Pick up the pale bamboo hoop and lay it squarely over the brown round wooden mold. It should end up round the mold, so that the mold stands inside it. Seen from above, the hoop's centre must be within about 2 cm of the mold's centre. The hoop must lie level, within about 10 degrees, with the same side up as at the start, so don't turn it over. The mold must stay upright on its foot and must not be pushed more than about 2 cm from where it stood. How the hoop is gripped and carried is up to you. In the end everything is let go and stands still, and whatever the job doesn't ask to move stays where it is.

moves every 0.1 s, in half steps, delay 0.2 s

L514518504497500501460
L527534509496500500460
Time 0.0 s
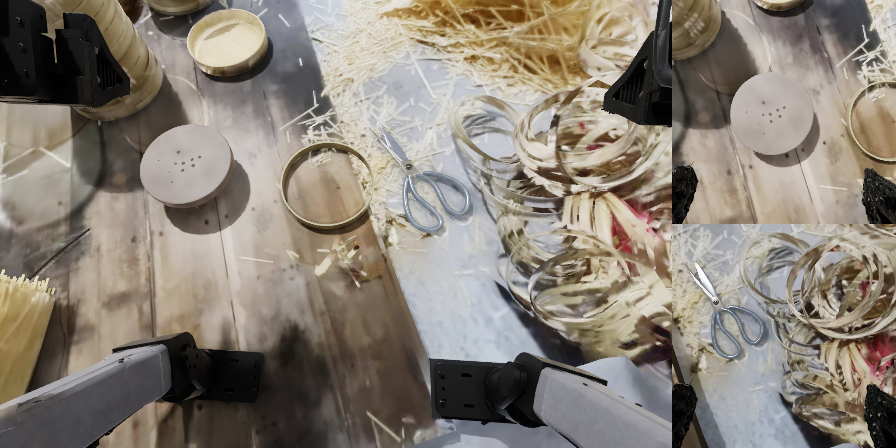C570 R572563302503588547600500494094 L435561311502587550600501493094

L544556514491500501464
L549560519494498499485
L543552521497494501492
L542552524497492501500
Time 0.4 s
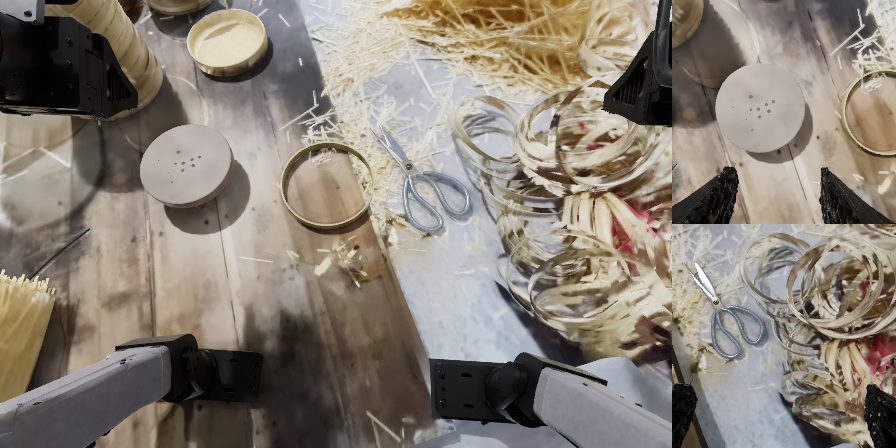C570 R572563302503588547600500494094 L440568311504590544600500490045

L543552527499492502500
L541554526497492501500
L543562527496492500500
L544564530495492502500
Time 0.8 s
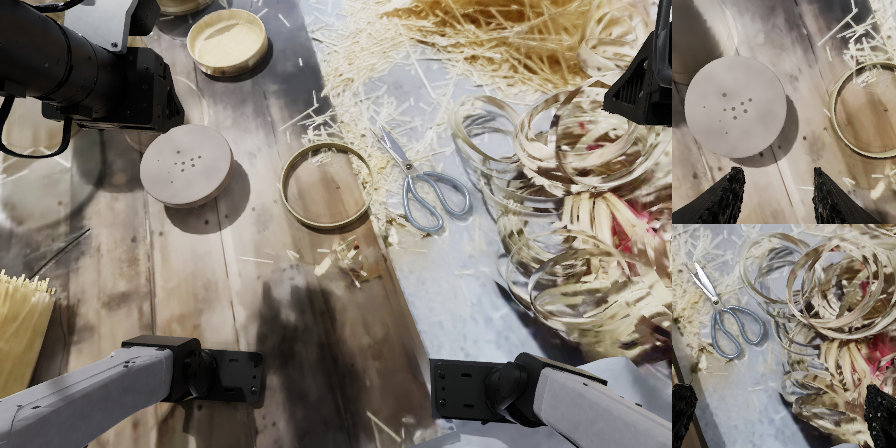C570 R572563302503588547600500494094 L448578313504592540599500490041

L543562527495494502500
L545562528495494502500
L547564527494492499500
L546562524494494499500
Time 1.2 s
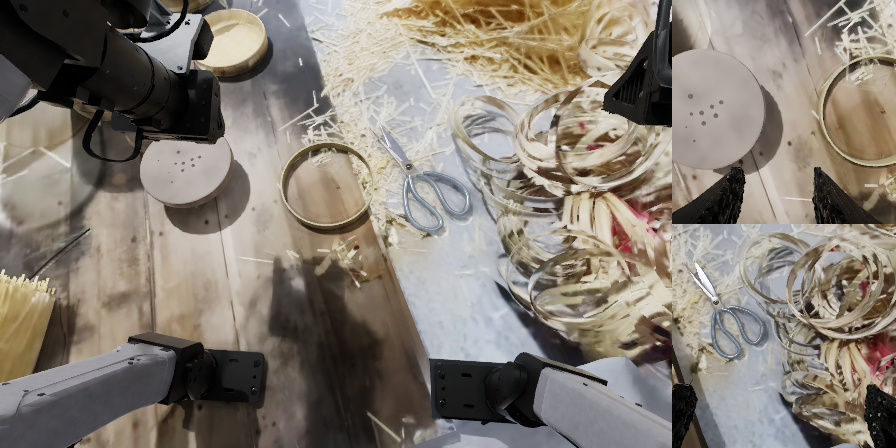C570 R572563302503588547600500494094 L457589316503594535599501490041

L544568523493494501500
L543572521493494501500
L542568520493494501500
L536570518493494501500
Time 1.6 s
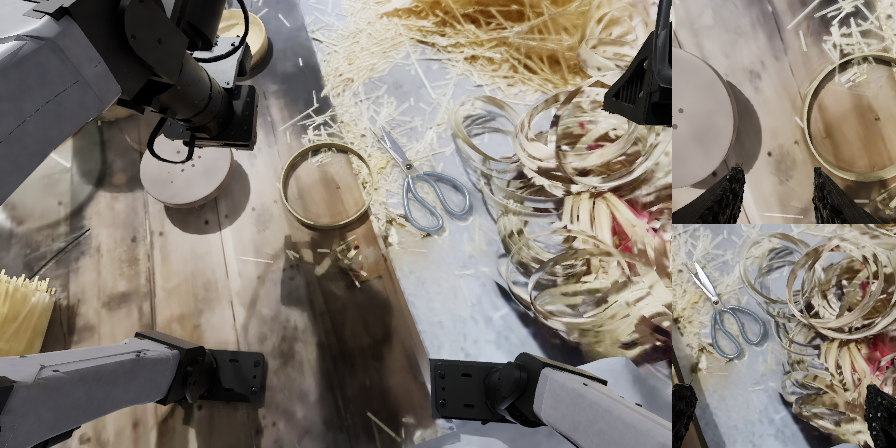C570 R572563302503588547600500494094 L464600319503595530600500491041

L528566516495494502500
L521562511495496502500
L518554508495496502500
L513538506
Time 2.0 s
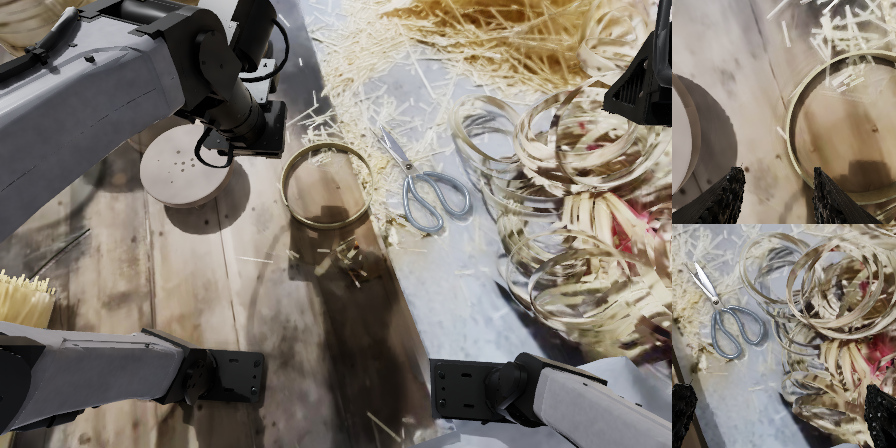C570 R572563302503588547600500494094 L469610322502597526600500492041

L509534504
L504532500
L503534497
L503532497
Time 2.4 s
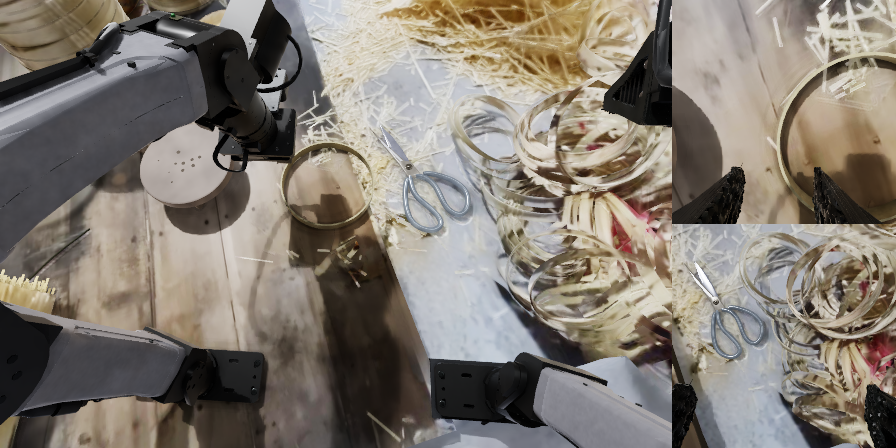C570 R572563302503588547600500494094 L471614323502597525600499493041

L503530497
L503530497
L502530496
L502524496
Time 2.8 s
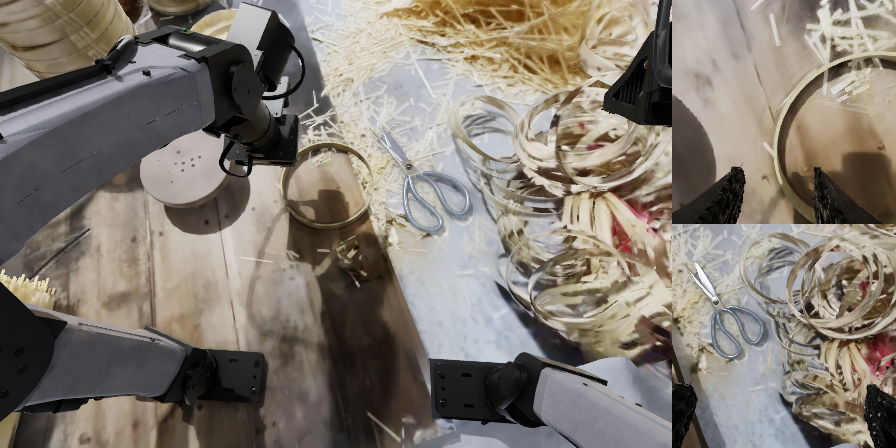C570 R572563302503588547600500494094 L472618323503597526600499493041

L500518496
L501514494
L499514493
L498514490
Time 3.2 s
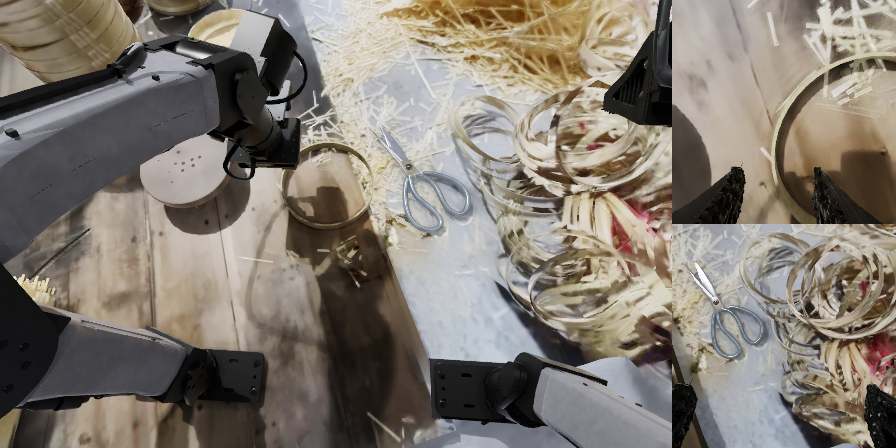C570 R572563302503588547600500494094 L472619323503597526600499493041

L498514490496500505500
L497512492
L498508495
L499502497
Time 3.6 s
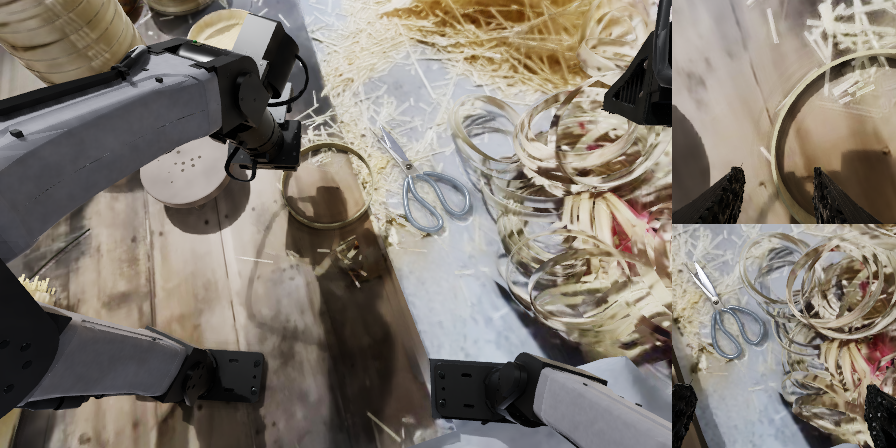C570 R572563302503588547600500494094 L472620323502597525600500493041

hold
hold
hold
hold
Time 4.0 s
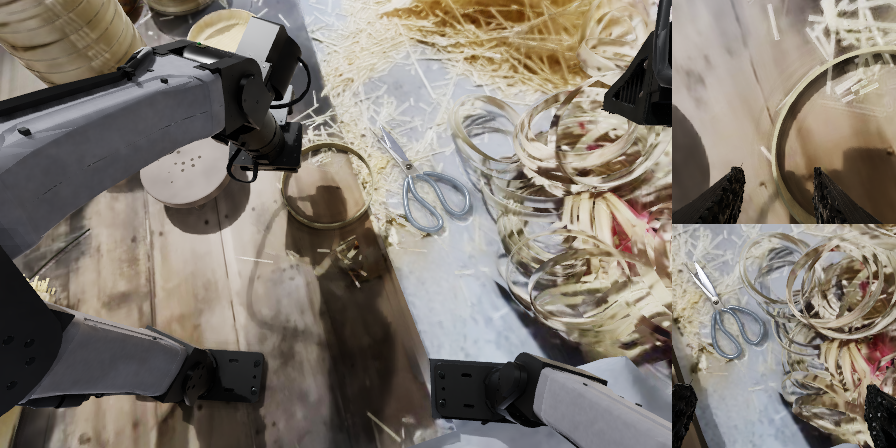C570 R572563302503588547600500494094 L472621323501597525600501493041

L495522496
L492540494
L492544494
L494538504
L498526514508500497500
L499524517508500497500
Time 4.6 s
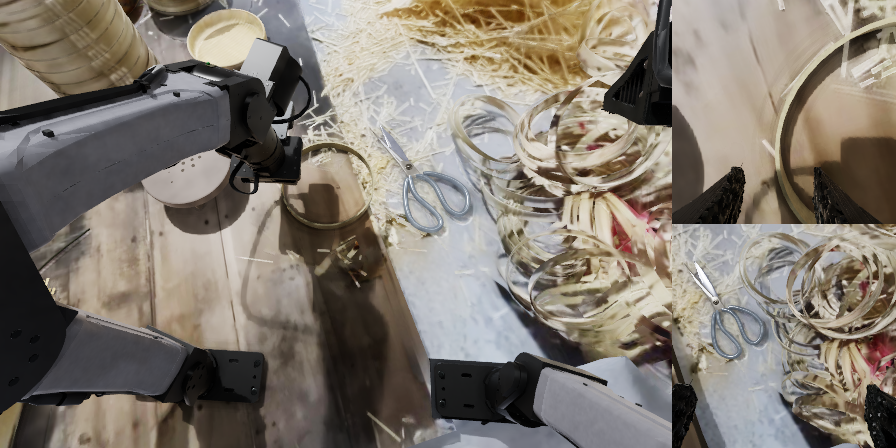C570 R572563302503588547600500494094 L471627320500598521600502493041

L500522515506500496500
L500518515505500498500
L501510513505500498500
L499510513
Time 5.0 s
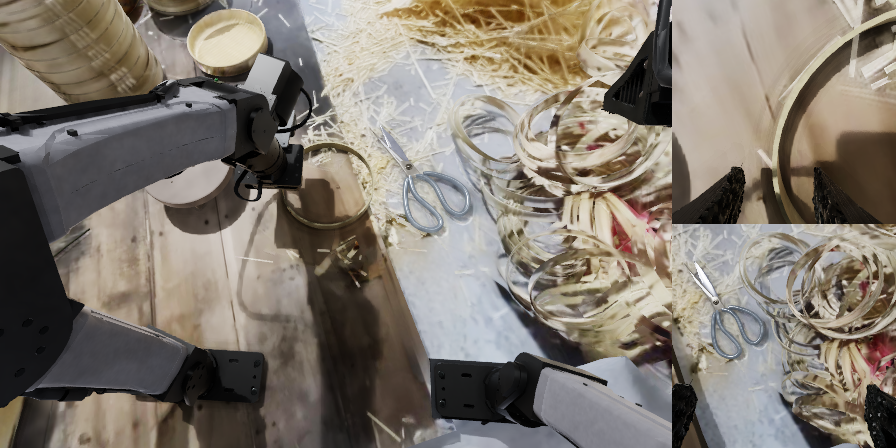C570 R572563302503588547600500494094 L471632320500598522600501493041

L498512510
L498516510
L498514510
L498508510
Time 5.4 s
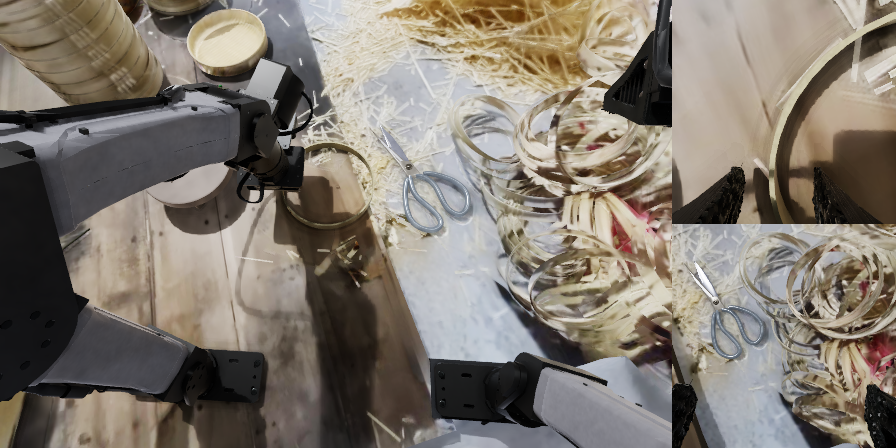C570 R572563302503588547600500494094 L471633320500597523600501493041

L498502510
L498500510
L496498509
L497498507
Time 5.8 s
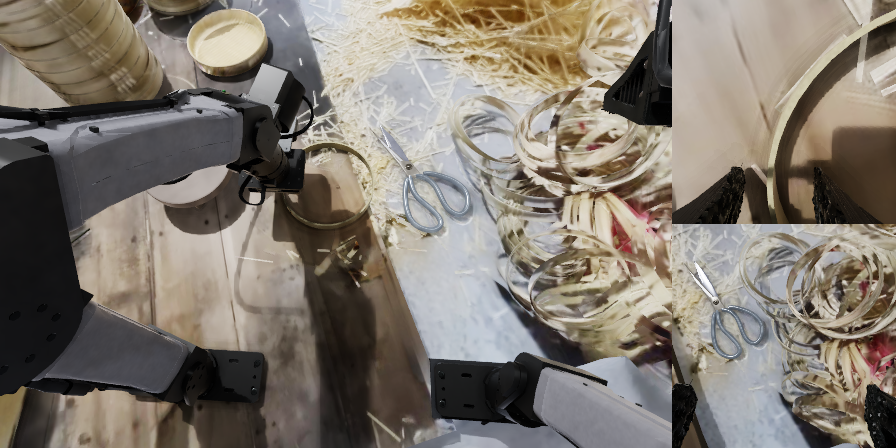C570 R572563302503588547600500494094 L471635320501597523600501493041

L497500507
L496500505
L497500503
hold
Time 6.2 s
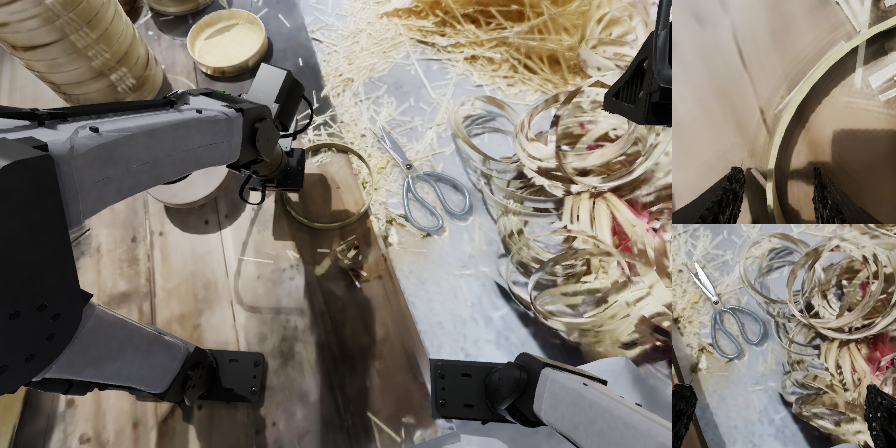C570 R572563302503588547600500494094 L471635321501597524600501493041

hold
hold
hold
L500498500500502500460
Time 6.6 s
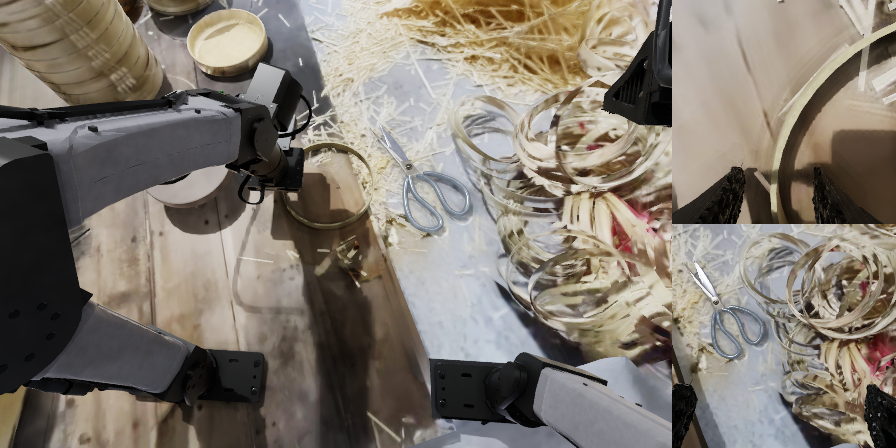C570 R572563302503588547600500494094 L471635321501597524600501493041

L500498500500500500460
L500498500500500500482
hold
hold
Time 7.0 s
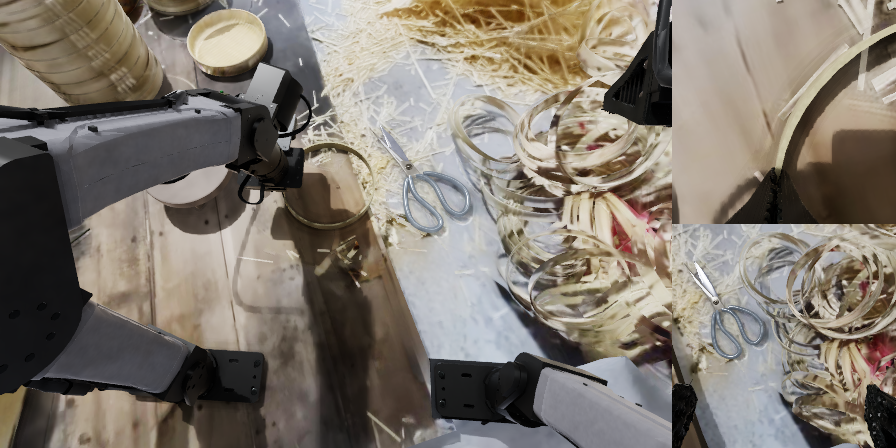C570 R572563302503588547600500494094 L471635321501597524600501493002

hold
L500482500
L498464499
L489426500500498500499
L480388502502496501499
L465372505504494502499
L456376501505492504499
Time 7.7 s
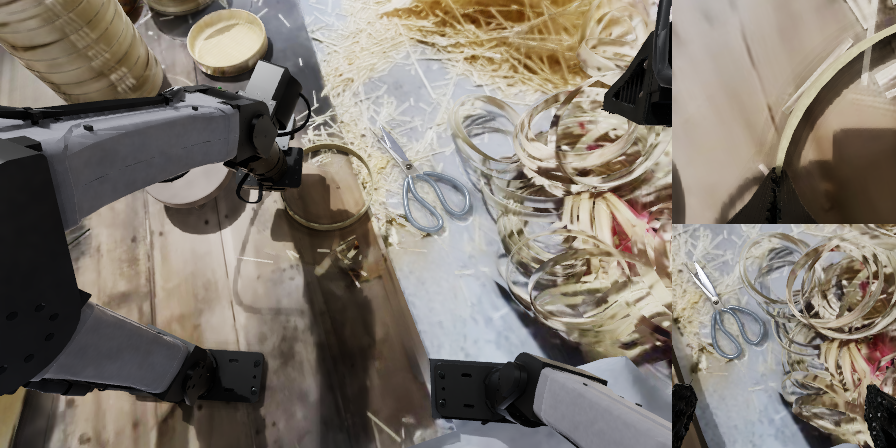C570 R572563302503588547600500494094 L470632321500597522600502493002

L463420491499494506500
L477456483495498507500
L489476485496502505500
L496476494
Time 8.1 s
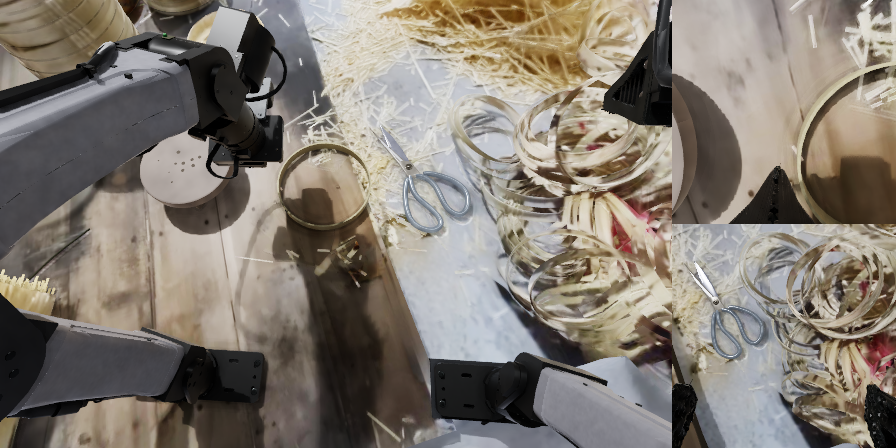C570 R572563302503588547600500494094 L464618322498597525600503498000

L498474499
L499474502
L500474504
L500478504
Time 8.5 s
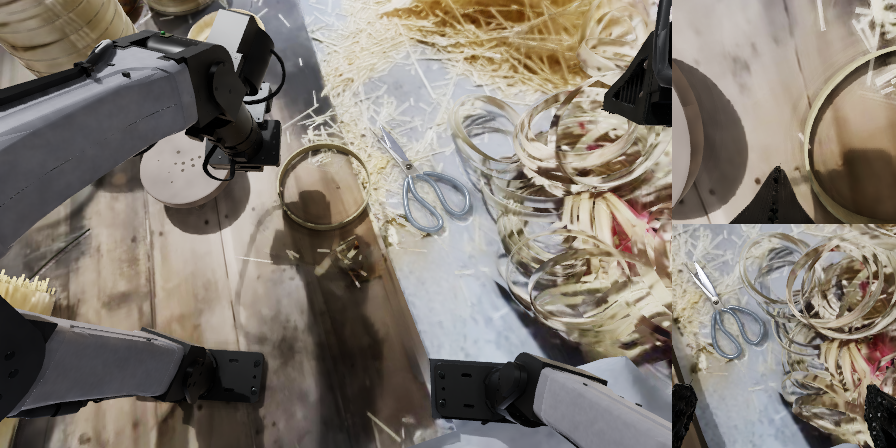C570 R572563302503588547600500494094 L464618321497597522600504497000

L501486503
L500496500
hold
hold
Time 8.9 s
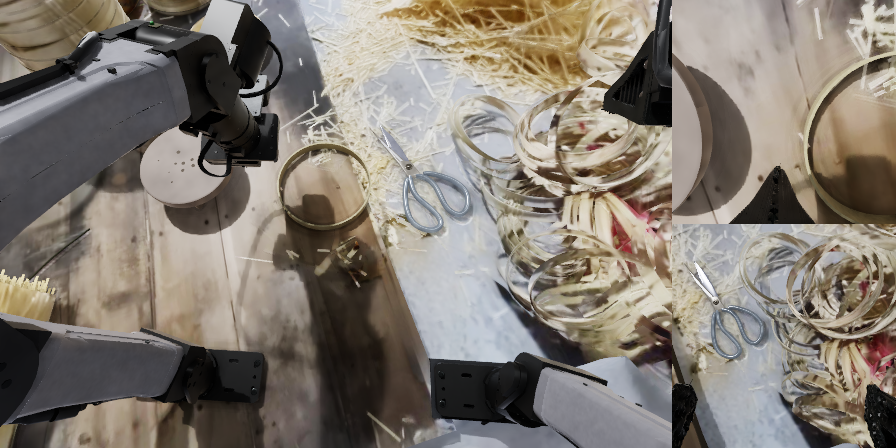C570 R572563302503588547600500494094 L464615321497597525600504497000

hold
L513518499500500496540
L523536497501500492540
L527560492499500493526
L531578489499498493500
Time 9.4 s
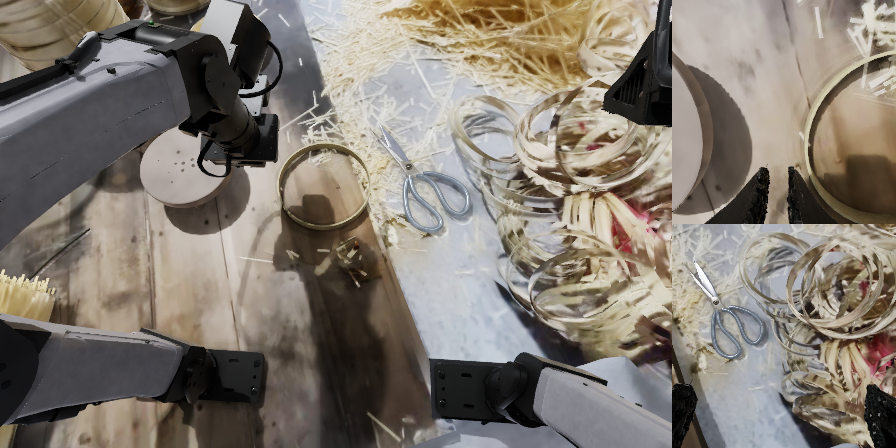C570 R572563302503588547600500494094 L464615322497597525600504497038

L532576492499498493500
L525574498499498493500
L519570502498498495500
L514566497
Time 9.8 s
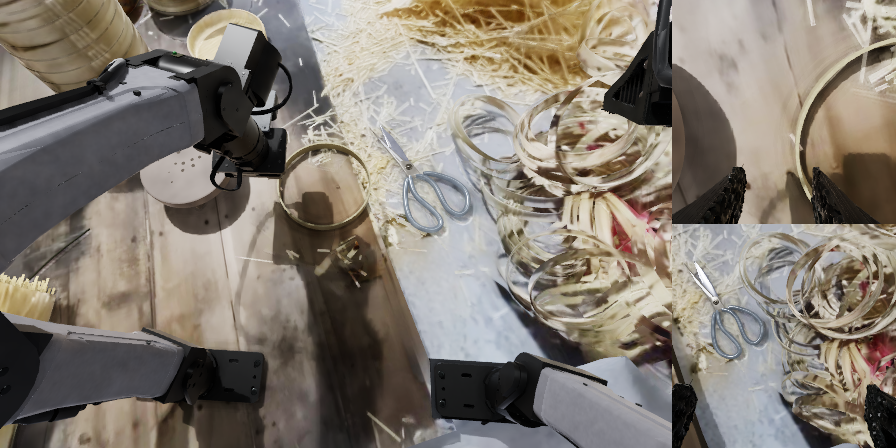C570 R572563302503588547600500494094 L466621320498597526600503496039

L513562495
L514556493
L512550492495498496500
L510550491494498498500
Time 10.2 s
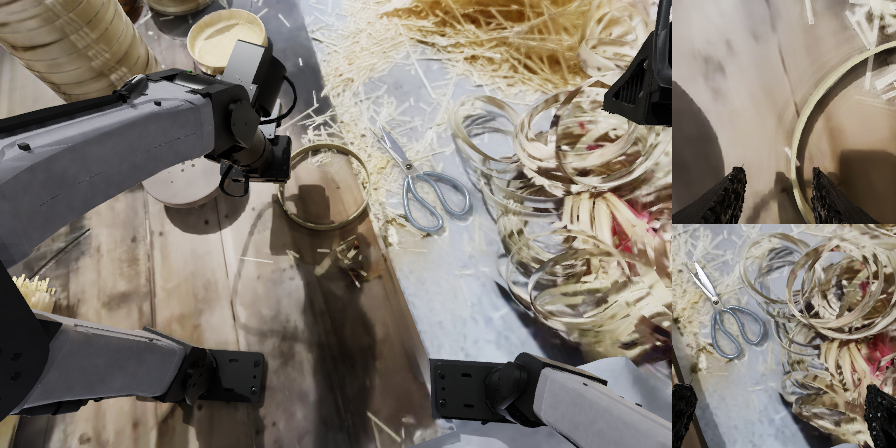C570 R572563302503588547600500494094 L467627321499596527600502496039

L509550489494498498500
L509554489493498497500
L508554486492498499500
L508546486492498499500
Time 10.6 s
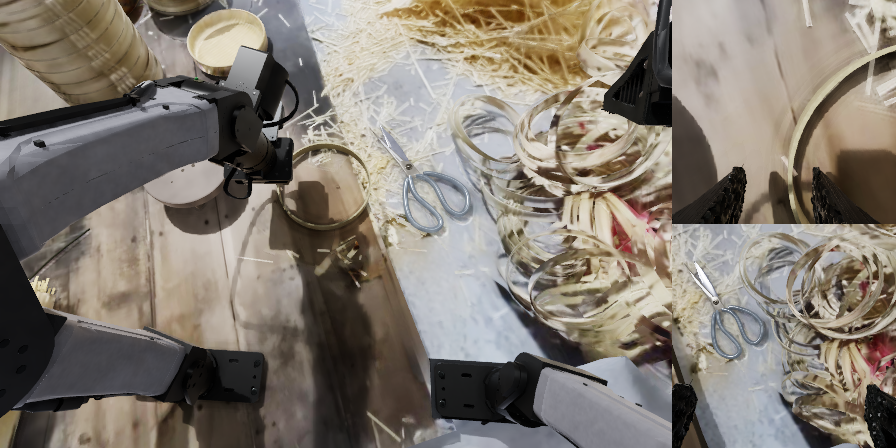C570 R572563302503588547600500494094 L467628322499596528600502496039

L506542485493498497500
L506538485494498498500
L507538483493498497500
L507536483492498499500
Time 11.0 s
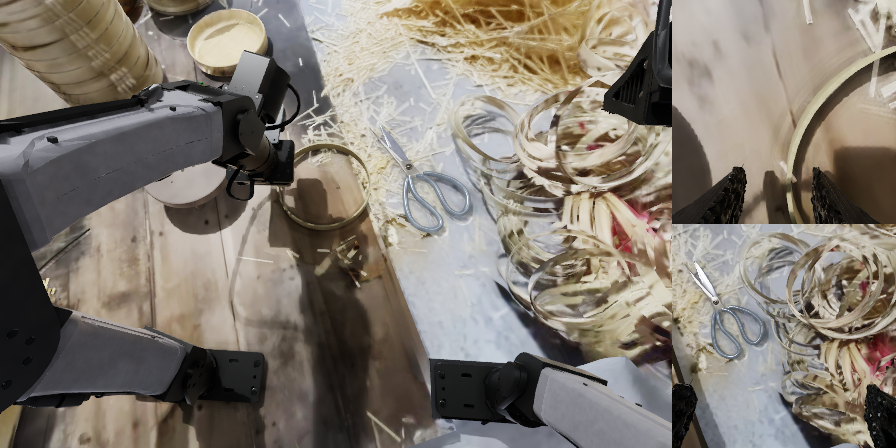C570 R572563302503588547600500494094 L467630322499596527600502496039

L506536485492498499500
L506532485494498499500
L504520491
L505506498
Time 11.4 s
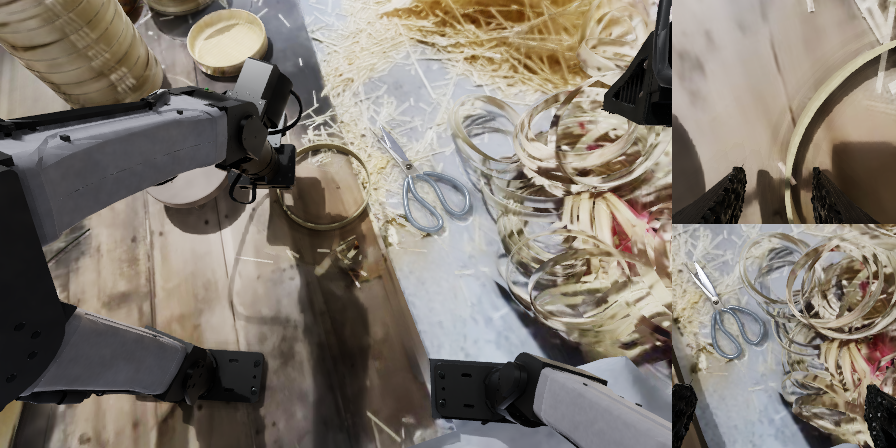C570 R572563302503588547600500494094 L468633321499597526600502497039

L504500502
hold
hold
hold
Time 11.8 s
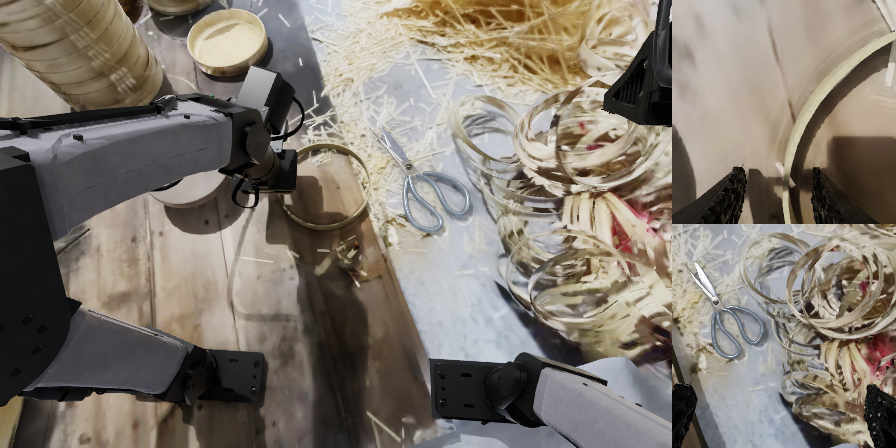C570 R572563302503588547600500494094 L468635320499597525600502498039

hold
L501500498498502499460
L500500500498502499460
L500500500498502499482
hold
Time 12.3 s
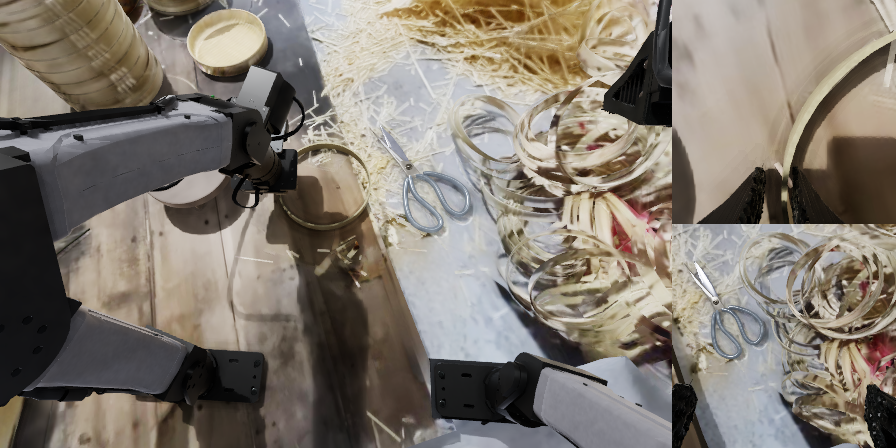C570 R572563302503588547600500494094 L468635320499597525600502498010

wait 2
L498482499
L496464498
L487424501499498502499
L477388503501496503499
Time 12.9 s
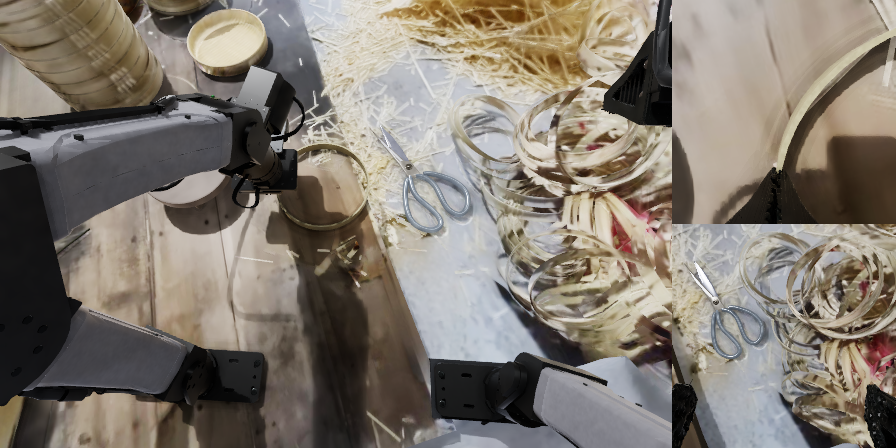C570 R572563302503588547600500494094 L468634320499597524600501498002

L461372505505492504499
L445376501506490507499
L453416488501492507499
L468452484499496506499
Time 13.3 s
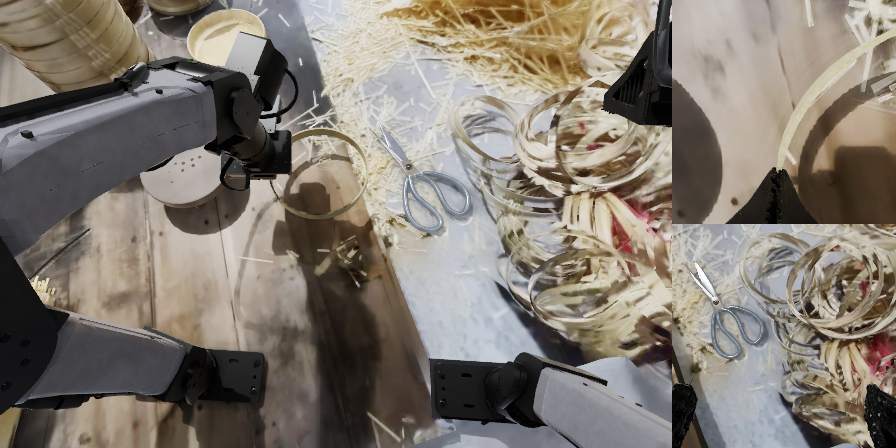C570 R572563302503588547600500494094 L465621322499597525600501500002

L480472485
L485472494
L487470499507498503499
L487470501507498503499
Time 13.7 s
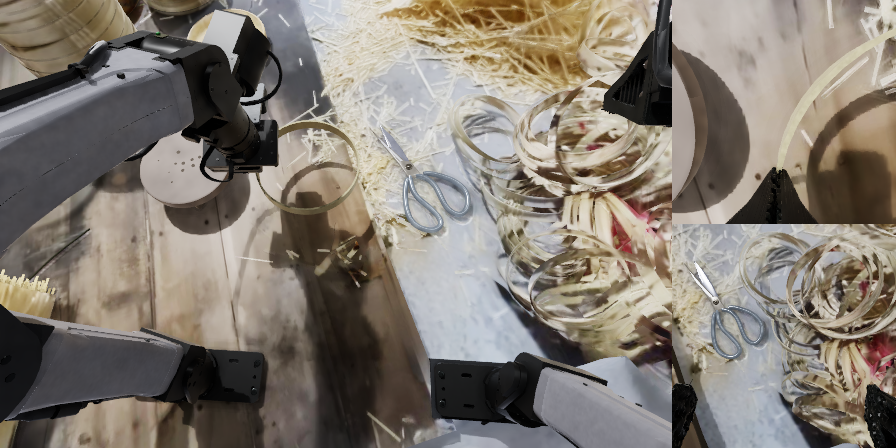C570 R572563302503588547600500494094 L463618320497598522600503502002

L488472503507498503499
L489480504506500502499
L493488506
L498494506
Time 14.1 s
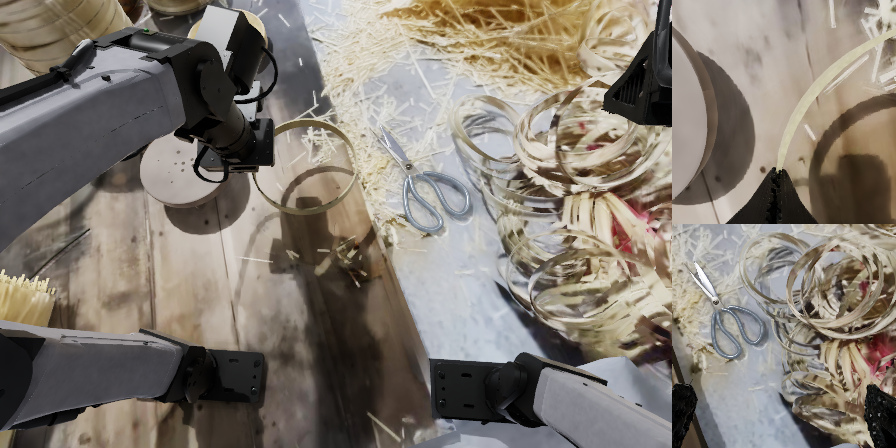C570 R572563302503588547600500494094 L462616319497597523600503502002

L500498504
L500498504
hold
hold
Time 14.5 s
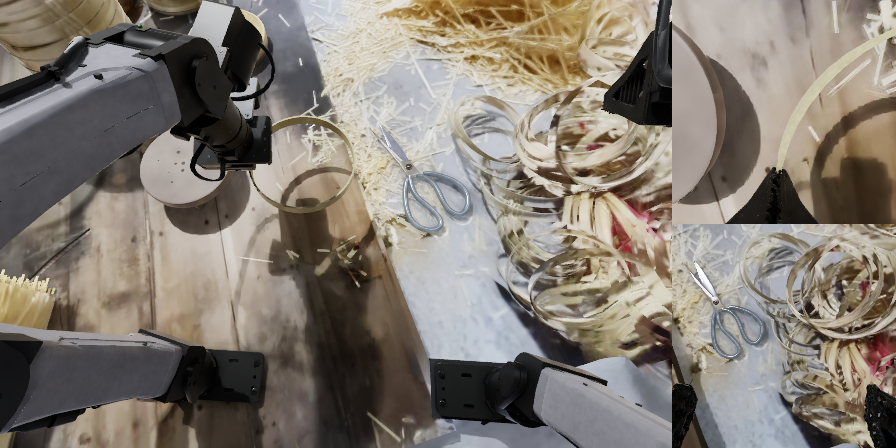C570 R572563302503588547600500494094 L461615320496597524600504502002

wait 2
L482488501499496502499
L464476502500494504499
L439468500499492506499
L423468497499492508499
L424474494497492507499
L423482493496494509499
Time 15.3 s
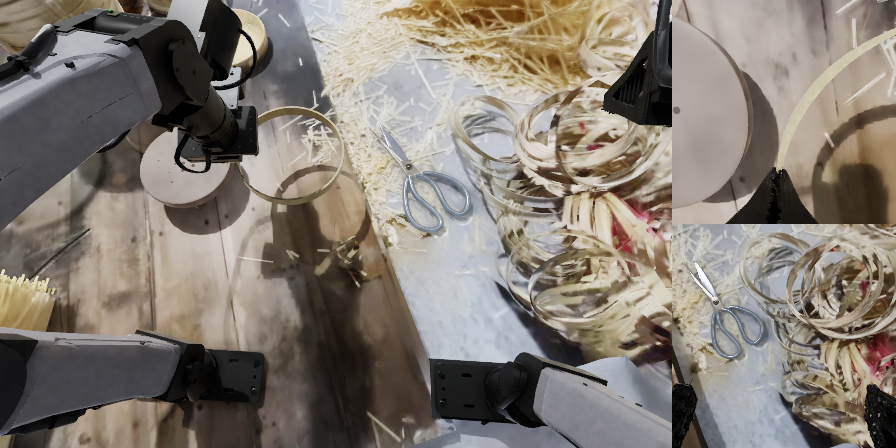C570 R572563302503588547600500494094 L455611322494597525600505506002

L421488492494496508499
L425492492495496507499
L422492495497496507499
L421494497497496507499
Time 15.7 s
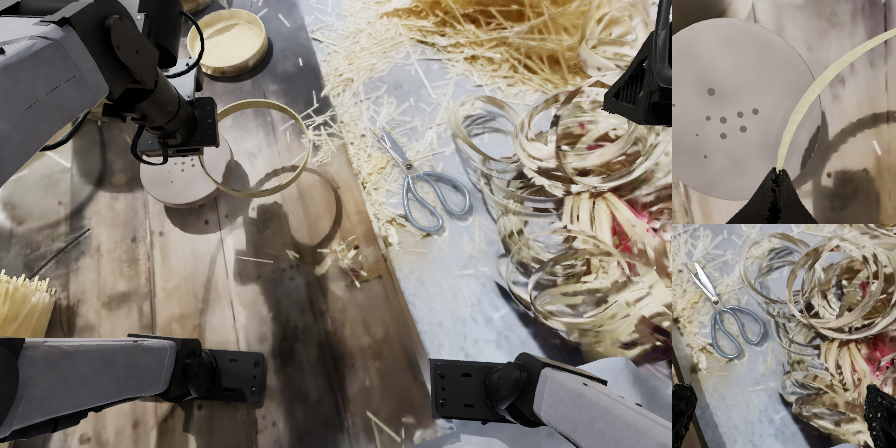C570 R572563302503588547600500494094 L441608322488596524599509513002

L425494498497496507499
L428496500499496508499
L438502502497498507499
L447508501495498507499
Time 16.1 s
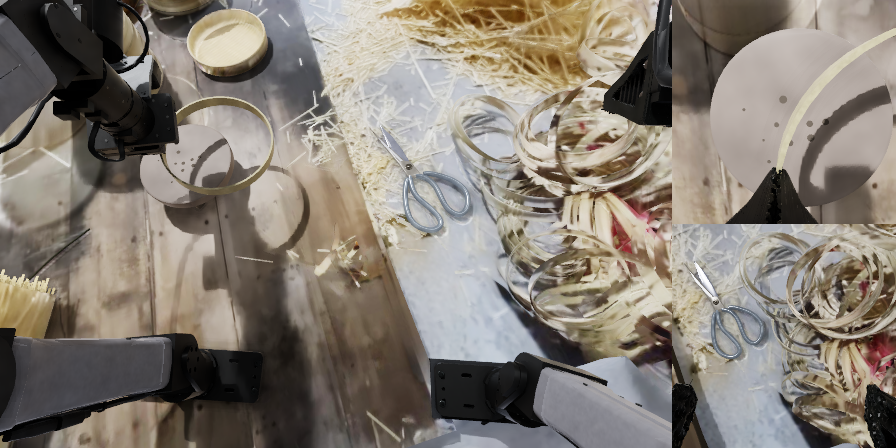C570 R572563302503588547600500494094 L427606321484596523598512518002

L455510503496500505499
L463516504494500504499
L472524505493500501499
L477526508
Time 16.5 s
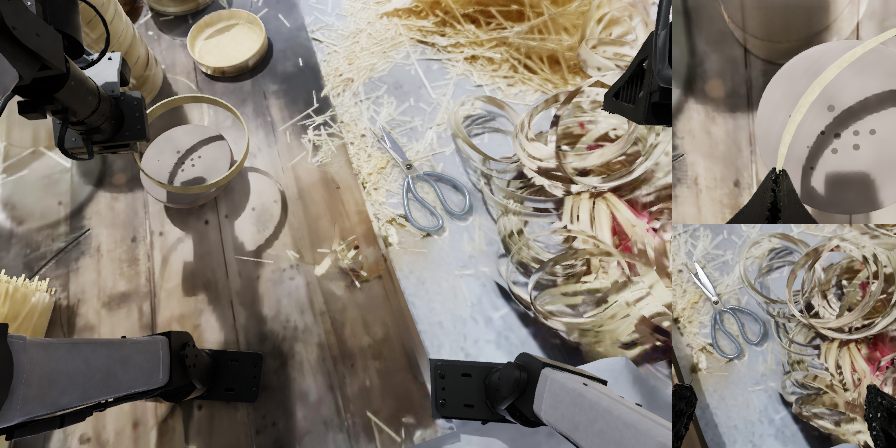C570 R572563302503588547600500494094 L418604321480595523597515521002

L481526509496500500499
L483526510
L484526513499500502499
L484528513499498502499
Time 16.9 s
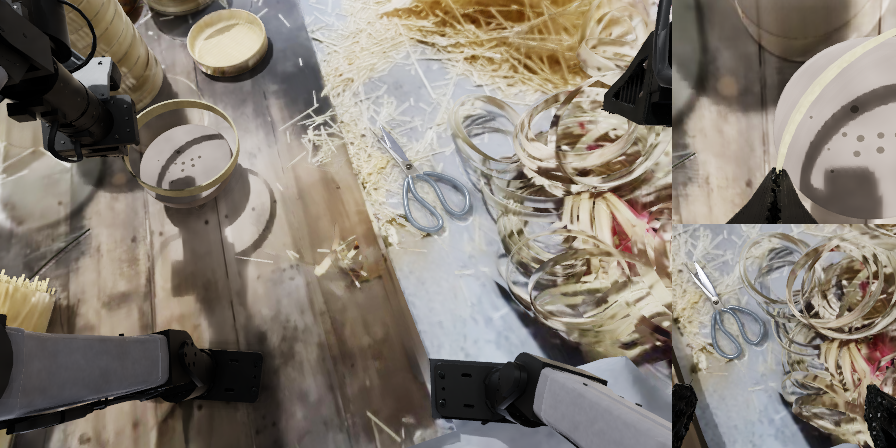C570 R572563302503588547600500494094 L415605320479596521596516522002

L486530512
L490530509
L495530507
L498530506
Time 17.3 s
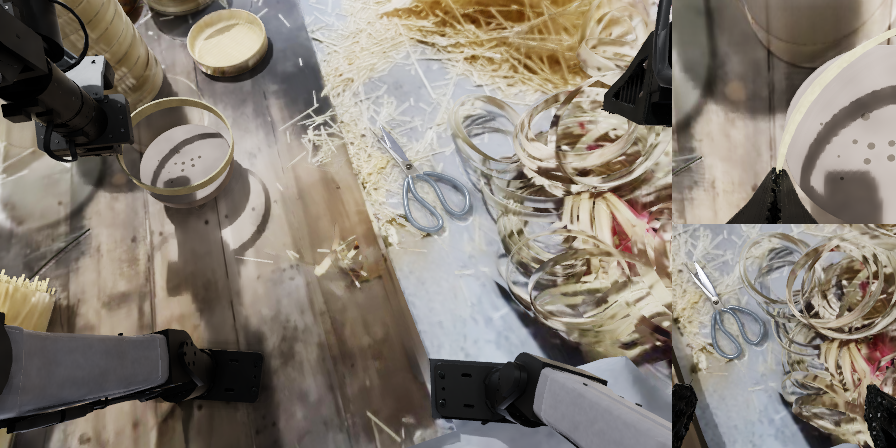C570 R572563302503588547600500494094 L412605321478595522596517523002

L499530506
L499530506
L500528504
L501520498
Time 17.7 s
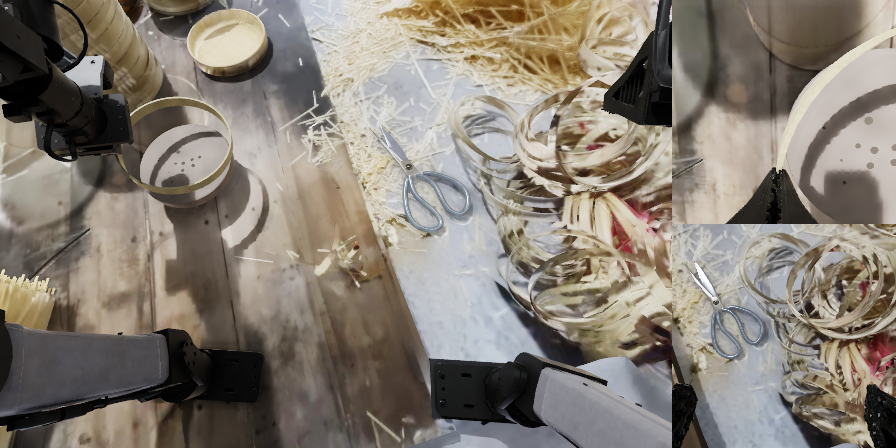C570 R572563302503588547600500494094 L412606321478595522596517523002

L502512496
L502506496
hold
hold
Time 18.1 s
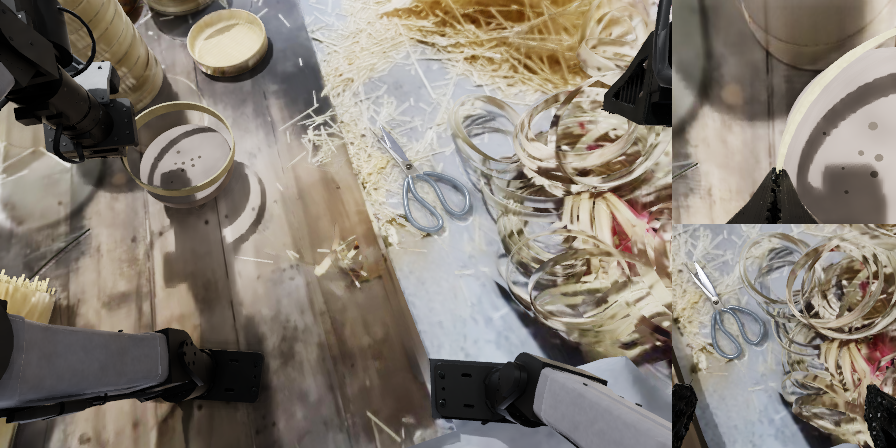C570 R572563302503588547600500494094 L412608322478595521596517523002

L504506500494500515499
L506508502491500531499
L502518501490500535499
L497526501493498532499
L483530499497494523499
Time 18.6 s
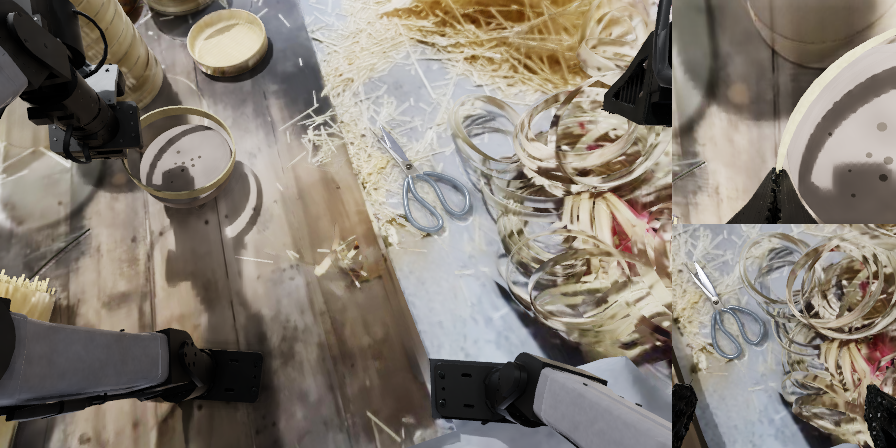C570 R572563302503588547600500494094 L412610322471594518595525520002

L478532499499494517499
L479534498501496507499
L479538498502496501499
L482538497504498491499
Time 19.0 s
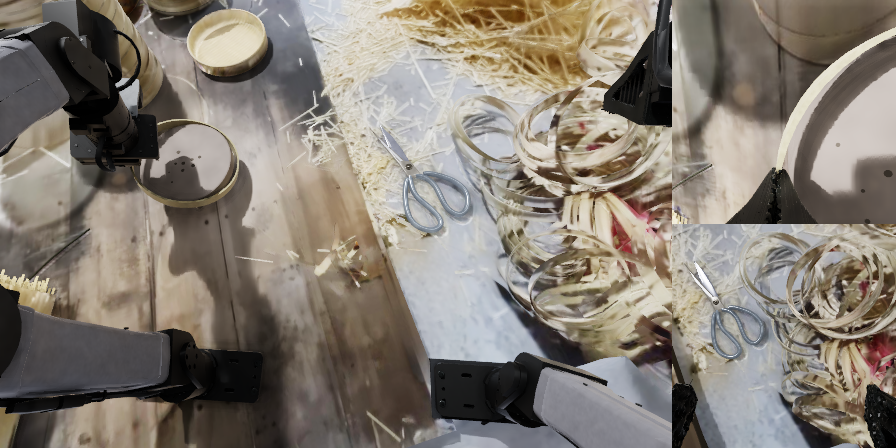C570 R572563302503588547600500494094 L411615321461591516591536519002

L479538498505498483499
L482542501510502472499
L488546503510504465499
L497534507508506471499
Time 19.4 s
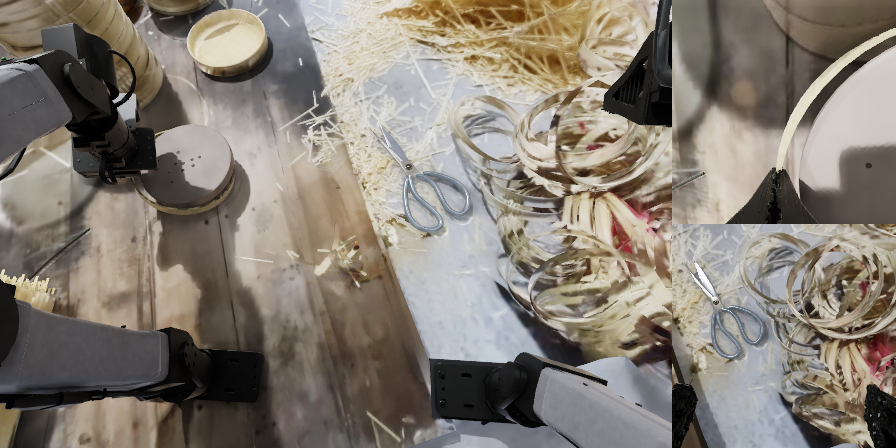C570 R572563302503588547600500494094 L407621320464592515592533523002

L504534511507508473499
L507532509508508475499
L506534507509506473499
L508530506508504477499
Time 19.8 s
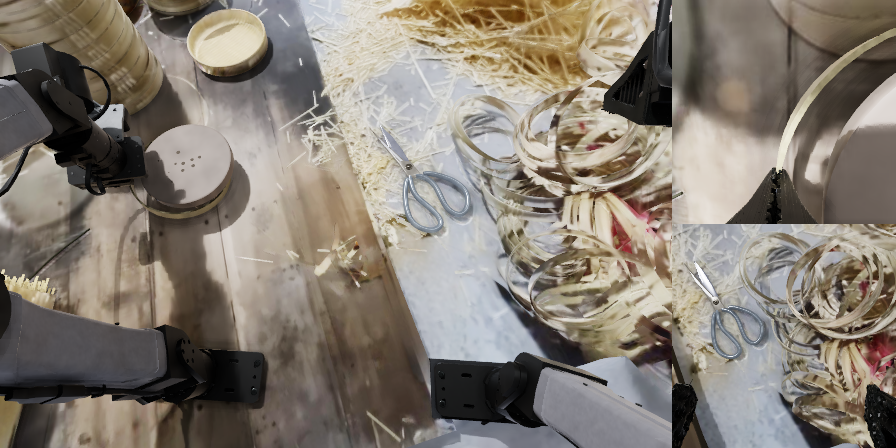C570 R572563302503588547600500494094 L404627319477596519595518524002

L510524507506506481499
L510522507505506483499
L509522504505504483499
L507524503504504485499
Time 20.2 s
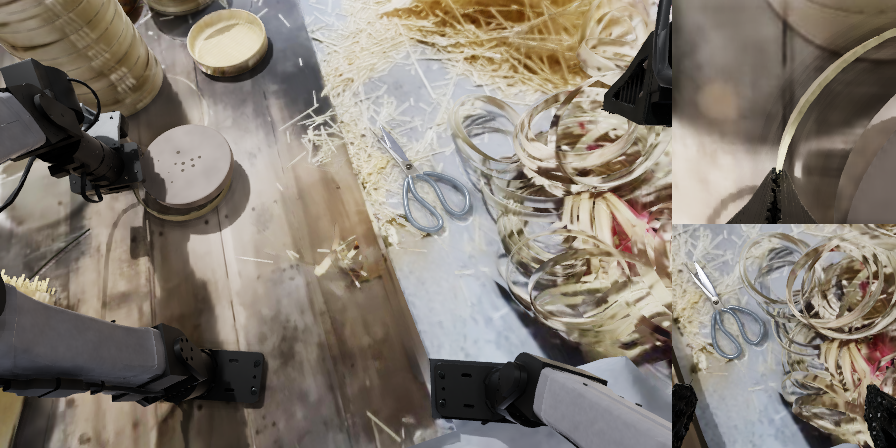C570 R572563302503588547600500494094 L403631319484596521596510524002

L508524501504504485499
L508518501504504486499
L510512502502504490499
L510508502501504494499
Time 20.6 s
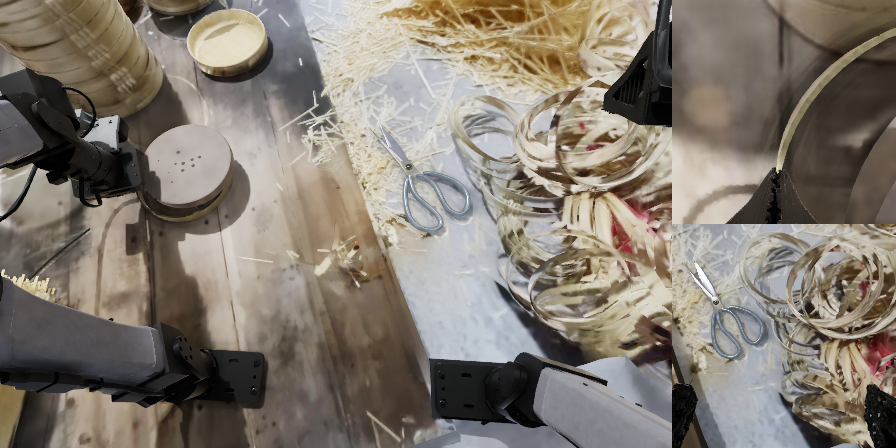C570 R572563302503588547600500494094 L403634319490597523597504524002

L508506501500504496499
L508506501
L509506499
L507506499
L507504499
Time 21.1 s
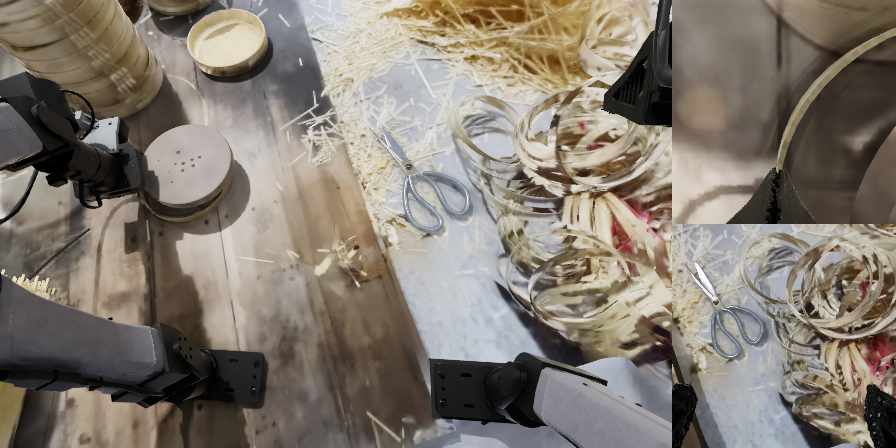C570 R572563302503588547600500494094 L403634320492597524597502524002

L505504498
L503502497
L503502497
L503502497
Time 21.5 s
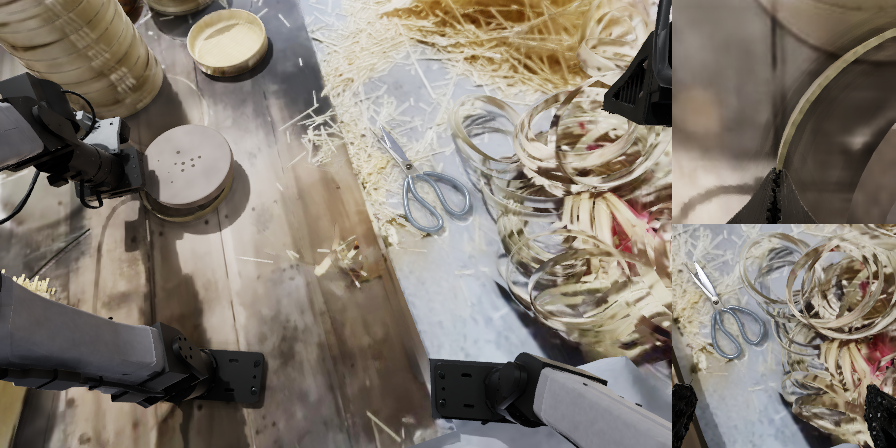C570 R572563302503588547600500494094 L404635320493597524597501523002

L503502497
L503502497
L503502497
L503502497
L503502497
L502502496
L502502496
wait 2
L503500499501498492514
L504500500503498484512
L512498503507500468509
L515492506511498459500
L521486511514500452500
L528486512514502447500
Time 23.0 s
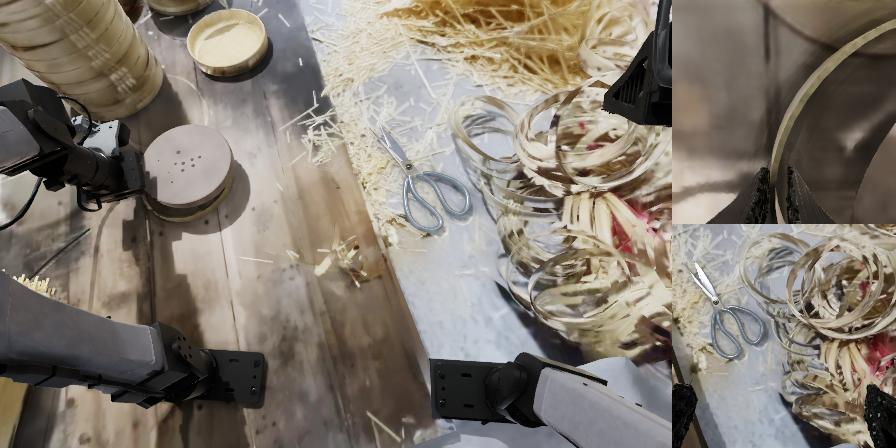C570 R572563302503588547600500494094 L404636319501597526597492523013

L531486513513504445500
L536486513513504445500
L533488510510504456500
L528488506506504470500
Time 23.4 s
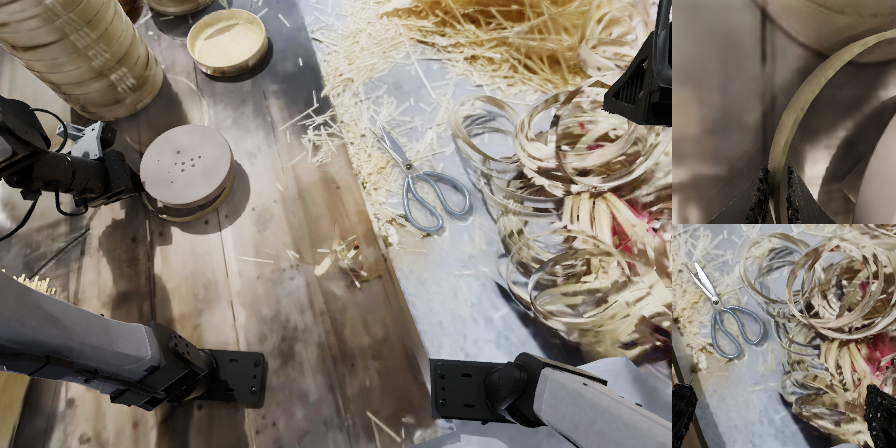C570 R572563302503588547600500494094 L405635320523592532592469524013

L517478501503504482500
L503466499500502489500
L482432497501502494500
L464396502
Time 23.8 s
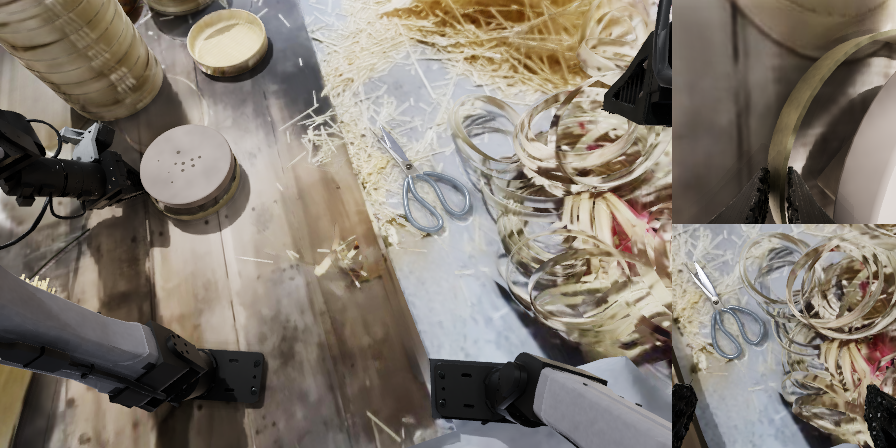C570 R572563302503588547600500494094 L408635320536587534587456522013

L460362507507500499500
L472346503
L495380496
L506412492
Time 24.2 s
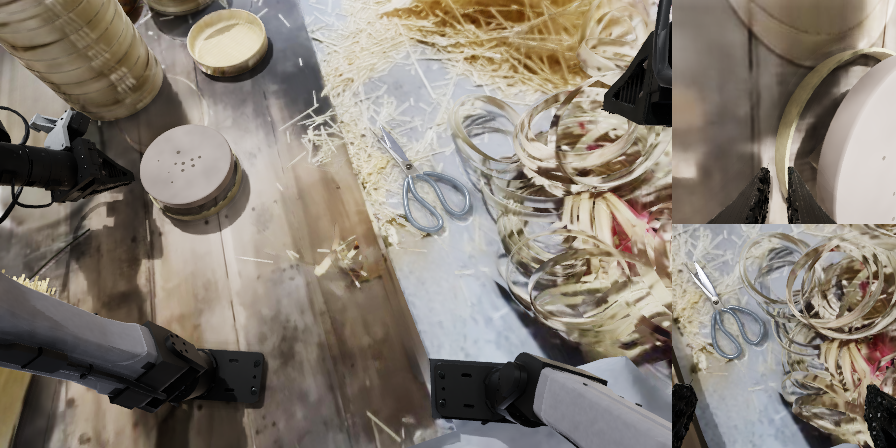C570 R572563302503588547600500494094 L403625320537587533586455522013

L510442491
L503450497
L498450506509498504500
L494450508511498505500
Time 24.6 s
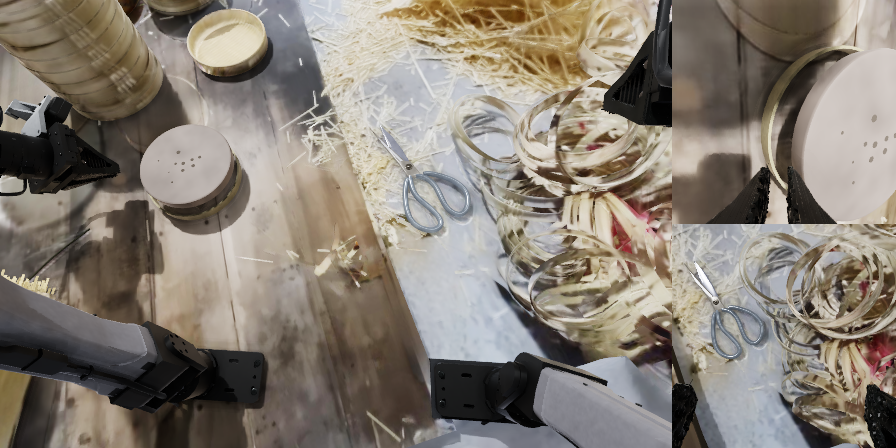C570 R572563302503588547600500494094 L404618319540586530585453522013

L493454510511498505500
L494466508509498504500
L498486504
hold
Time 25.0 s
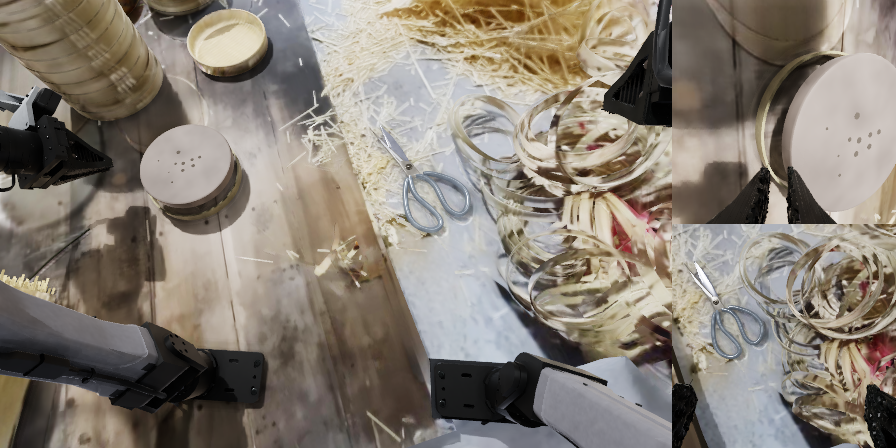C570 R572563302503588547600500494094 L403613320538586534586453521013

L500504500
L500504500
L500504500
L500504500
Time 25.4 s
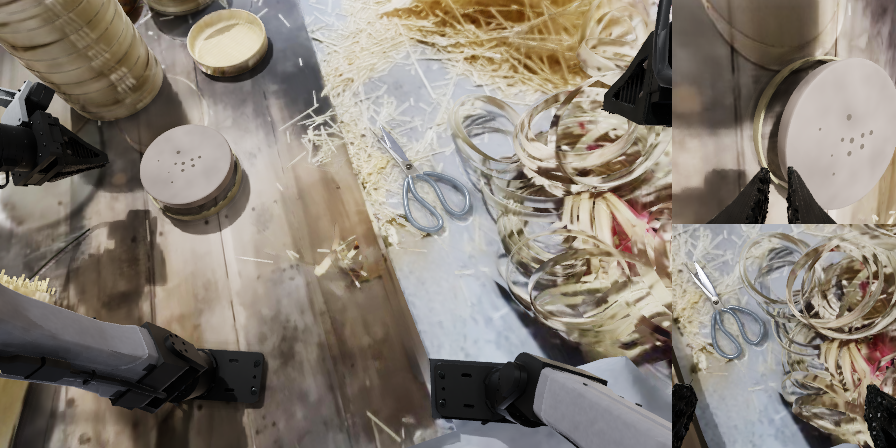C570 R572563302503588547600500494094 L403611320538586535586453520013

L500504500
L500504500
L500504500
L500504500
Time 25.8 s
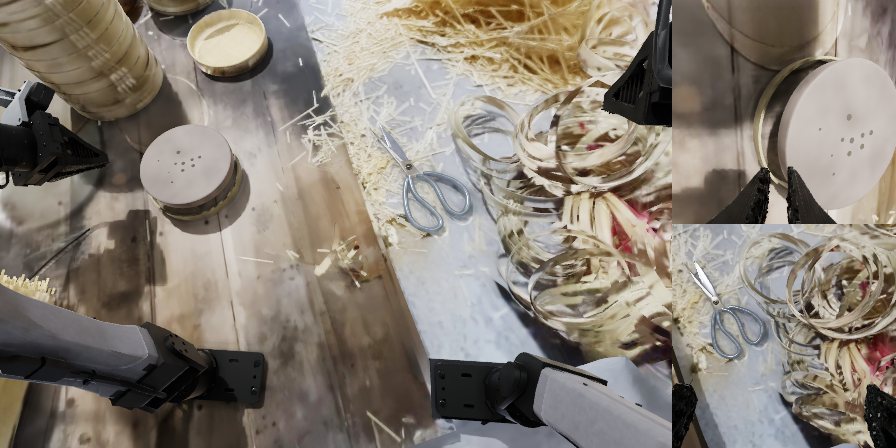C570 R572563302503588547600500494094 L403611320538586535586453520013

L500504500
L500504500
L500504500
L500504500
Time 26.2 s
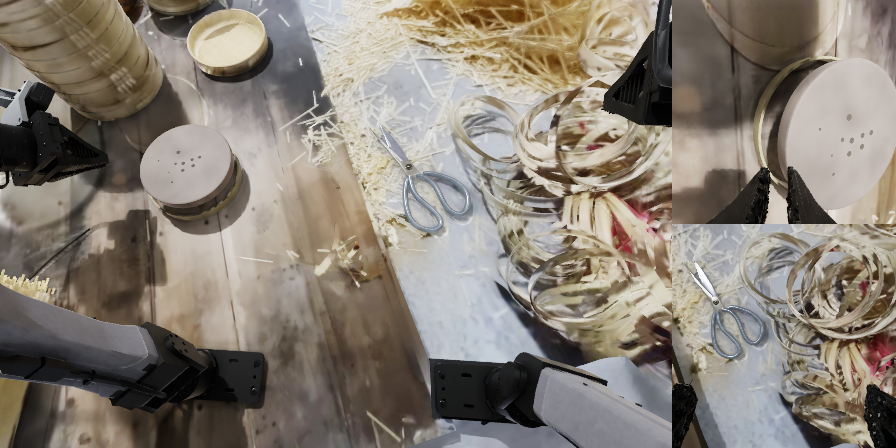C570 R572563302503588547600500494094 L403611320538586535586453521013

L500504500
L500504500
hold
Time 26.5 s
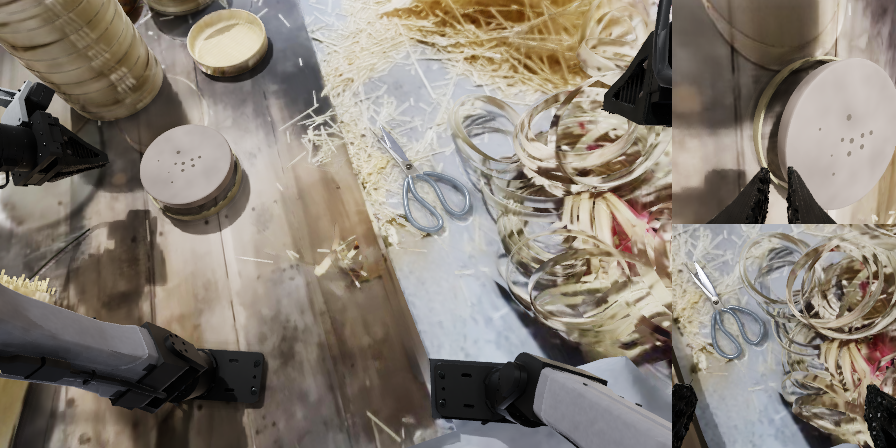C570 R572563302503588547600500494094 L403611320538586535586453521013

done
